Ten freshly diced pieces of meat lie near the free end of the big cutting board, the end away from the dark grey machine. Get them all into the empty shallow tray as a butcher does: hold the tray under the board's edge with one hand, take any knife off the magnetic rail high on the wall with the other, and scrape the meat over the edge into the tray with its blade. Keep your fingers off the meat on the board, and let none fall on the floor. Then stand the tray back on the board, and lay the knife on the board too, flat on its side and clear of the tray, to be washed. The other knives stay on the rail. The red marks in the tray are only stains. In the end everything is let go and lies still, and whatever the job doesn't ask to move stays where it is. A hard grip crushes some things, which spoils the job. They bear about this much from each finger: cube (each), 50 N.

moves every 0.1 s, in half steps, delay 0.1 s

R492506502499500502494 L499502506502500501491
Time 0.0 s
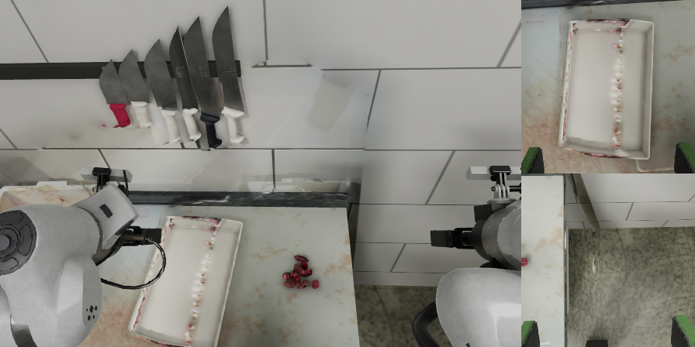C554 R588673336504588548600496497091e567629187 L431673341502587549600501494091e440631190

R486512503499500502494 L500502512501500503491
R467530508495500504489 L498506527504498505485
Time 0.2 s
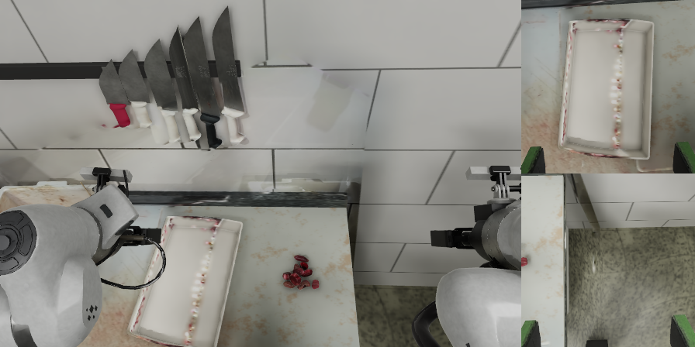C554 R588674336504588547600497497085e567629187 L431673341502587549600501494082e440631190

R449544514494500506494 L497508543506498509492
R426564521493502507489 L495512562511496513485
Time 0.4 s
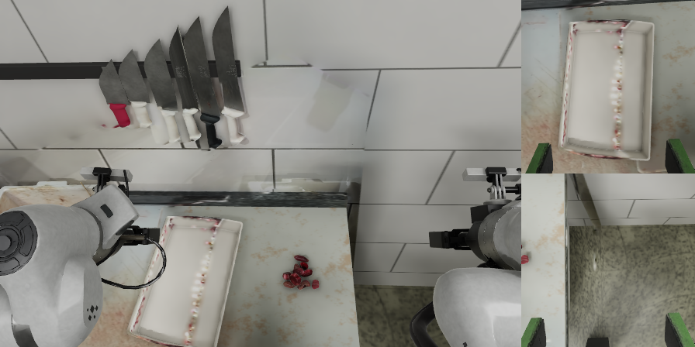C554 R586675336504589546600497498081e567629188 L432673342502586550600502494077e440631191

R411578527494502510494 L493518577511496516492
R390596534490504513490 L488522596514494520485
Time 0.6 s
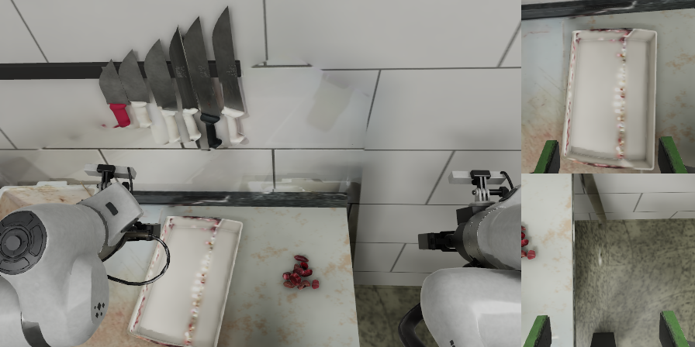C554 R581680337502590544600499498075e568627189 L432674346500585553600504493069e441629193

R376612539488504516495 L484526610515492521491
R364622543485504517489 L484530626518492520489
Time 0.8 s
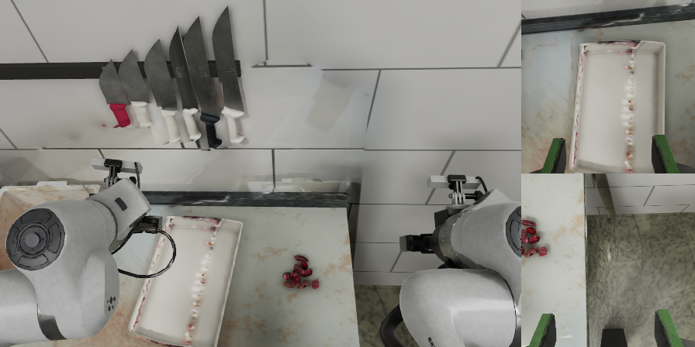C554 R573687339499591541600502497069e569624192 L432675352496582557599509494060e442625197

R358630545485504517494 L485532636519494519500
R357634546482504517489 L485534643519496514500
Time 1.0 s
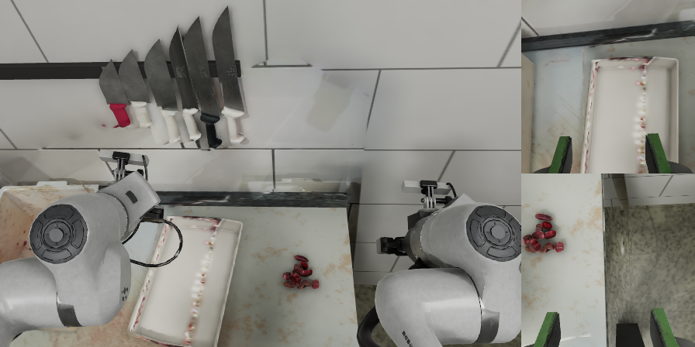C554 R563696341496592538600506497063e571619198 L431676360491579561599514496054e444620203

R356636548482504517495 L487534649519498511500
R355636550482504517488 L488532654519498507500
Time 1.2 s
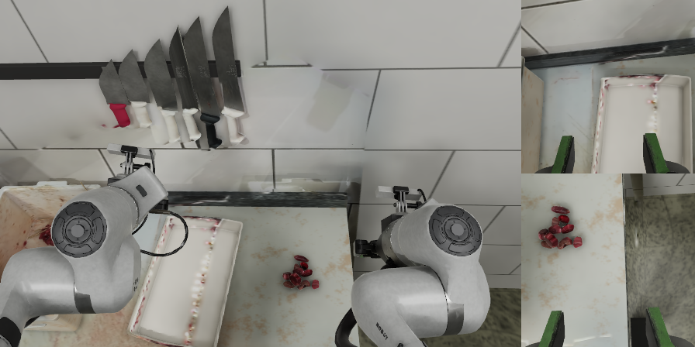C554 R552705343492594534599510496058e572613208 L430679368488575565598518497053e446614212

R353636553482504517493 L490528658520500503500
R349634555481504519488 L493528662520502498500
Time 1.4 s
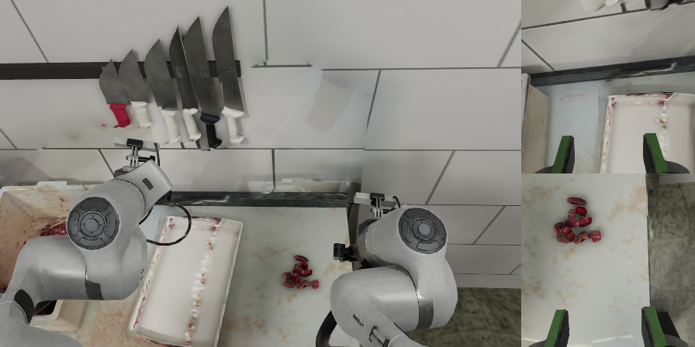C554 R542715345489594531599513496052e571608220 L429681377486571569598521498053e447609223

R347636559481504519494 L493528662520502494500
R345638562480506518488 L493530665523504489500
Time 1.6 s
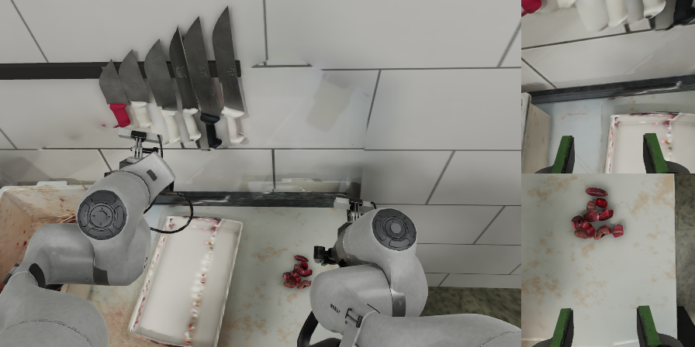C554 R529727348483595526598519494044e568604239 L428683389487567573598521498053e447605238

R345640562480506518493 L495530666524504484500
R344642564481506516489 L496528659524506480500
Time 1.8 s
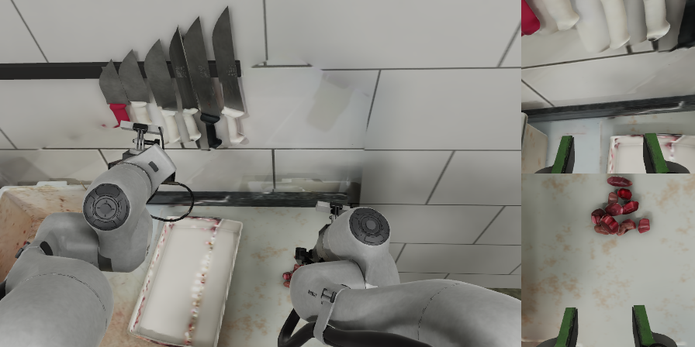C554 R521734350480596522597522493040e565604250 L428685396488564576598520499053e446604247

R343644566482504517494 L498528653525506478500
R346644565485502517494 L497522639523506477500
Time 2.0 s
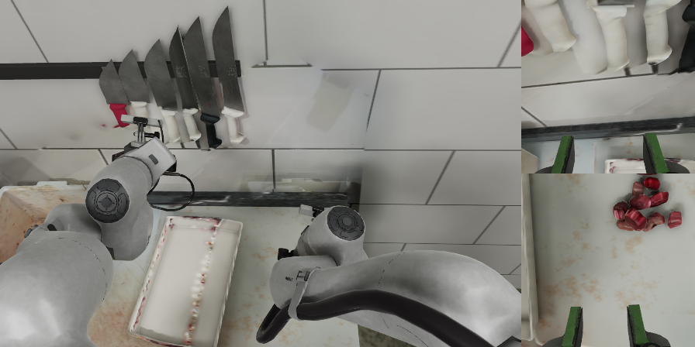C554 R510744352477596517596525490033e559606265 L428687406492560580599516498053e442604259

R347644563487502518500 L497520627523506477500
R353640560488502516500 L502514609520504479500
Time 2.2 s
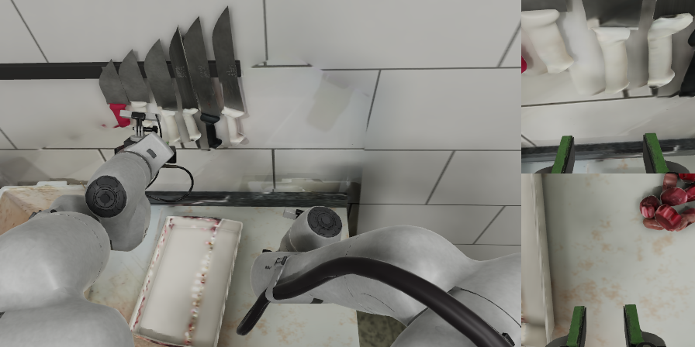C554 R497756356473595512595529488030e552613281 L427689416497555583600510497053e437606271

R358636556489502514500 L499510593519504481500
R373624551492502514500 L500504573515502483500
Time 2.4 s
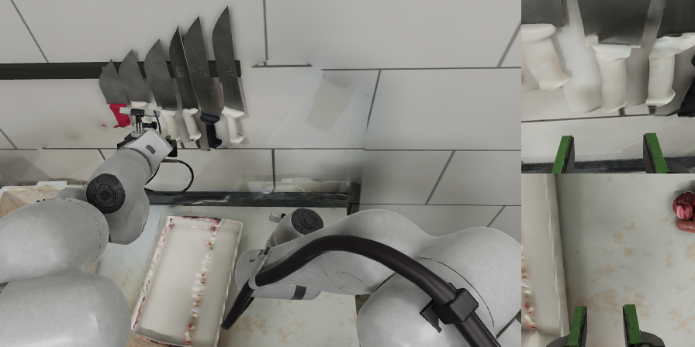C554 R489764358470595509594531487030e548619289 L427691420499553585600506497053e435607277

R384610549495502511500 L498500557513502487500
R405590540499502509500 L498494541510502492500
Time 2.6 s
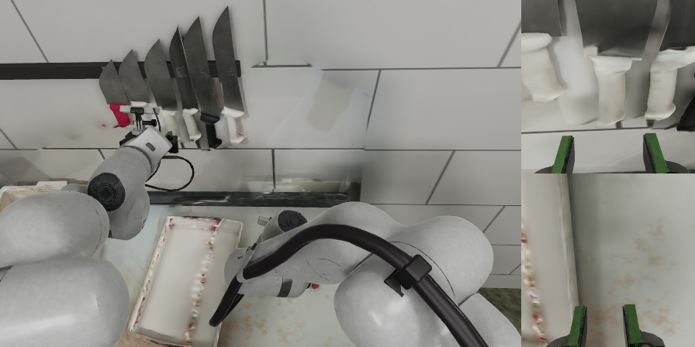C554 R481773360468595506594532486030e544627298 L427692425501550586600503497053e433609282

R422572536500502507500 L498492529507502493500
R442550530501504505500 L501490522506502494500
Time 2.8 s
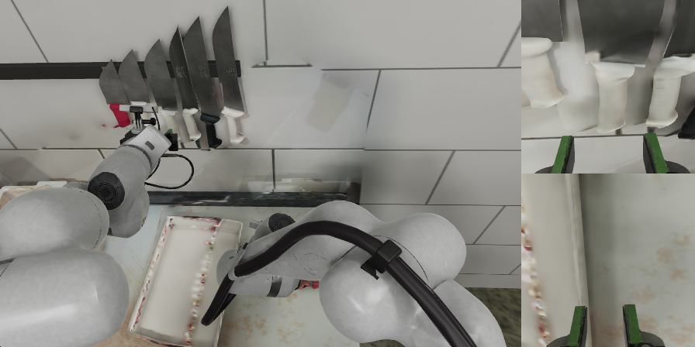C554 R474780361466594504593534486030e541633303 L427692426502549587600502497053e432610284

R457532525 L501488517505502496500
R473516521 L502490515505500496500
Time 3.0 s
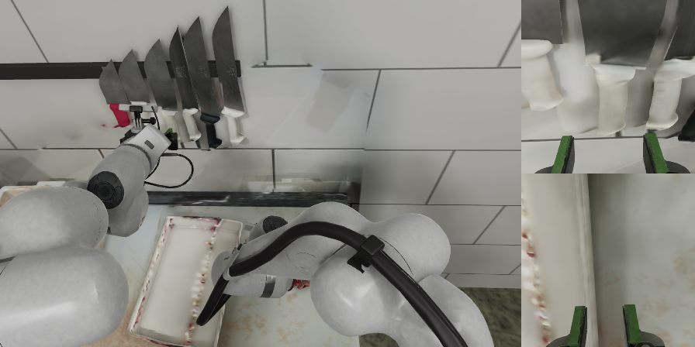C554 R470784362465594504593535486030e538638306 L427692427502549587600502497053e432610284

R482504517 L502490515505500496500
R489498514 L502494513
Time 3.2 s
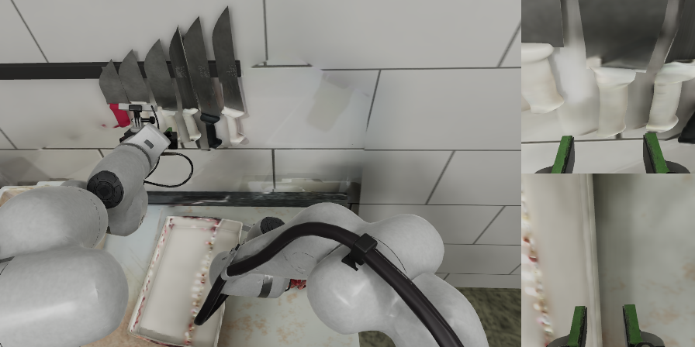C554 R469786363465594504592535486030e537640307 L427692427502549587600501497053e432610285

R492494514 L503498511
R493494512 L501500505
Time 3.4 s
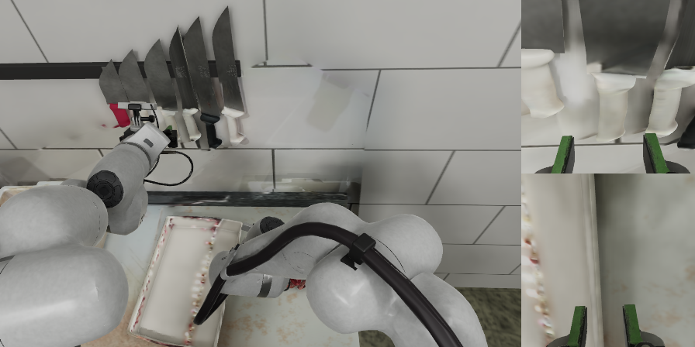C554 R468786363465593504592535486030e537640307 L427691429503547588600500497053e431611285

R494496510
R495498509
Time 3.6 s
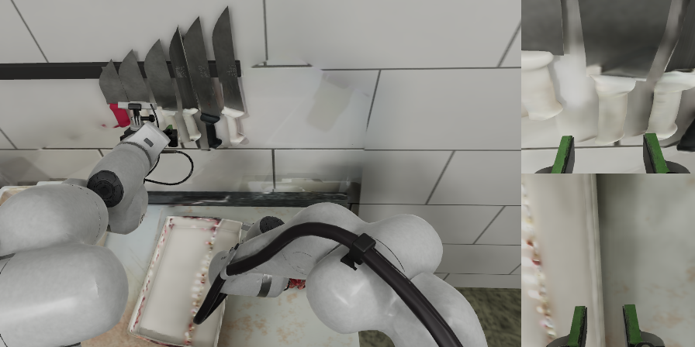C554 R468786364465593505592536485030e537640307 L427691429503547588600500497053e431611286

R497500505
hold
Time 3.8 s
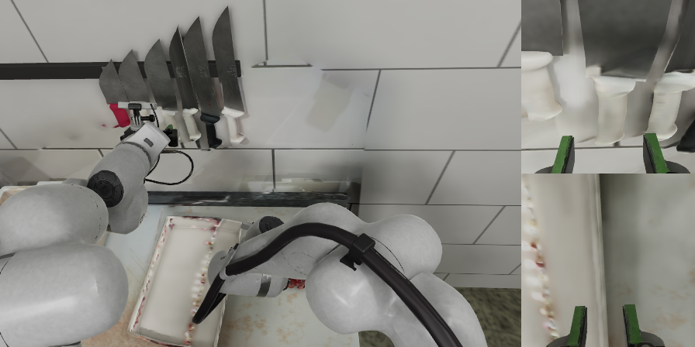C554 R468786364464593505592536485030e537640307 L427691429503547588600500497053e431611286

hold
hold
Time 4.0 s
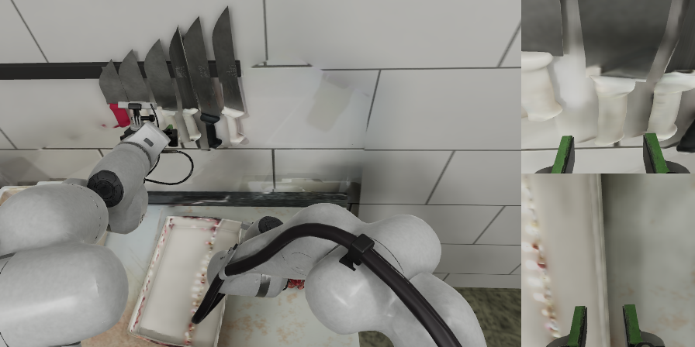C554 R467786364464593506592536484030e537640307 L427691429503547588600500497053e431611286

hold
hold
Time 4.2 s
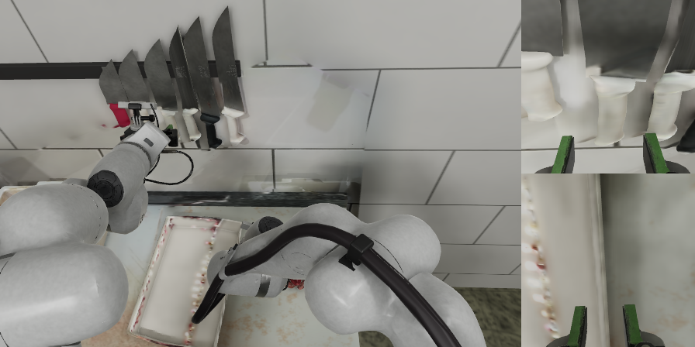C554 R468786365464593506592536484030e537640307 L427691429503547588600500497053e431611286

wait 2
R497504501 L501502503
R495508501 L501504505
R489522503 L501510517
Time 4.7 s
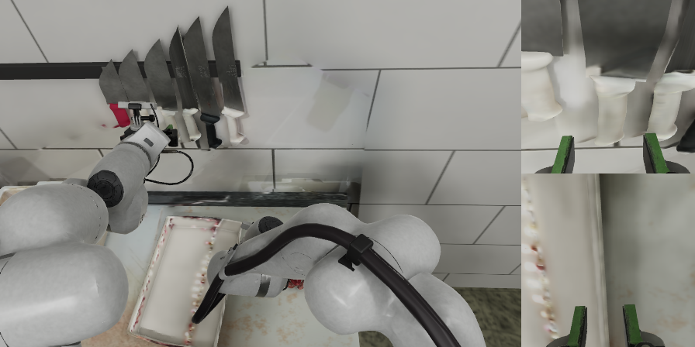C554 R468786365465593506592536484030e537641307 L427691429503547588600500497053e431611286

R484534504 L502516527
R477550507500498500500 L504526543
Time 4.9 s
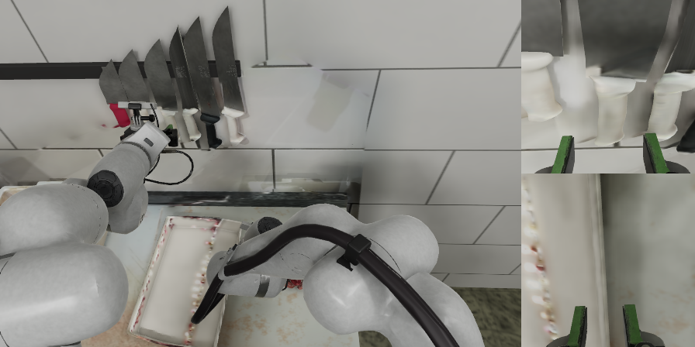C554 R467787365465593506592536484030e536642307 L427691429503547588600500497053e431611287

R473560509 L506536555
R472564511 L508540564
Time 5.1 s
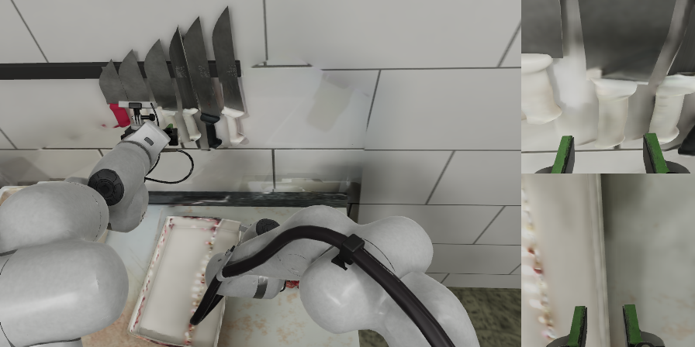C554 R465790365465593505592536484030e535644308 L427692431503547588600499497053e431612288

R474564512 L507542570
R477556511 L503540568
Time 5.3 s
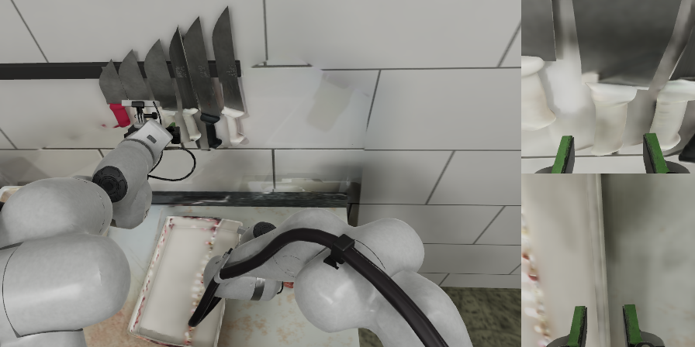C554 R464795365465593505592536484030e533648310 L428695435504547588600498496053e430614292

R479548511 L500536566
R485534509 L498532557
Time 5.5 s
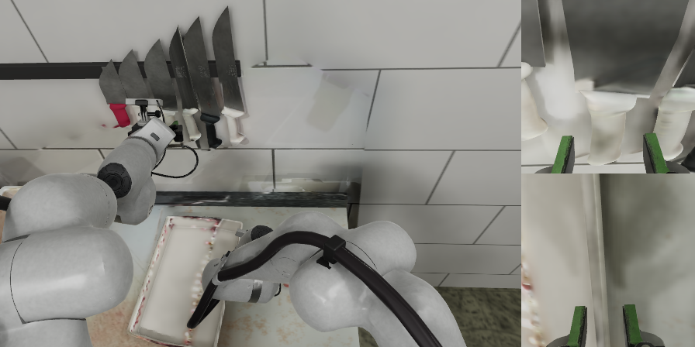C554 R462799365465593505592536484030e531652311 L428697438504547588600498496053e430616295

R489524510 L498526550
R493512507 L497522540
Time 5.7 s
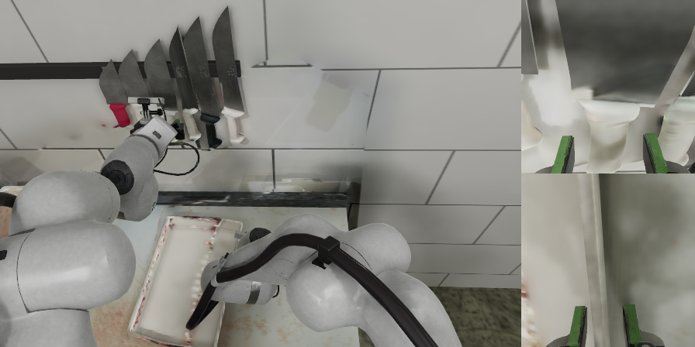C554 R461802365465593505592536484030e530655311 L429699442505547588600498496053e429618298

R496504507 L497516531
R499502506503496499494 L497514524
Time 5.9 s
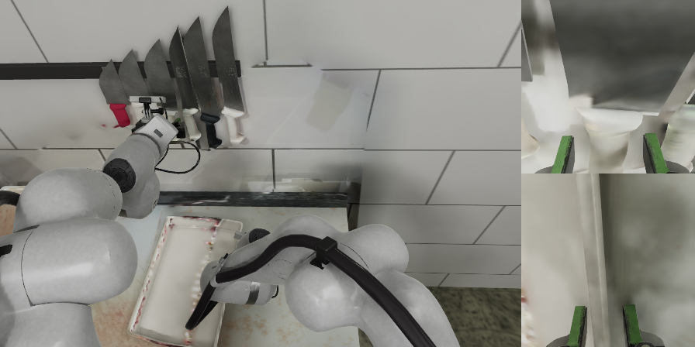C554 R460803366464593505592536484030e530656312 L429700444505547588600498496053e429620301

R500500504501496498494 L496512518
R501502503 L496510514
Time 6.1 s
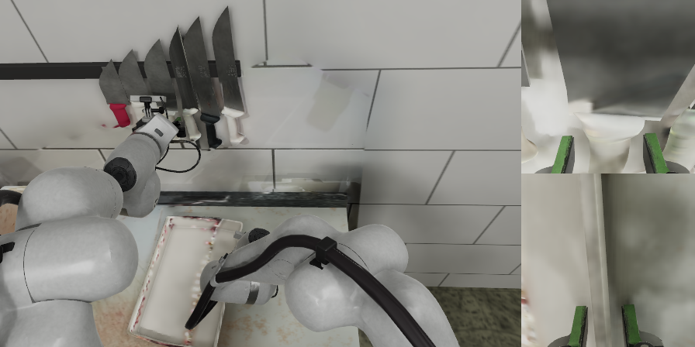C554 R460803366464593505592536484026e530656312 L429700445505546588600498496053e429621301

L497510512
R498504499500498500495 L497510512499500506495
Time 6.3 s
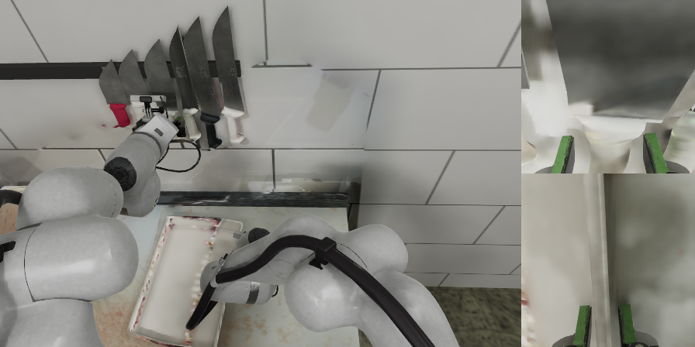C554 R460803366465593506592536485023e530656312 L429700445505546588600498496053e429621301

R498504499500500500495 L497510512499500506495
R498502499499500502477 L498510511498500503460
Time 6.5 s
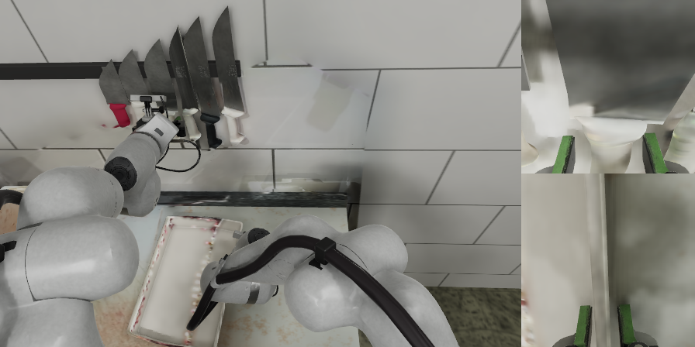C554 R460803366465593506592536486021e530656312 L428700445504546589600499496050e429621302

R500500500499500502482 L499508506498500503460
R500498500499500502484 L498504503497500501460
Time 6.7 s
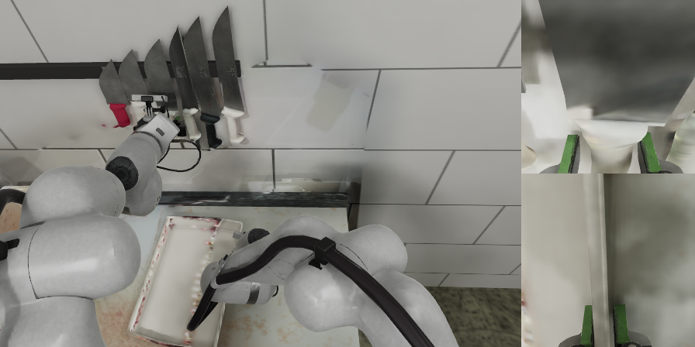C554 R460803366465593506592536486012e530657312 L428701446504546589600499496043e429621302

R500496500499502502493 L497502501497498501460
R500496500499502502493 L498502499497498501460
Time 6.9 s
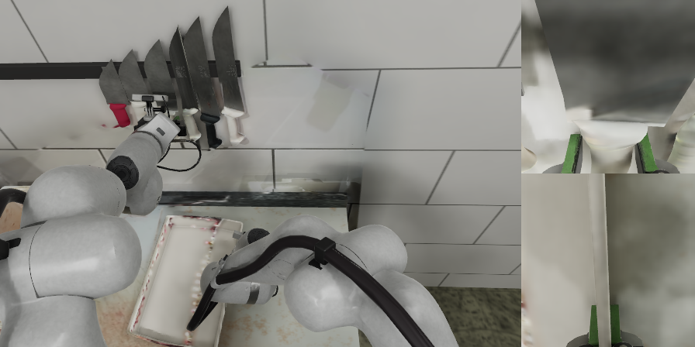C554 R460803366465593506592536486007e530657312 L428701447504546588600500496041e429622303

R500496500499502502493 L498502499498498499460
R500488500 L498500487e492494490
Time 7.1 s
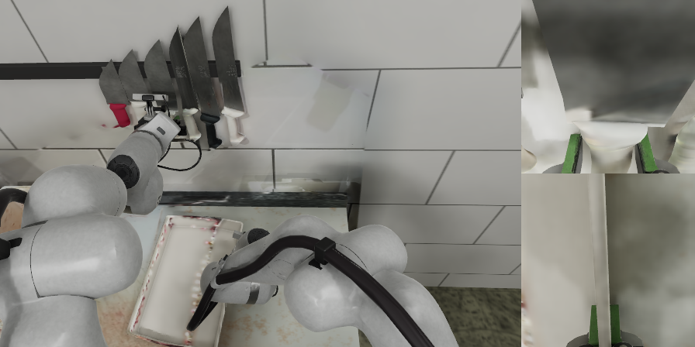C554 R460803366465593506592536486007e530657312 L428701447503547588600500496041e429622303

R500482500 L497498477
R501464498 L496496449
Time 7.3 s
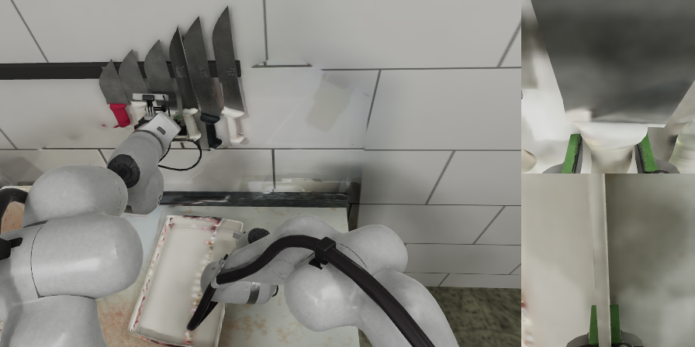C554 R460803367465593506592536486007e530657312 L428701447503547588600500496041e429622303

R499444497 L496492422497500498490
R498418496 L495490382493500500490
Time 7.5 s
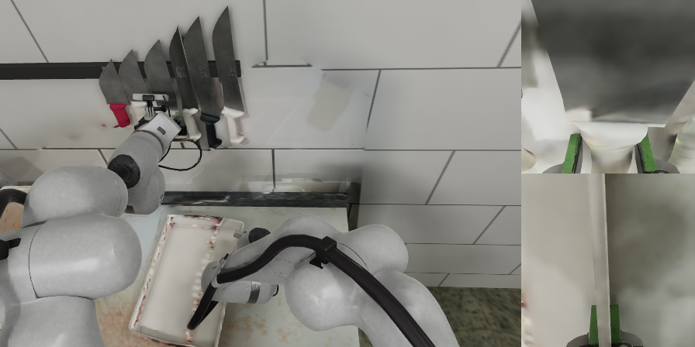C554 R461803367465593506592536485007e530656312 L428701446503547588600500496041e429621302

R497392493 L492486352491500499490
R501386487 L492484340488500500490
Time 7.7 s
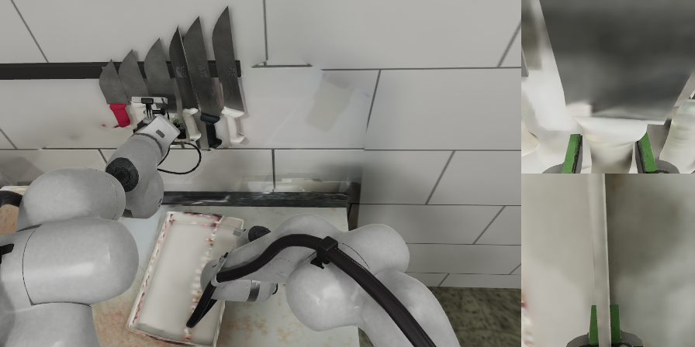C554 R460800368464593507592537485007e530655311 L428701442503548587600500497041e429619299

R505388480 L495482340488502500490
R511408474495496497493 L501480367489502498490
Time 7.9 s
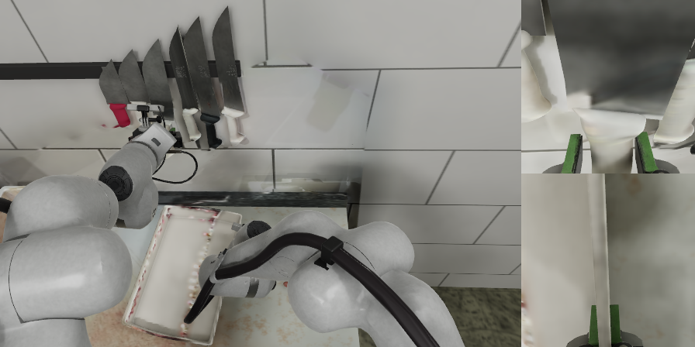C554 R459794370463593508591538485007e531651310 L426701433502551586600501497041e429615293

R514428473496496495493 L508478395492500498490
R517450475496496495493 L513480428495500497490
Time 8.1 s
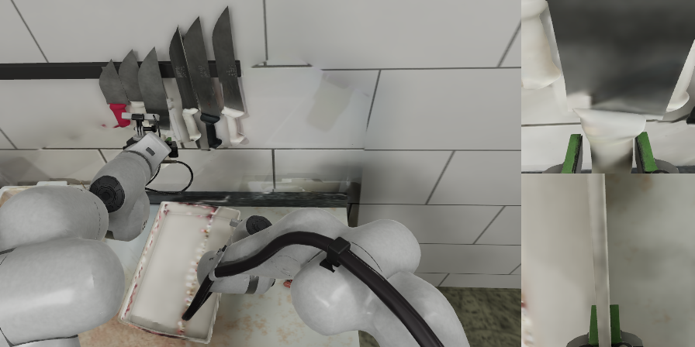C554 R458788369463592507591538485007e532647308 L425701425503553585600501496041e430612287

R516464477496498495493 L516484451
R513472480496498495493 L517488464
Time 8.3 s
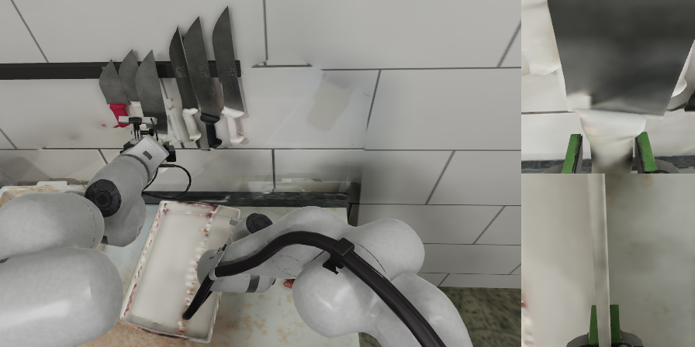C554 R459786369463593507591538485007e532645307 L425700422502555584600501497041e430610284

R511474481 L515488472
R508472484 L514488473
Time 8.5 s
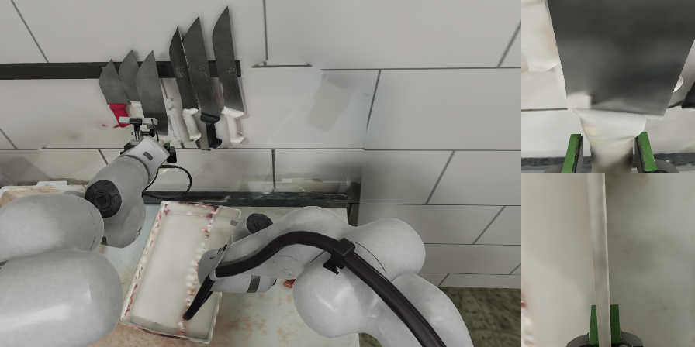C554 R459787368463593507592537485007e533645307 L425700421502555584600501496041e431610283

R508470484 L513488475
R506470487 L509486477
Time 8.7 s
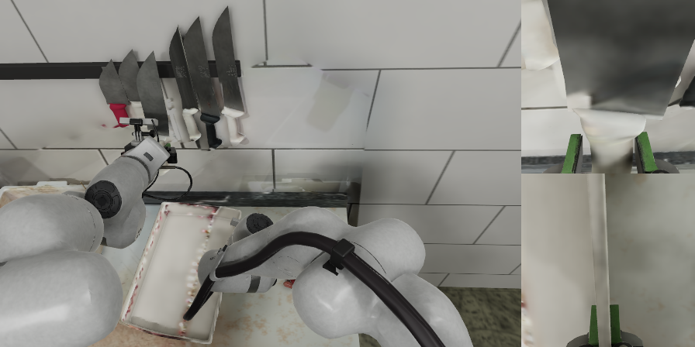C554 R460786368464593506592537485007e532644307 L426700420503555583600501496041e431610282

R504476490 L506488483
R503484495 L504492490
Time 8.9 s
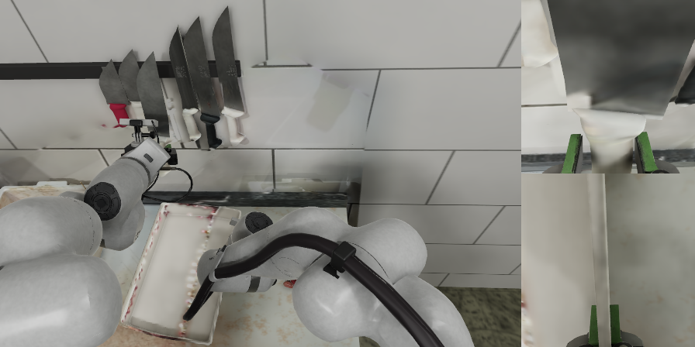C554 R460784367464593505592536485007e532642305 L427699419503555583600500496041e431609281

R502496497 L502496497
hold
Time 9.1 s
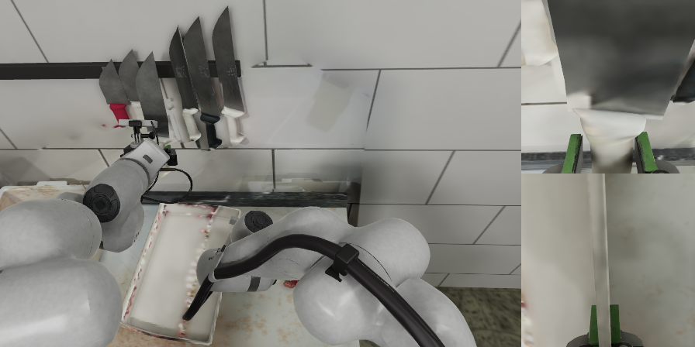C554 R460782366465593505592536485007e533640304 L427698417503555583600500496041e432608280

R499508502 L500502504
R498508503 L500502504
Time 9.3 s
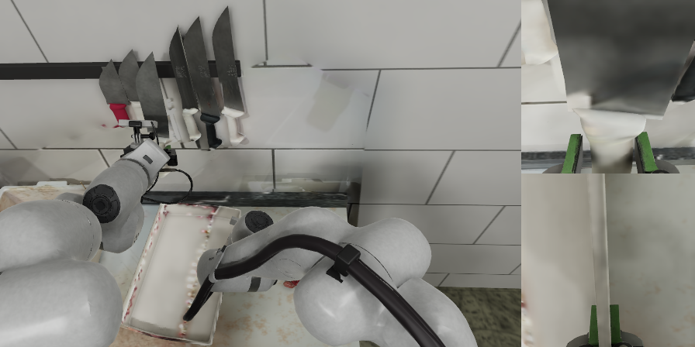C554 R461782366465594505592535485007e533640304 L427698417503555583600500496041e432608279

R495506504 L500502504
R494506506 L501502505
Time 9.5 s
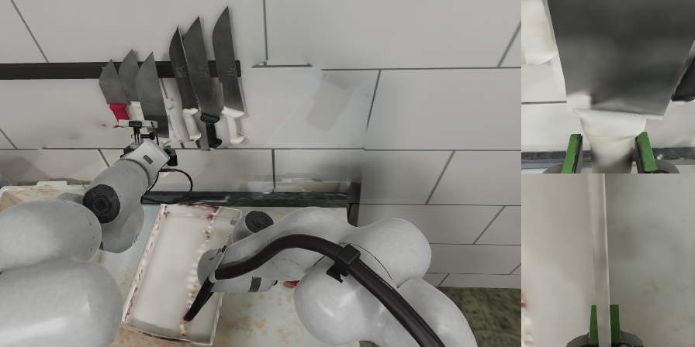C554 R461782366465594505592535485007e533640304 L427698417503555583600500496041e432608279

R494504506 L501502505
R494504506 L501502505
R494504506 L501502505
R494504506 L501502505
R494504506 L501500505
R494504506 L500500504
R495502504 L500500504
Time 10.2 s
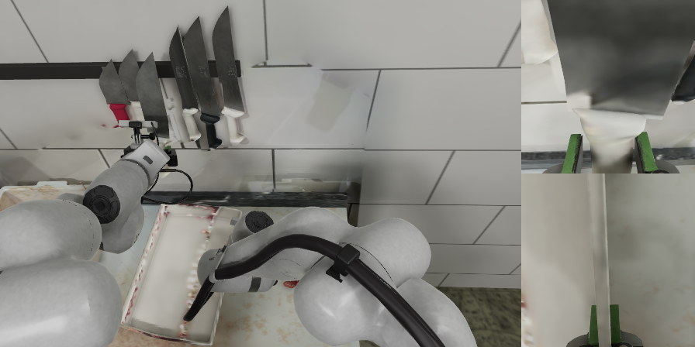C554 R461783366465594505592535485007e533640304 L427699417503555584600500496041e432608280

R495502504 L500498504
L499498506
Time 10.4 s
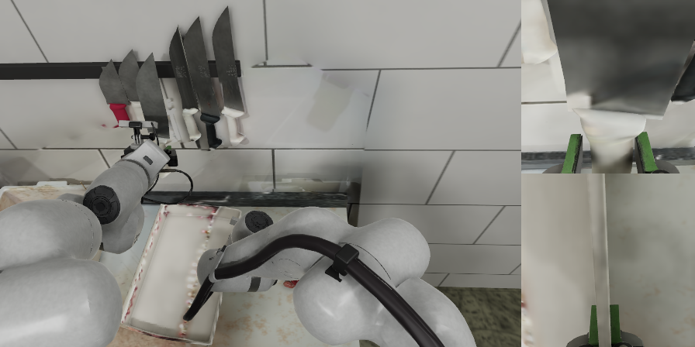C554 R461783366465594505592535485007e532641304 L427699417504555584600499496041e432608280

L497498505
L498498503
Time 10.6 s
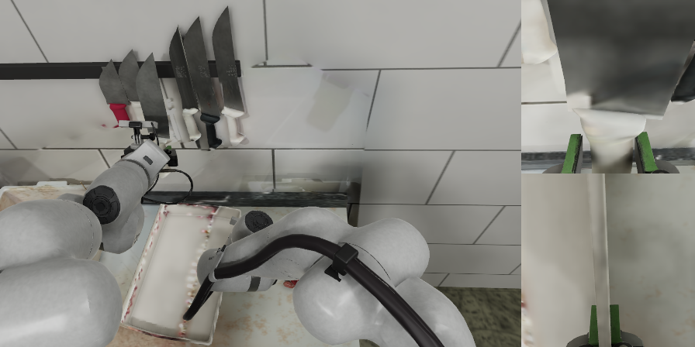C554 R460783366465594505592535485007e532641304 L427699417504555584600499496041e432608280

hold
hold
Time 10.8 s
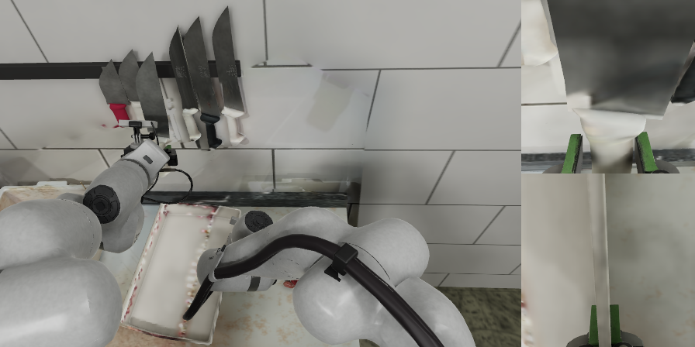C554 R460783367465593505592536485007e532641304 L427698418504554584600499496041e432608280

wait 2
R510498499 L502504497497500501490
R520498498 L505510491495498501490
R543498498 L510522480490498501490
R567498498 L516534470483496501490
R601498496502496501493 L525550452474494500490
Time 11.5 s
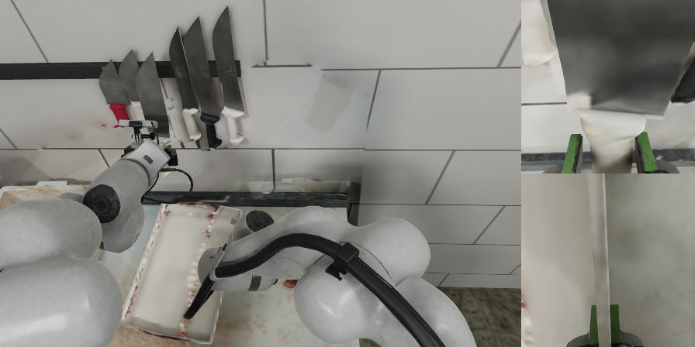C554 R462783367465593505592536485007e533641305 L427699417504555583600500496041e432609280

R626494493 L533560438468492502490
R657488488 L541568417462490500490
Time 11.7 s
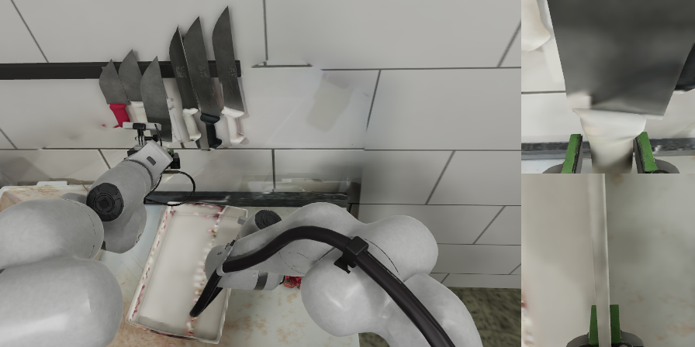C554 R467785368464593505592536485007e537641307 L429703416503560580600500496041e432608280

R678482485502494501493 L545574403458488500490
R695476481502494501493 L549582389454486502490
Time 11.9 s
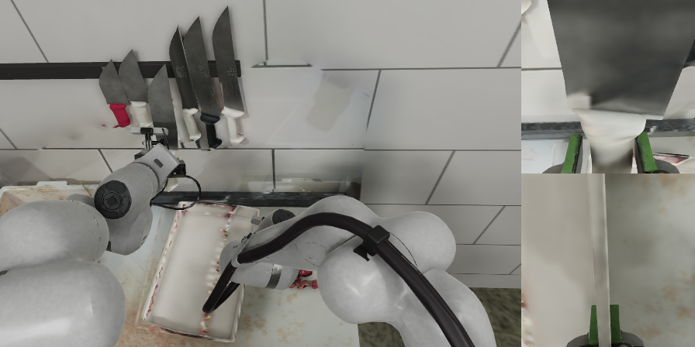C554 R478786369464593505592537485007e544640310 L432709412502566575600499497041e433608279

R701474477502494501493 L550586380451484503490
R703474474501494498493 L551590379450486505490
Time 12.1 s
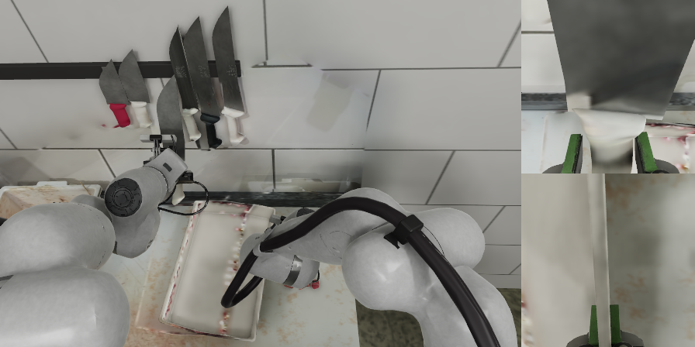C554 R492786369463593504592538486007e554637311 L436716407501574567600499500041e435607277

R703476471501492498493 L550590380450486505490
R697476468501492498493 L546590385453486504490
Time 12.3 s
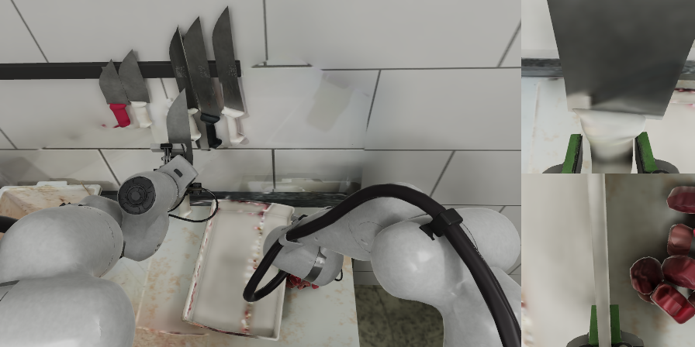C554 R507786370462593505592538487007e564635311 L440723400499582558600500502041e437607275

R691476467500490500493 L546590390455486505490
R688476465497490501493 L545588396456486506490
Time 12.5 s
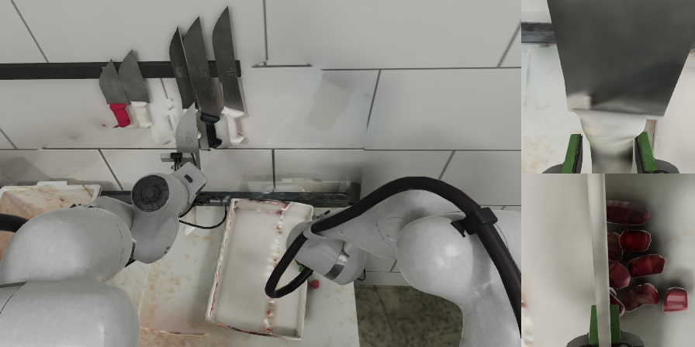C554 R522786370463593506592538487007e573633310 L444730393497588548600501504041e438606275

R687476466497488501493 L544588401458488507490
R685476465497488501493 L545590408460490508490
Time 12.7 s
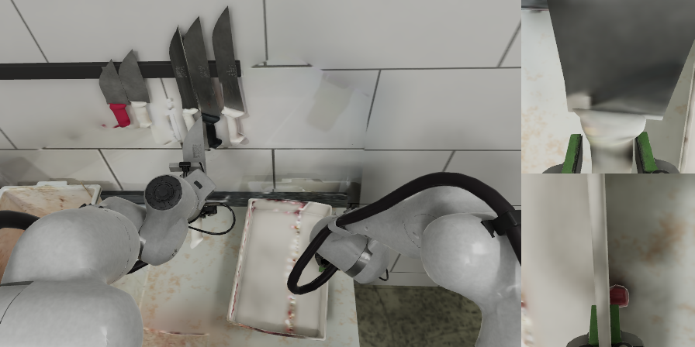C554 R537785370462593506592538488007e581632308 L447736387495592539600503506041e439606275

R687478466497488501493 L543594414459492510490
R687480466496488502493 L541594417459492513490
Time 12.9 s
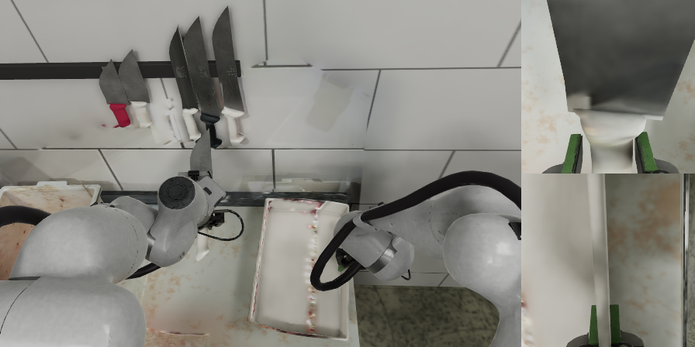C554 R555785370462592506592538490007e589631305 L452744379493596528600505507041e440607278

R687480466495488501493 L541592425459494513490
R685482473496490502493 L543590430462494517490
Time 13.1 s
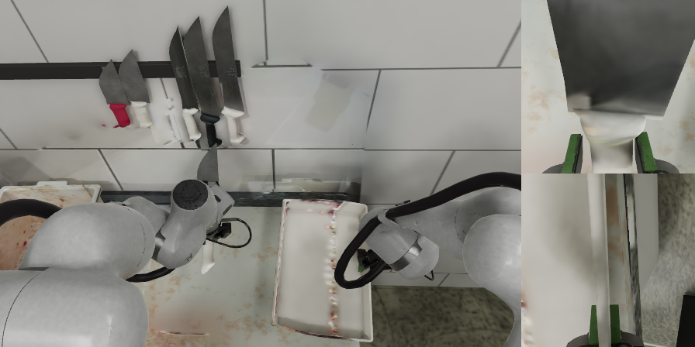C554 R566785369462592505592539491007e594630302 L454749375491597520599508508041e440608280

R684484479496490502493 L542590432461496518490
R677492482496490502493 L542592432461496521490
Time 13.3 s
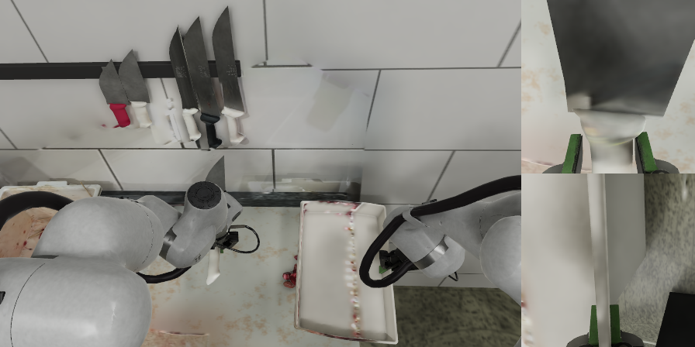C554 R581784367462592505592538492007e598630300 L458755370488599512599511508041e440610285

R672502483496490502493 L542592432463498522490
R664522485495490504493 L541592433466500526490
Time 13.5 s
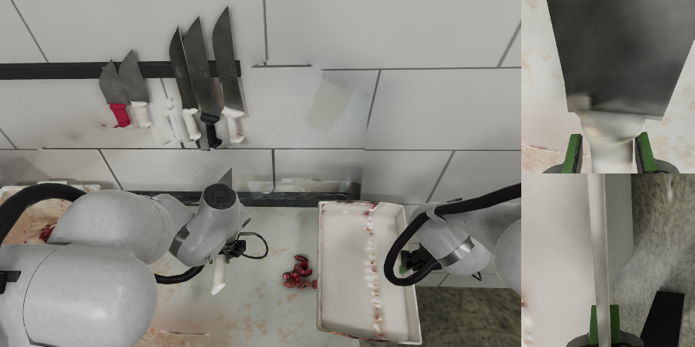C554 R595784367462592505592538493007e603630298 L461762365484599503599516507041e440613290

R658542486497492505493 L541590433466502529490
R641570488496492507493 L538590434469502532490
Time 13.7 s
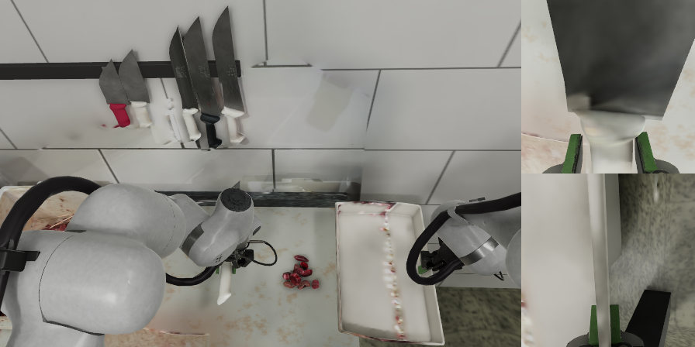C554 R608784366463593504592538494007e607632297 L465769360480598495598521505041e442616296

R627592488496494507493 L535588435469504535490
R601618489494494506493 L530586439473506537490
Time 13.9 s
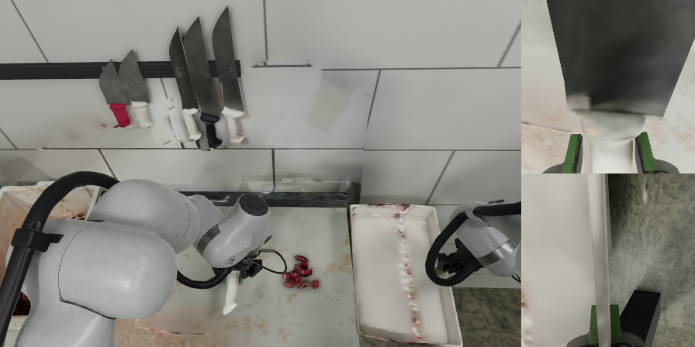C554 R619788366462593505592538494007e612636297 L469775355474596488596527502041e444621302

R581634491494494506493 L525584443474508538490
R556646492494494506493 L520576451479508539490
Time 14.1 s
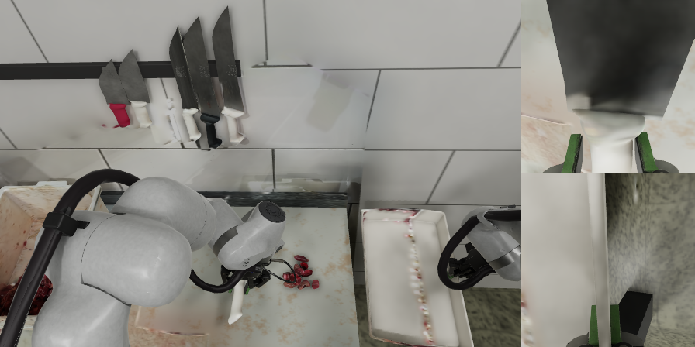C554 R628796365462593504592538494007e616643299 L473781350467593482594533498041e448626308

R541650494497494505493 L517570457483510536490
R524648496497494505493 L511558467486510534490
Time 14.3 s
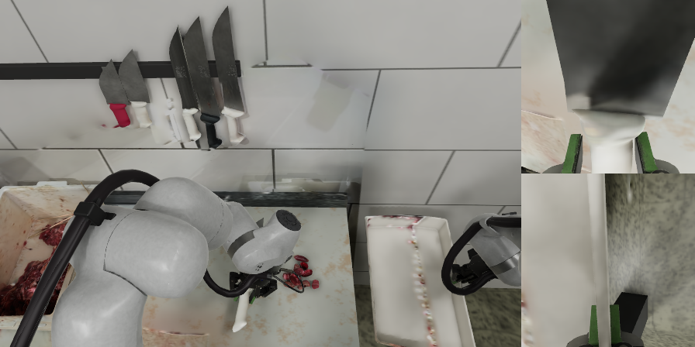C554 R632806365462592503592539494007e620652302 L476788346460589478592540494041e452632313

R514644497498494503493 L506550471489510533490
R501628498 L501538479491508530490
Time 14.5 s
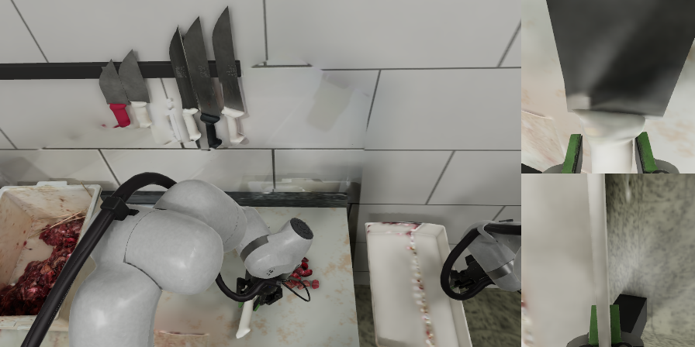C554 R633816365460592503592540494007e623661304 L478793344454585476589545490041e457637316

R492614498 L497528486493506526490
R478588498 L493516493495504523490
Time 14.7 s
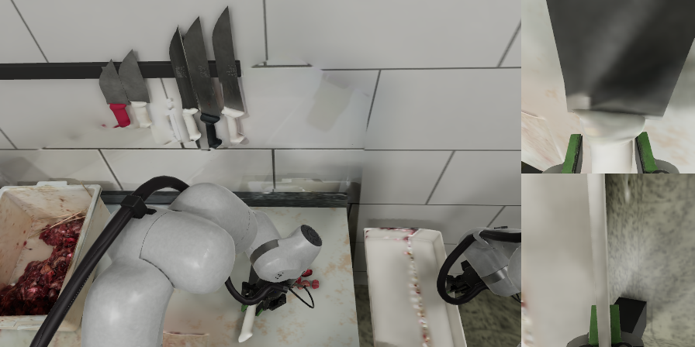C554 R632825364459591503591541494007e624669306 L480797342450583475586549488041e460642319

R465566500 L488508497497504520490
R450542502 L485500498498504518490
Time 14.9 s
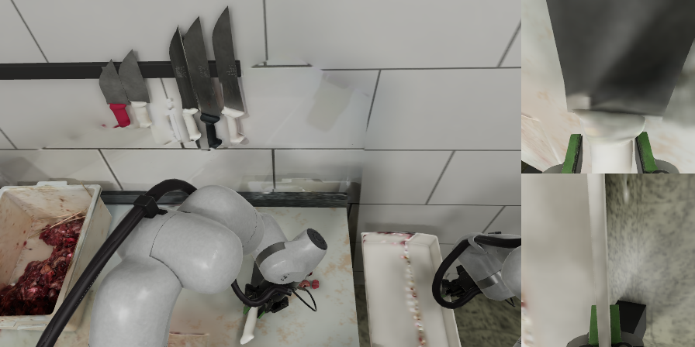C554 R631832364460591502591541494007e624674307 L480799341447581474585551486041e463645320

R441526501 L483496497500504516490
R437512499 L483492497500504516490
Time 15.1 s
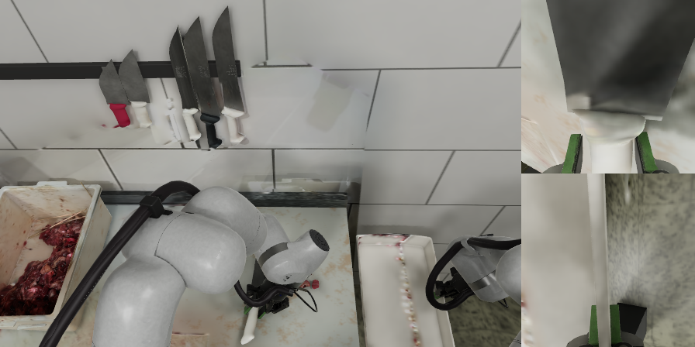C554 R627835365460591502591540495007e623677308 L481800342446580474584552486041e464647320

R436502494 L483490497499502513490
R443496486 L483486497499502513490
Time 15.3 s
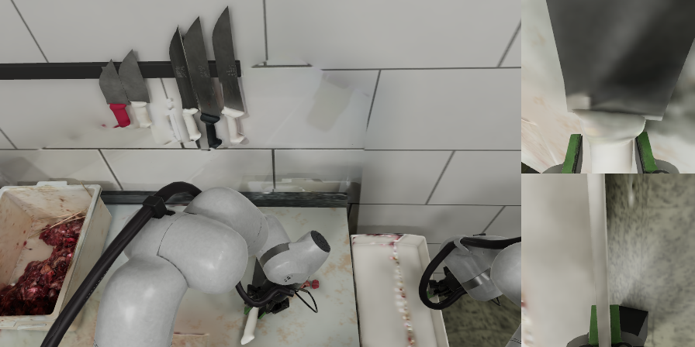C554 R623836367460592503592540497007e622678309 L481801342445579474583553486041e464648321

R448492482 L483484494499502513490
R459490479 L483484494499502513490
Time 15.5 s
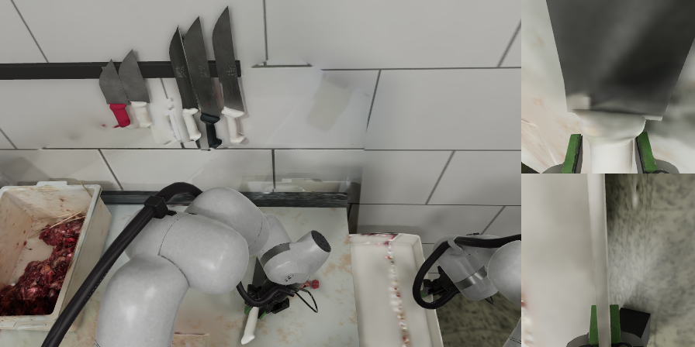C554 R619837368460592503592540498007e621678310 L481801342445579474583554486041e464648321

R469488478 L484484492500502512490
R479486478 L487486494499502509490
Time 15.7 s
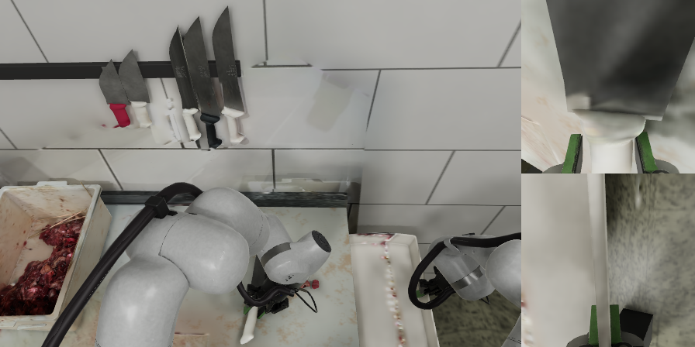C554 R617837368460592503592540498007e621678311 L480801342443578474582555486041e465648321

R486486477 L490488496500502507490
R489486477 L494490499
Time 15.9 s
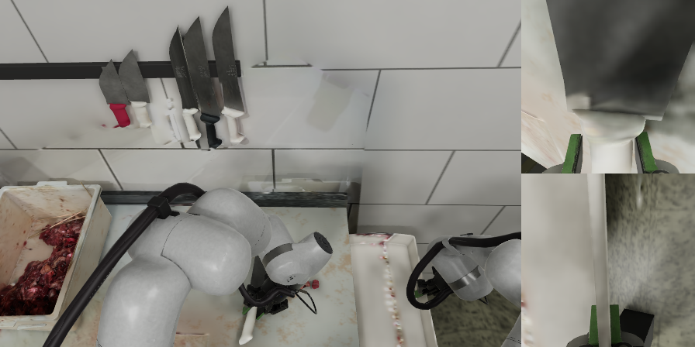C554 R616837368460592503592540498007e620678311 L479800341441577474581557485041e466648321

R489486477 L497494501
R489486477 L497494501
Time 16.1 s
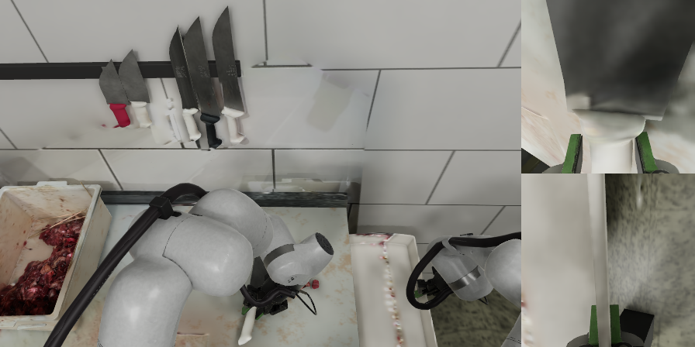C554 R616837368460592503592540498007e620678311 L479800341440576474580558485041e466648320

R489486479 L497496501
R493486484 L497496501
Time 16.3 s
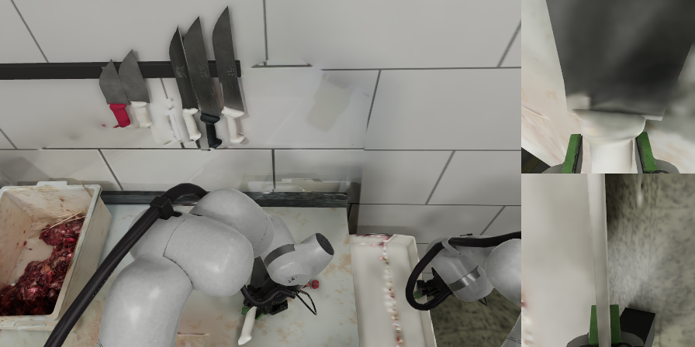C554 R615837367460592502592540497007e620677311 L479800341440576474580558485041e466648320

R496490491 L499496502
R500494496
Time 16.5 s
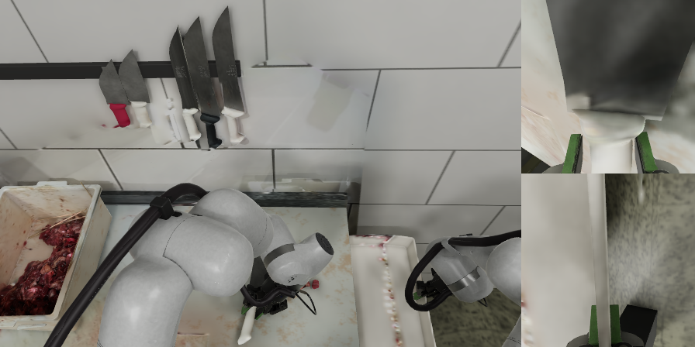C554 R614836365460592502591540496007e620676311 L479800341440576475580559485041e466648320

hold
R503504499
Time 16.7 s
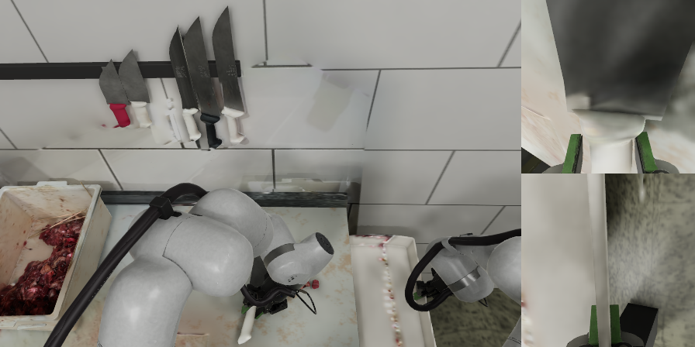C554 R614835365460592501591540496007e620675311 L479799342440576475580559485041e466648320

R503506499
R503506499 L499500495
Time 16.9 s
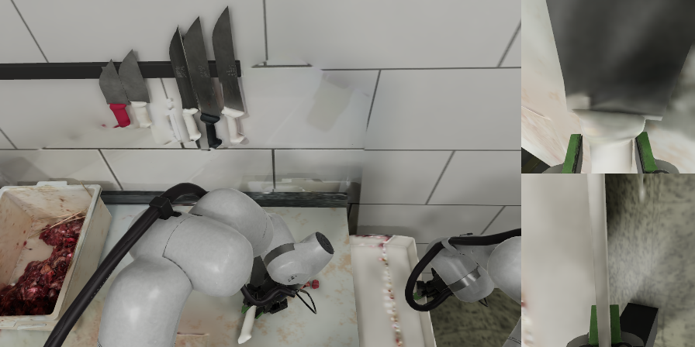C554 R614835365460592501592540496007e620674310 L479799342440576475580559485041e466648320

R502504501 L499500495
R502504501 L499500495
R501504503 L499500497
R501504503
R501504503
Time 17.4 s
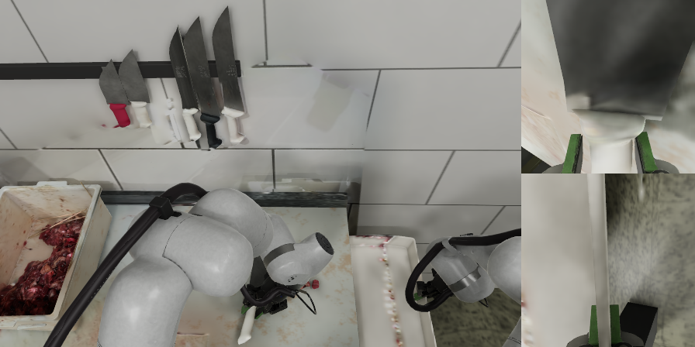C554 R614835365460592501592540496007e620675310 L479799341440576475580559485041e466648320

R501504503
R501504503 L501500498
R501504503
R501504503 L503504499
R501504503 L505506499
R501504503 L510510499
R501504503 L515512498
R501504503 L528516496
R501504503 L540518492
R501502503 L560518490
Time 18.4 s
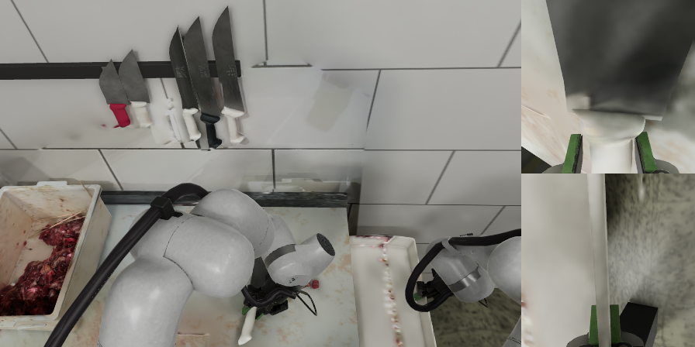C554 R614835365460592501592540496007e620675310 L479799341439576475579559484041e467648320

L577520489
L591520485
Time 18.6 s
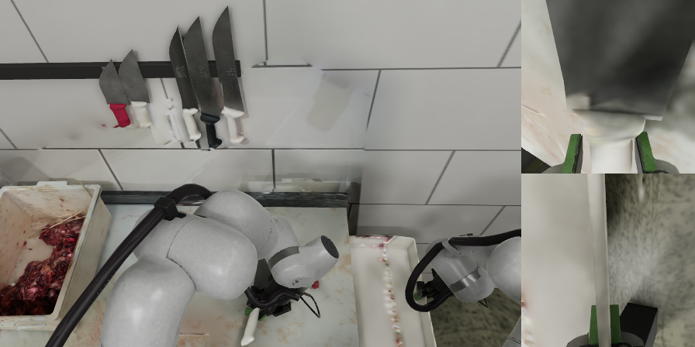C554 R615835365460592501592540496007e620675311 L482799340439576477579558483041e468648319

L598520482498494499490
L601520480497492501490
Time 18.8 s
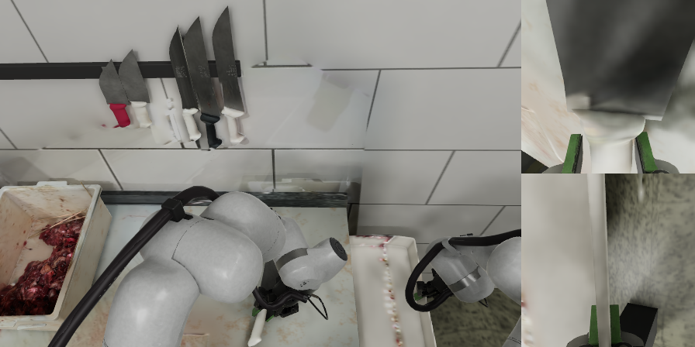C554 R615835365460592501592540496007e620675311 L490799339440577478580558483041e472649318

L601522480497492501490
L603522481496492500490
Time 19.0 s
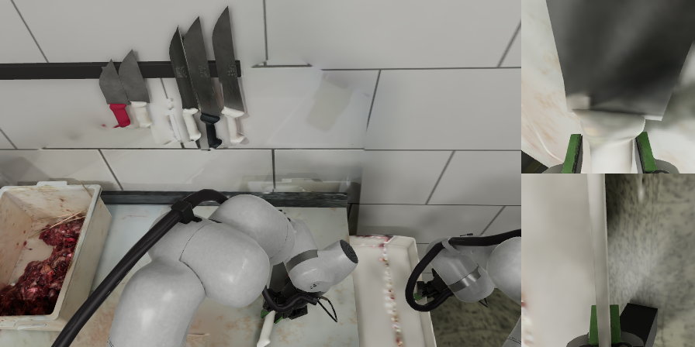C554 R615835365460592501592540496007e620675311 L494799338439577478580558483041e474650318

L606524480496492500490
L606524480496490500490
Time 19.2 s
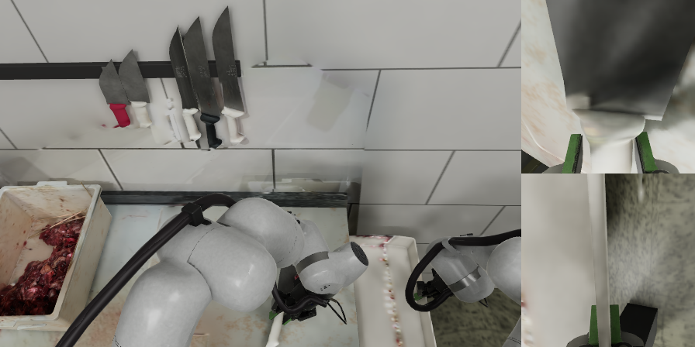C554 R615835365460592501592540496007e620675311 L500799337439577479580558483041e477652317

L607524479496490500490
L607524479496492500490
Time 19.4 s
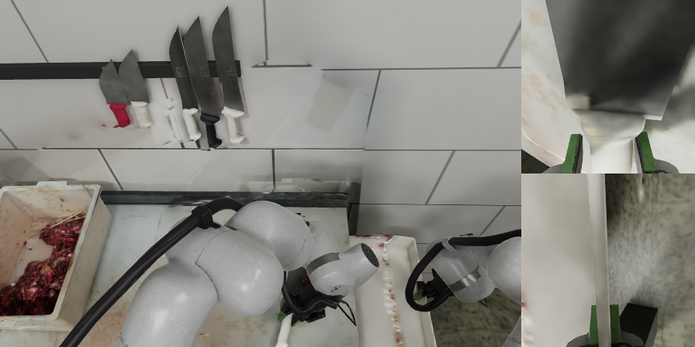C554 R615835365460592501592540496007e620675311 L507799336439577479580558483041e480654317

L607524479496492500490
L604524479496492500490
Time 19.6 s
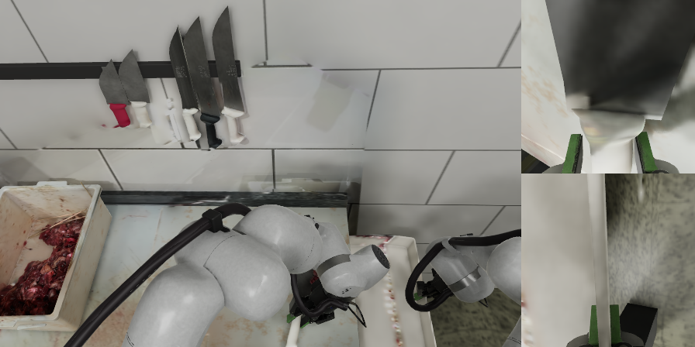C554 R615835365460592501592540496007e620675311 L513799334439577479580558483041e483656316

L601524480495492501490
L596524481495492501490
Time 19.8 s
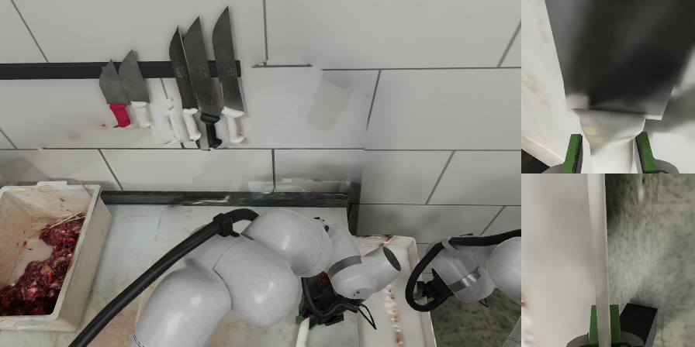C554 R615835365460592501592540496007e620675311 L519800333439577479579558483041e486659314

L591524481493490500490
L587524480494490499490
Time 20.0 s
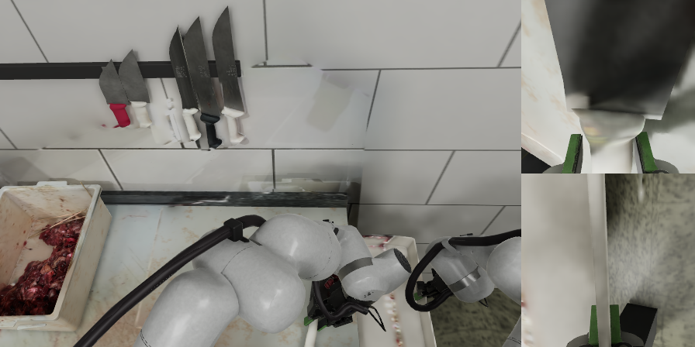C554 R615835365460592501592540496007e620675311 L525800332439576479579559483041e489662313

L584524481494490499490
L581522482494490499490
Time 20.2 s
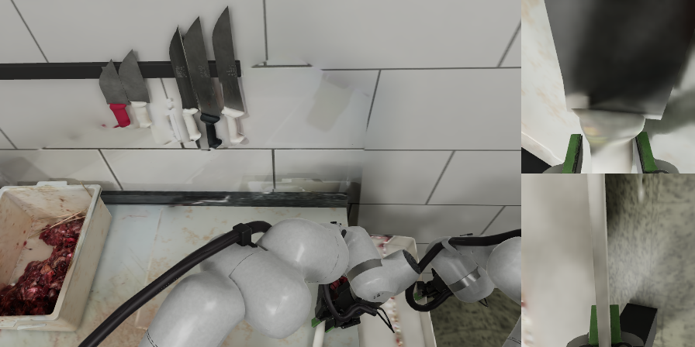C554 R615835365460592501592540496007e620675311 L530800331439576479579559483041e492664312

L582522480496490500490
L582520480496492500490
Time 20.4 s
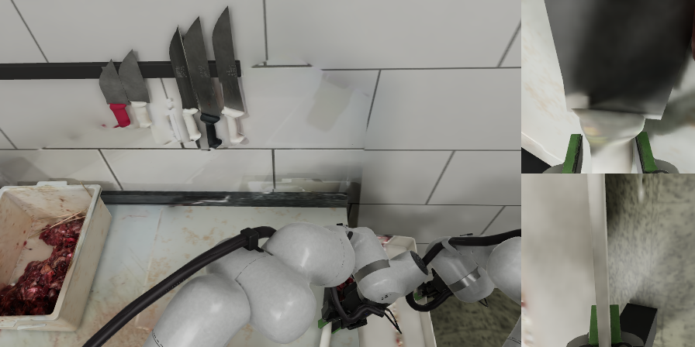C554 R615835365460592501592540496007e620675311 L535800331439577479579558483041e494667311

L581522479496492500490
L573522481493490500490
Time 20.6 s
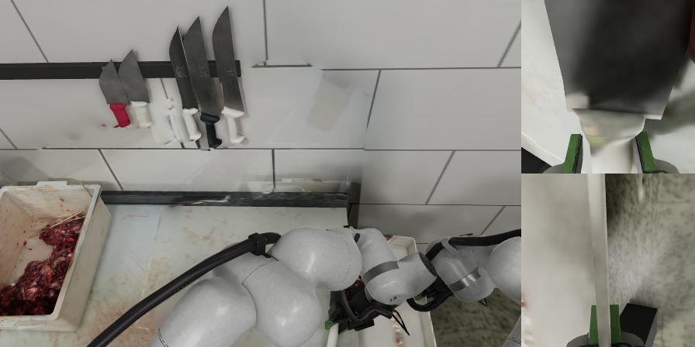C554 R615835365460592501592540496007e620675311 L539800330439577479579558483041e496669309

L564522483493490500490
L551524486493490500490
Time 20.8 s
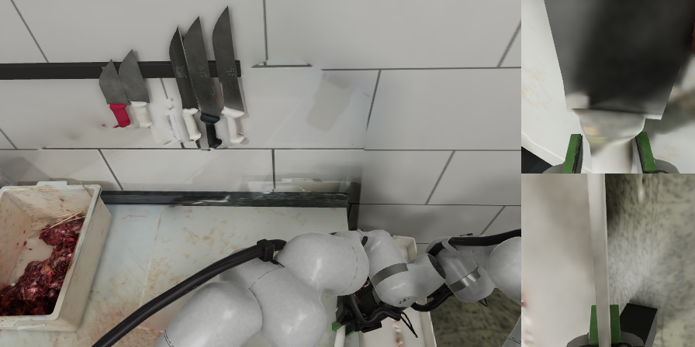C554 R615835365460592501592540496007e620675311 L544800329439577480579559483041e498672308

L540524489494490499490
L527522491494490499490
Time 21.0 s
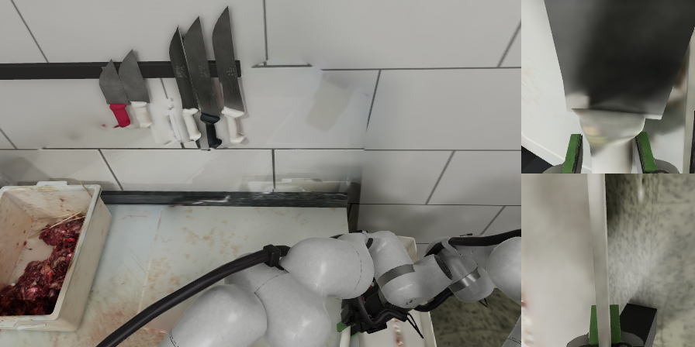C554 R615836365460592501592540496007e620675311 L547800328439577480579559483041e500674307

L519520493493490500490
L512518491493490500490
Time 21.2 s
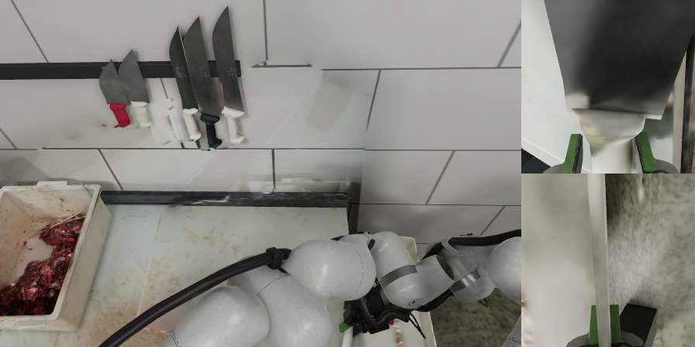C554 R615836365460592501592540496007e620675311 L548800328439577480579558483041e501676306

L512516491493492500490
L511516490493492500490
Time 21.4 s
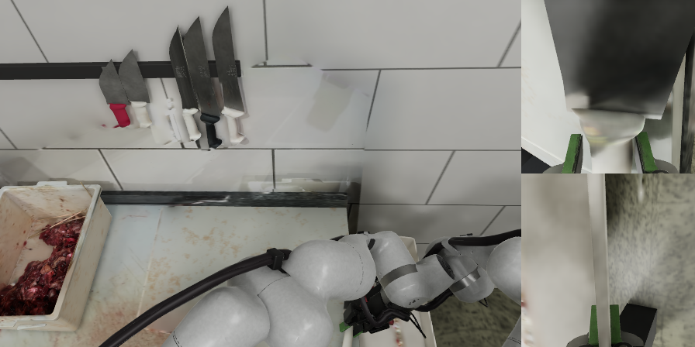C554 R615836365460592501592540496007e620675311 L548800328439577479579559484041e501676306

L511516490493492500490
L513516494494494499490
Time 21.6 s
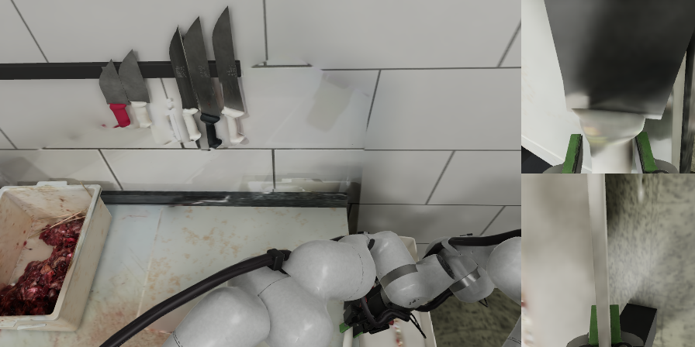C554 R615836365460592501592540496007e620675311 L548801327439576478579559484041e501677306

L513510501497496498490
L510502506
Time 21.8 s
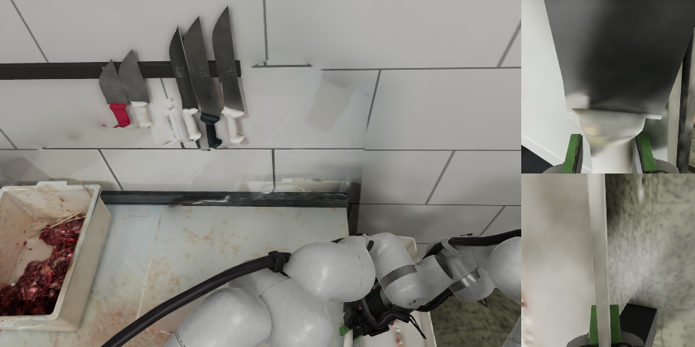C554 R615836365460592501592540496007e620675311 L548802326439575476579559484041e501679306

L500500500500500500490
hold
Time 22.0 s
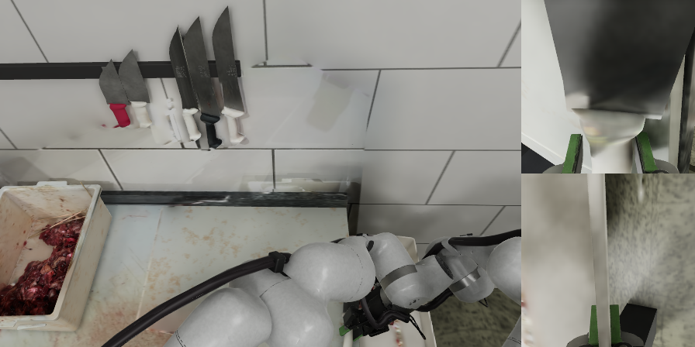C554 R615836365460592501592540496007e620675311 L548802326438575475579560484041e501679306

hold
hold
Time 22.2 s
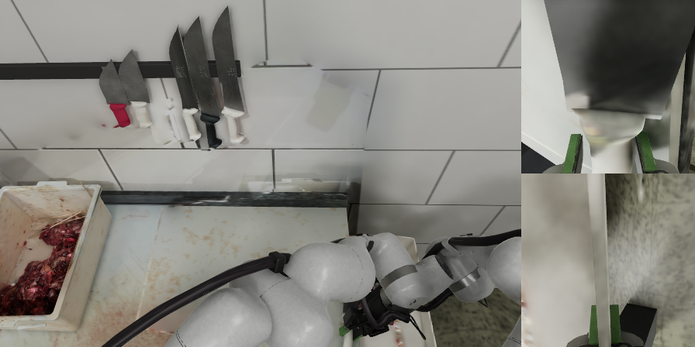C554 R615836365460592501592540496007e620675311 L548802326438575475579560484041e501679306

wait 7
R505500499 L498498503500500496490
R510500499 L496496502500500493490
R522500499 L485490502500500488490
R532502498 L472484504500500484490
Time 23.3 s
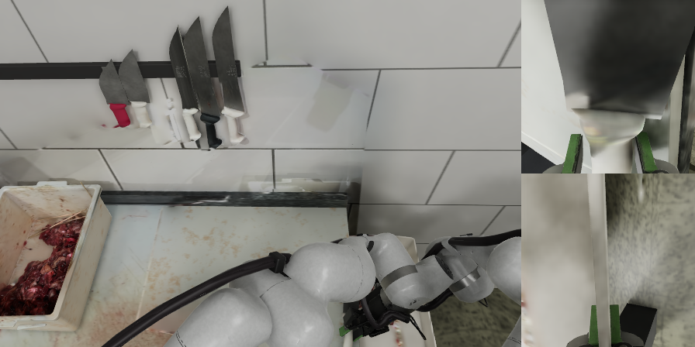C554 R615836365460592501592540496007e620675311 L548802326439575475579559484041e501679306

R550502498 L447476503499500478490
R563504496 L425466501498500476490
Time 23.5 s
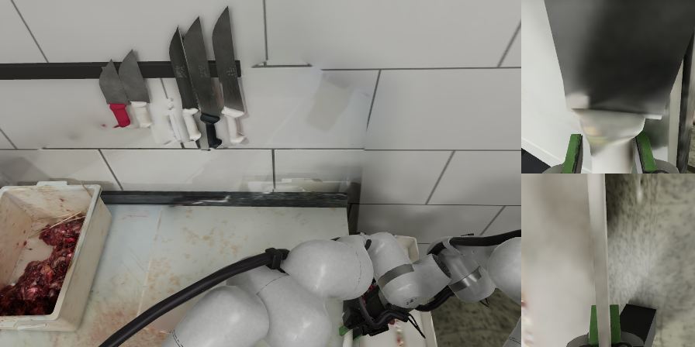C554 R616835365460592502592540496007e621675310 L548802327442577475581556485041e499676308

R571496494 L393456498498502473490
R576490495 L370446494497504470490
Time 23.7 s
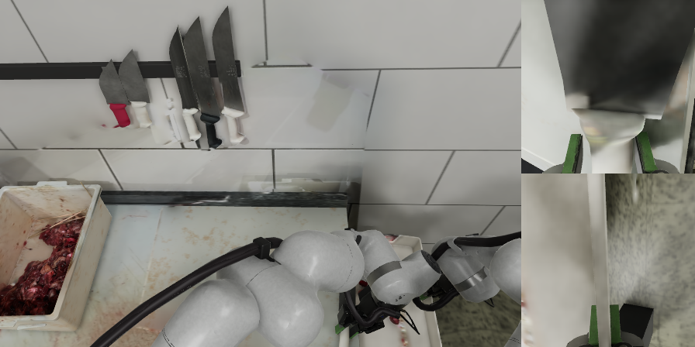C554 R620835365461592502592539495007e622675309 L545802328447581474585551486041e495670310

R570470496500498500493 L346442491497504470490
R566452496 L331442488499504471490
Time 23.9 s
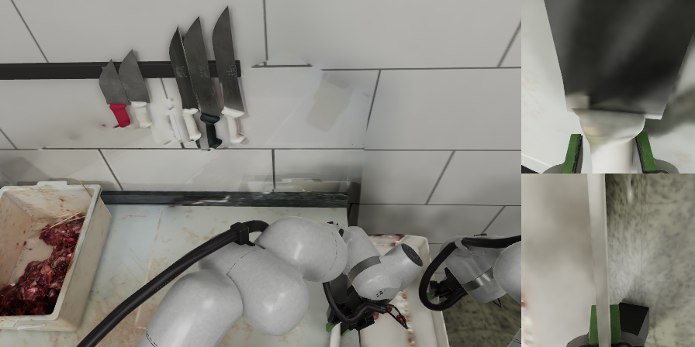C554 R625834365461592502592539495007e623675308 L537801329453584473588545486041e488662314

R551420496499496497493 L321450487500504474490
R543392496 L317458485501502475490
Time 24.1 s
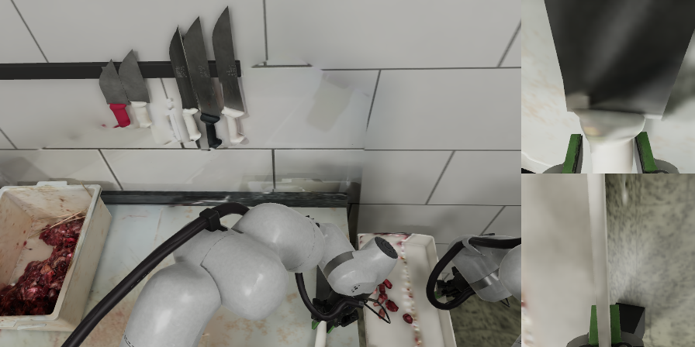C554 R630832365461592503592539495007e624674307 L527799331459587471591538487041e479653316

R524362491498496496493 L320466484501502475490
R509340485496496495493 L323474483501500475490
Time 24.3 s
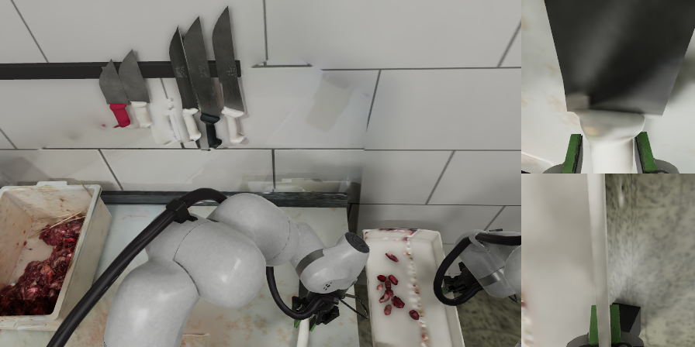C554 R634825367462592504592538495007e624669306 L514797331465589470594533488041e470646317

R486332477493498496493 L325480487501500475490
R467332473493500496493 L328486491501498475490
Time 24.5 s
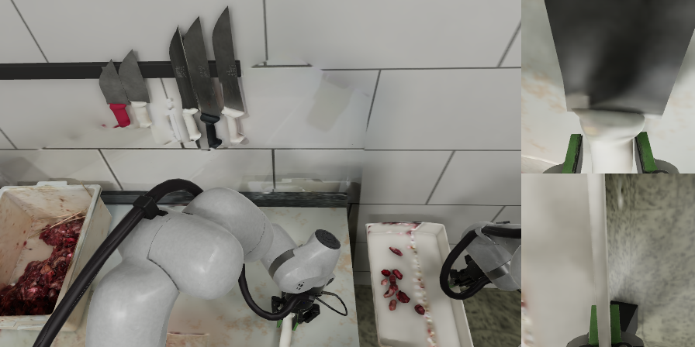C554 R635815368463593504593537497007e623661304 L502797332471591469596527489041e461641317

R439346472493500496493 L329488492501498475490
R417362475493500496493 L334490492501498475490e399448474
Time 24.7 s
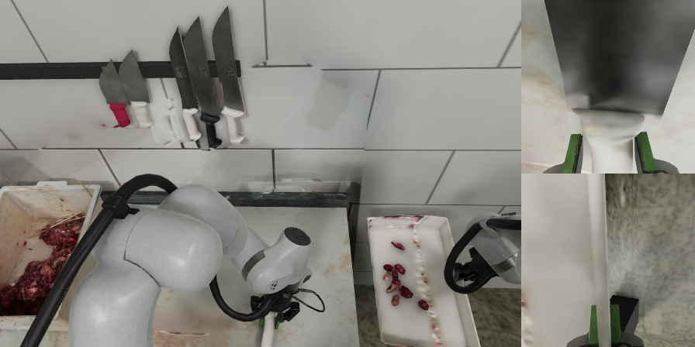C554 R634804368464593503593537497007e620651302 L490797332478592467597521492041e453637317

R391390478495502497493 L343492493502498478490e405458475
R373412481 L354494490501498479490
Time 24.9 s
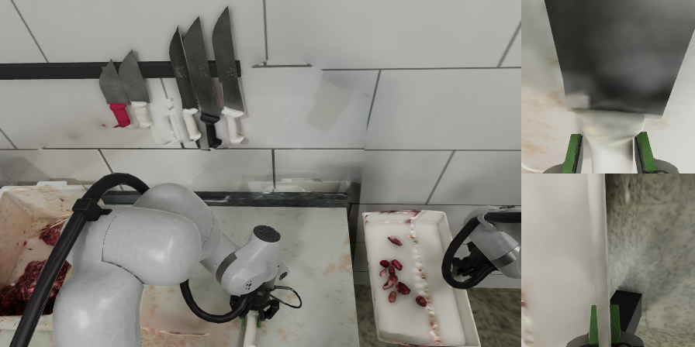C554 R628795367464593502593536498007e616643300 L477798334484593466599515494041e445635317

R356442487 L376498488500498481490
R345464492499504495493 L392502488500498481490
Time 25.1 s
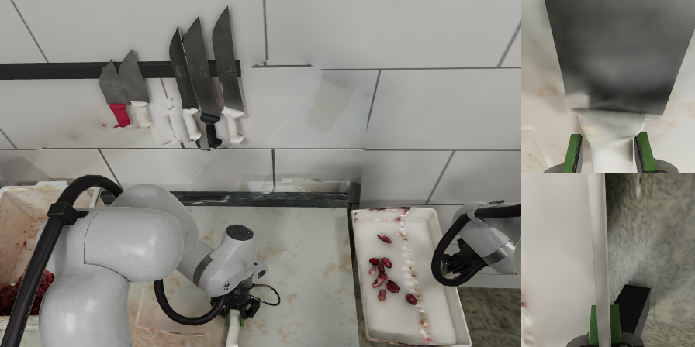C554 R618789366463593500593537498007e611637299 L465799334488593466599511495041e438634316

R339486498501506494493 L416506488500500484490
R337498502501506494493 L433512487501500487490
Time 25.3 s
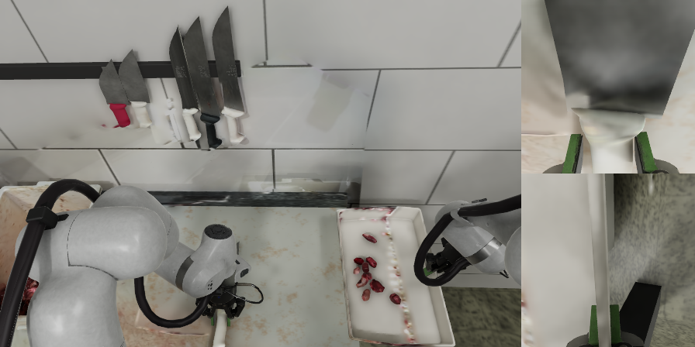C554 R606787366463593499593537498007e606633299 L456800335492593465600507497041e432634316

R338508504503506495493 L457516486502502489490
R343514507503506495493 L474522484502504492490
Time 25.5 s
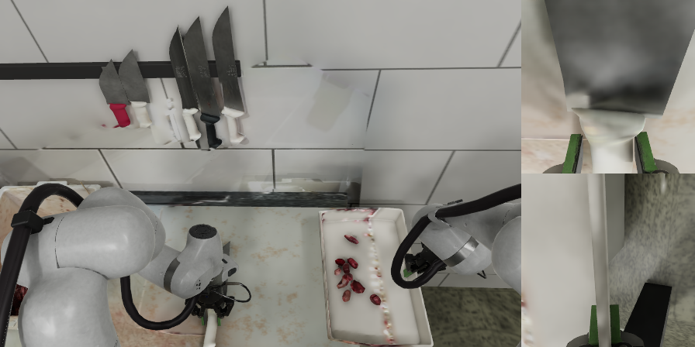C554 R592788366463593499593537498007e602632301 L450800335495594465600505498041e428634315

R351518510503508495493 L489522484501504494490
R355522515503508495493 L495522485500504496490
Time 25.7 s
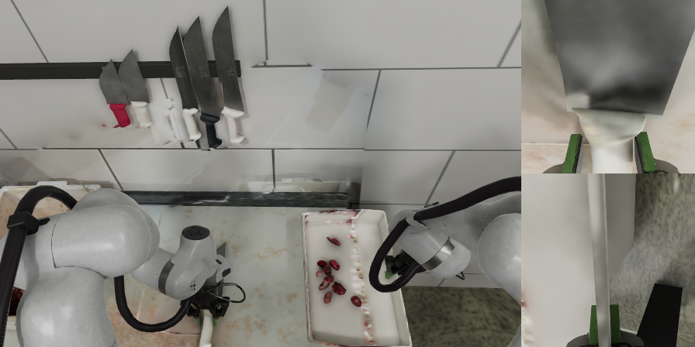C554 R579789365463593499593536498007e597632303 L448802335496594465600504498041e427635316

R369530519503508495493 L500518488502506497490
R380536520505508496493 L500514493502506497490
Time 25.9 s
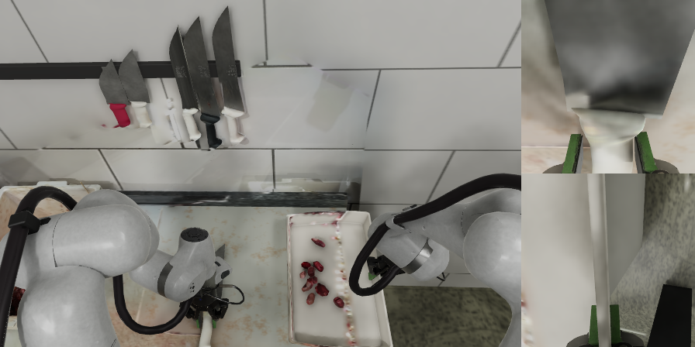C554 R567790365464593499593536498007e593633305 L448803334496593465600503499041e426636316

R400542521504508498493 L500512496504506498490
R416544522504508498493 L500510496504506498490
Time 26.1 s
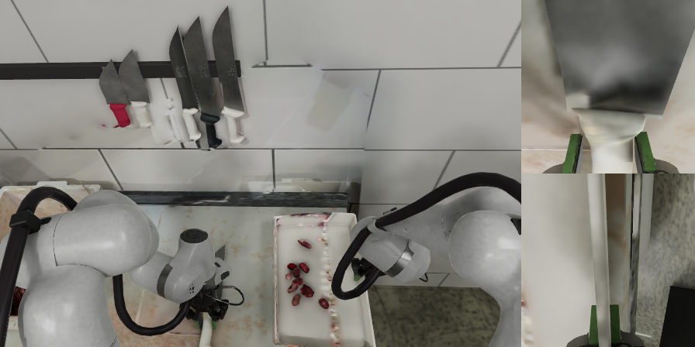C554 R557792365465594499594535499007e589634308 L447804334497593465600503499041e426637317

R442542523504508498493 L500508496504506498525
R458540531504508498493 L500508496502506497525
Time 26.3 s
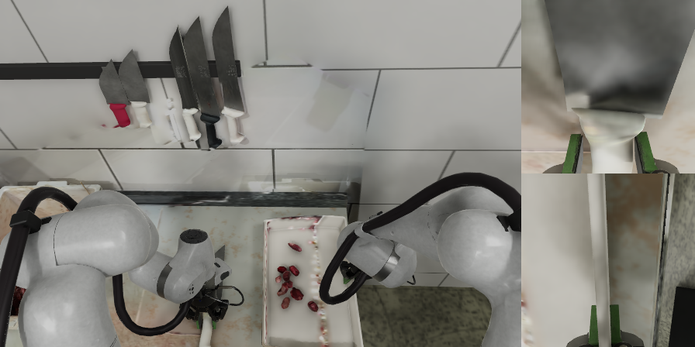C554 R550795364465594498594535499007e587636311 L447804334497594465600503498041e426637317

R474536535505508499493 L501506494502506497525
R483532536505508499493 L503506495502506497517
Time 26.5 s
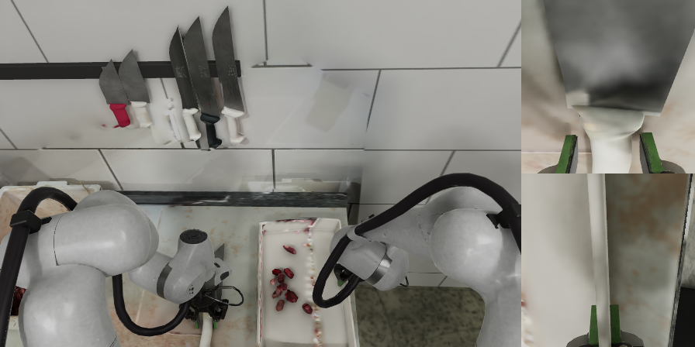C554 R547797363465594498594535499007e585639312 L447804334497594465600503498052e426637317

R493528535505508499493 L501498494501504498509
R496522533505508499493 L501490494
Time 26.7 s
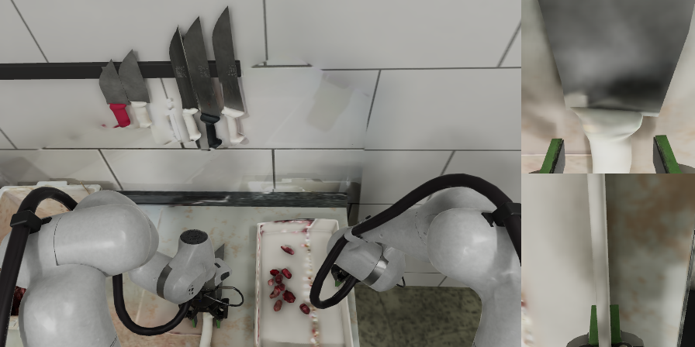C554 R546799364465594498594535499007e585640314 L447804334497594466600502497066e426637317

R497518531505508499493 L500472493501500498506
R498514529505508499493 L500454493501500498506
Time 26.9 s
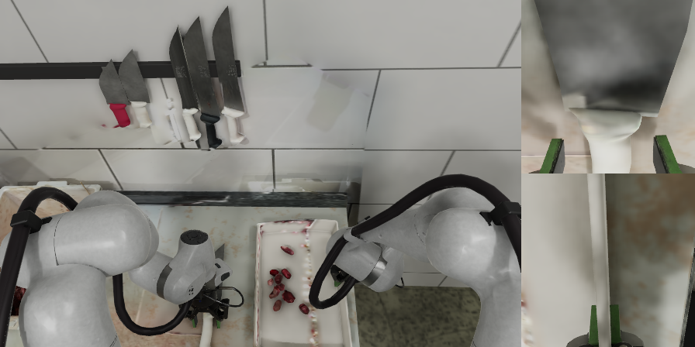C554 R545800364465594498594535498007e585641314 L447804334497594466600502496066e426637317

R498510529505508499523 L500422493501500498521
R498508529505506499523 L499394490500500500515
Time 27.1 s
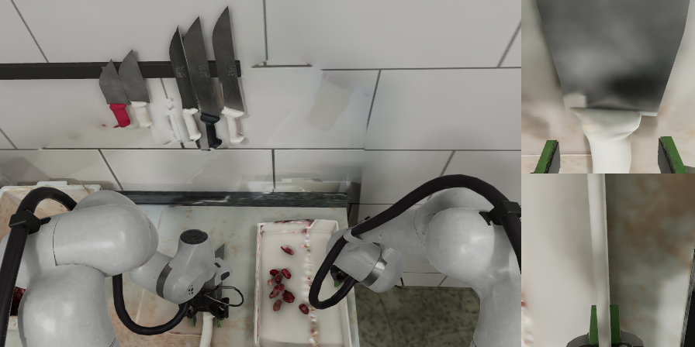C554 R545801364465594498594535498007e585642315 L448803335497594466600502496072e426636316

R498506529504506498522 L496372484497500501518
R500508526504506498512 L492360479496500502509
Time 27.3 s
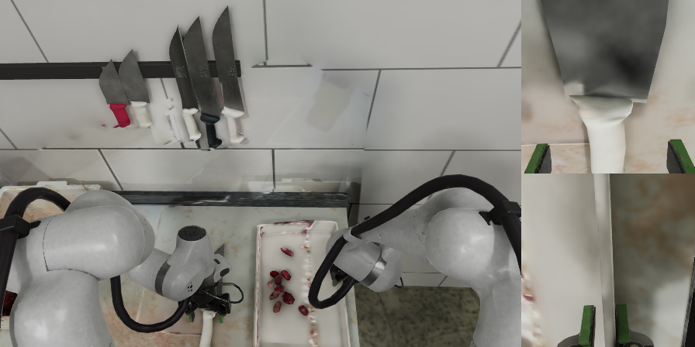C554 R545801365465594499594535498023e585642315 L448798336498595468600501496085e425632313

R505504519503506499500 L491366473496500502505e533396389
R508500510 L490378470e540406393
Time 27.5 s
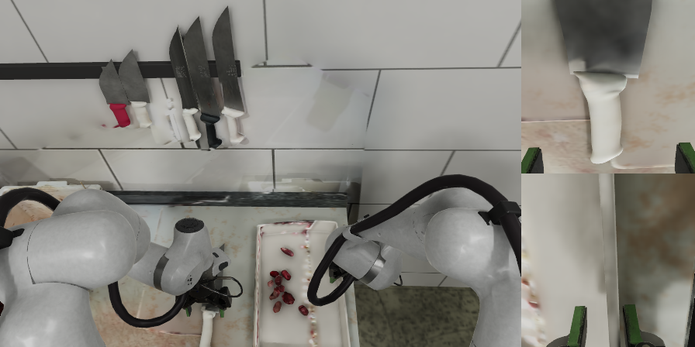C554 R545800367465594500594535497030e585642315 L449790337498595468600500496091e425626307

R514484504 L492404467495500504500
R519468500 L495426466495500504500
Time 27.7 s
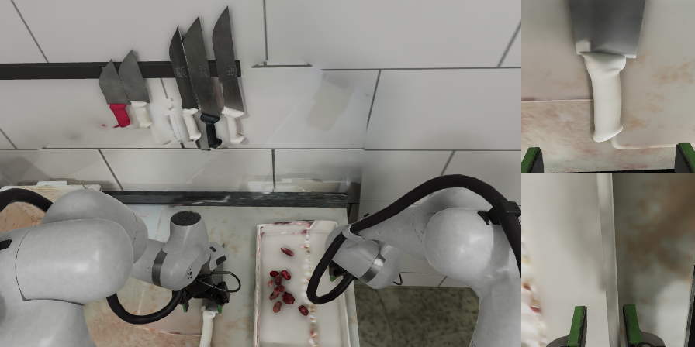C554 R545800368465594501594535496030e585642315 L448782337498595468600501496091e428621301

R530440497501502498540 L495452466493498503500
R536414494498500499540 L496468467495498501500
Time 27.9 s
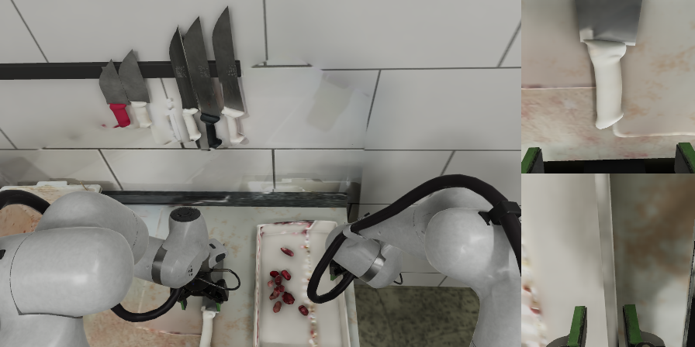C554 R546799369465594502594535496031e585641314 L448778337497595469600502495091e430617297

R543392484498500499540 L497480470493498500500
R545378476496498500540 L498484473493498500500
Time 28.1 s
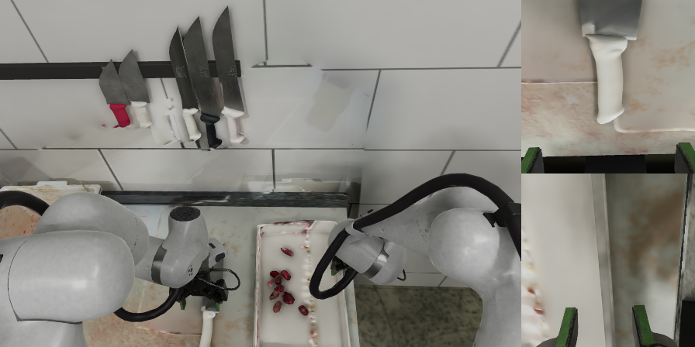C554 R548795371465594503594535496048e585638312 L448777337496595469600502495091e430616296

R543382468496498500538 L498484476493498500500
R539392463494498499528 L500484477494498499500
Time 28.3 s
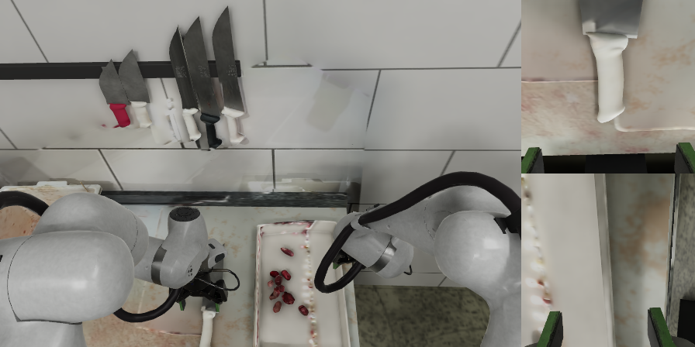C554 R551787372465594504594535496068e585633308 L447777336497595468600502495091e430616295

R530418462494500499518 L500484481
R523438462494500499507 L497488486
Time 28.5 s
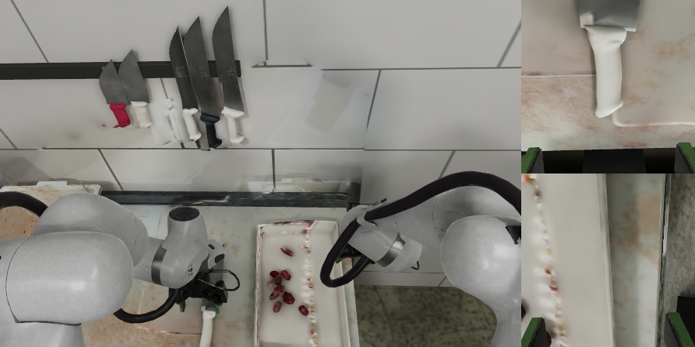C554 R553780372465594504594535496087e584627303 L448776335497594466600501496091e430616295

R515462464 L498492492
R510478469 L499496497
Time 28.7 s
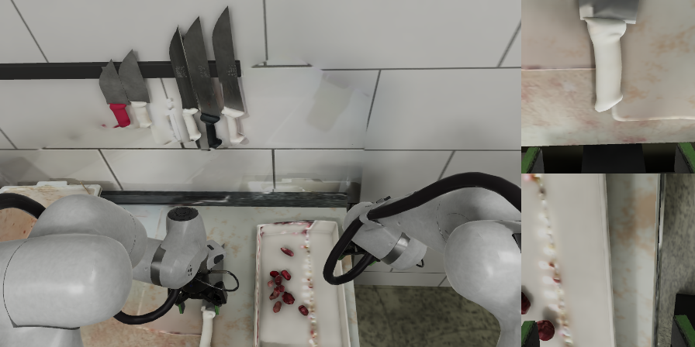C554 R554776371466594504594534496091e583624300 L447775333497594466600501496091e430615294

R507488469
R507490474
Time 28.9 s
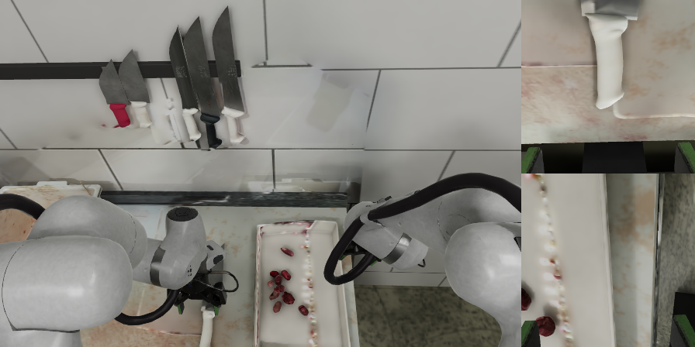C554 R555775371466594504594534496090e583623299 L447774333497594466600502496091e431615293

R507490474
R507490476
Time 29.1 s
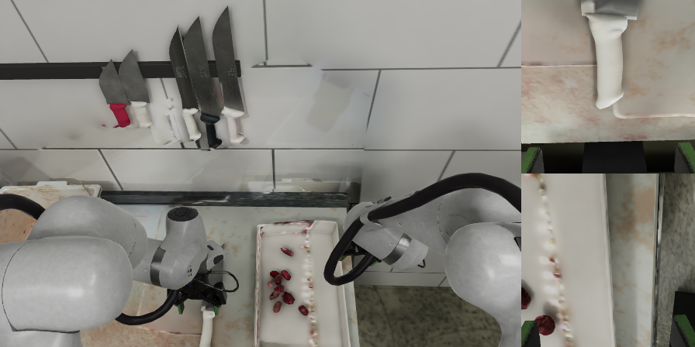C554 R555775370466594503594534496090e583623299 L447774333497594466600502496091e431615293

R507490481
R504490486
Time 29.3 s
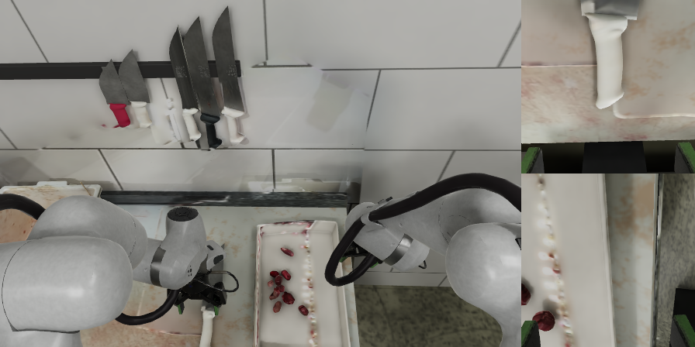C554 R555775369466594502594534496090e583623298 L447774333497594466600502496091e431615293

R502492492
R499496497
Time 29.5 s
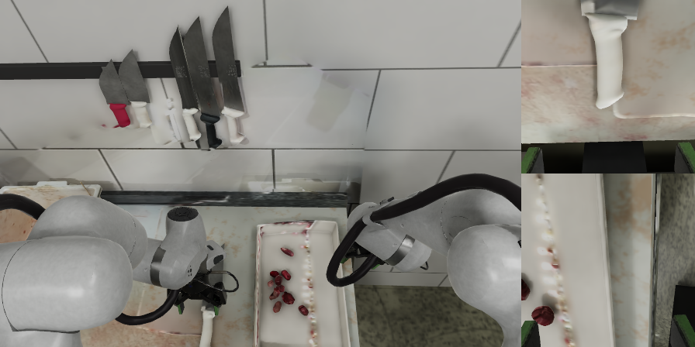C554 R556774367466594501594534495090e583622297 L447774333497594466600502496091e431615293

hold
hold
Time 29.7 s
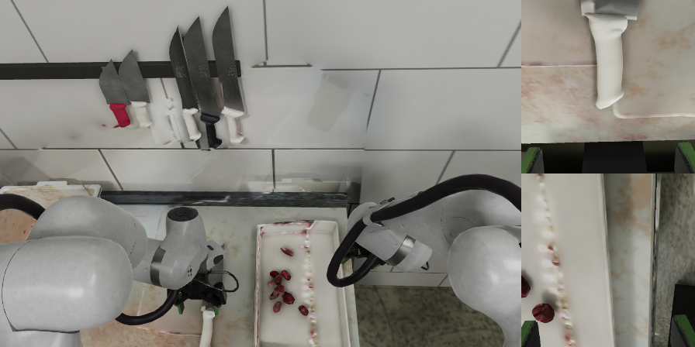C554 R556773367466594501594534495090e583621296 L447774333497594466600502496091e431615293

R499504502
R501504503
R501504503
R501504503
R501504503
R499504502
R499504502
R499504502
R499504502
R499504502
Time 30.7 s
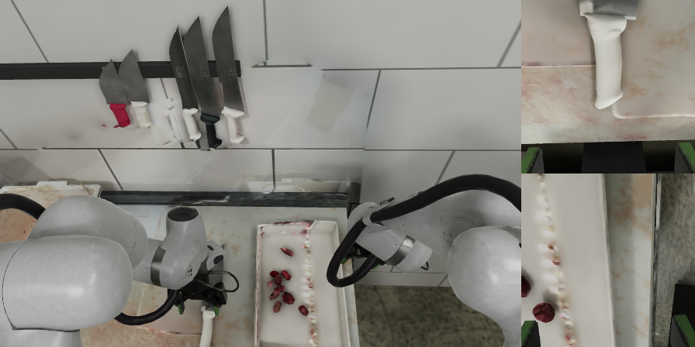C554 R556773367466594501594534495090e583621296 L448775333497594466600501496091e431615293

R499504502
R501504503
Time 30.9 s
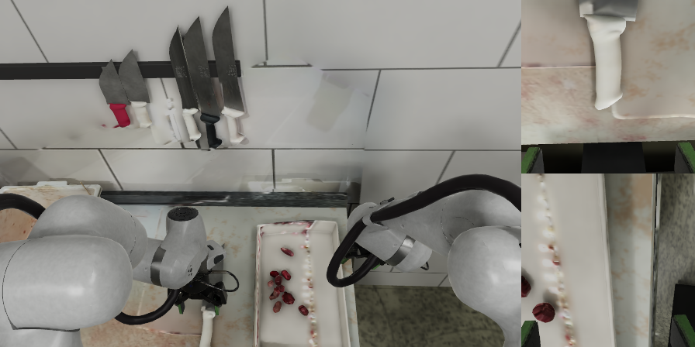C554 R555773367466594501594534495090e583621296 L448775333497594466600501496091e431615293

R501502503
R500502504
R500500504
R501500505
R501500505
R501500505
R500500504
hold
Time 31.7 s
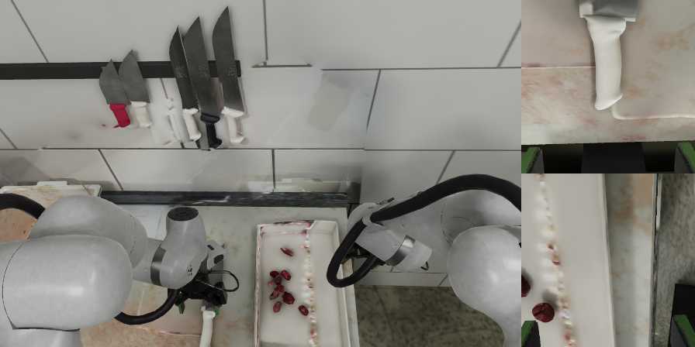C554 R555774367466594501594534496090e583621297 L448775333497594466600501496091e431615293

hold
hold
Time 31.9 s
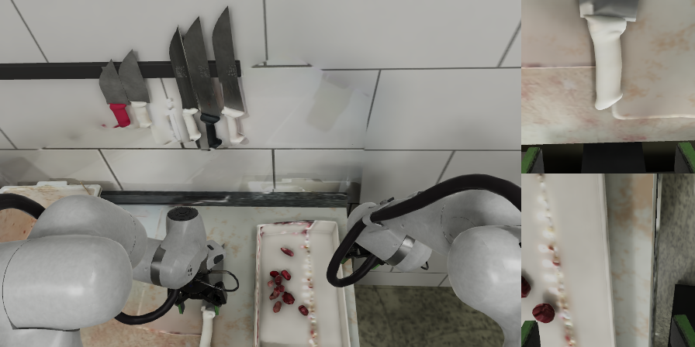C554 R555774367466594501594534496090e583621297 L448775333497594466600501496091e431615293

hold
hold
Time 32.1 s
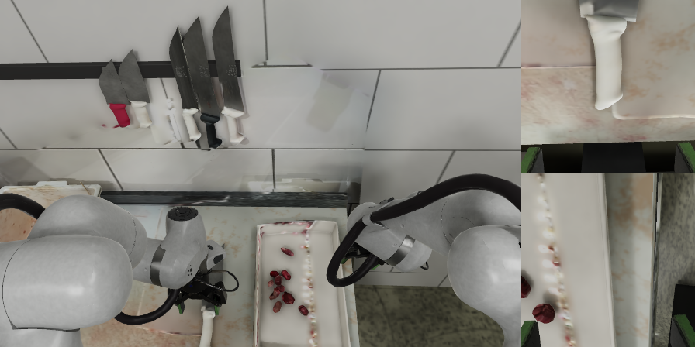C554 R555774367466594501594534496090e583621297 L448775333497594466600501496091e431615293

hold
hold
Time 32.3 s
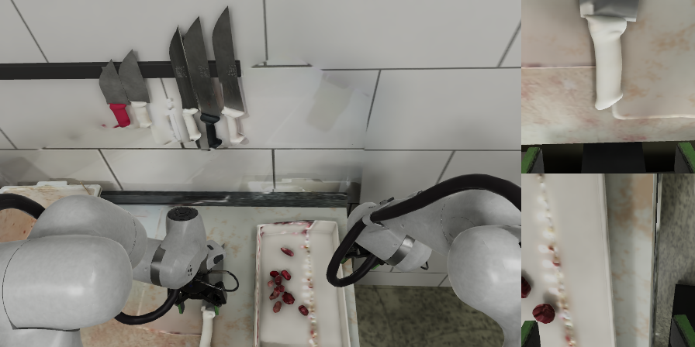C554 R555774367466594501594534496090e583621297 L448775333497594466600501496091e431615293

done
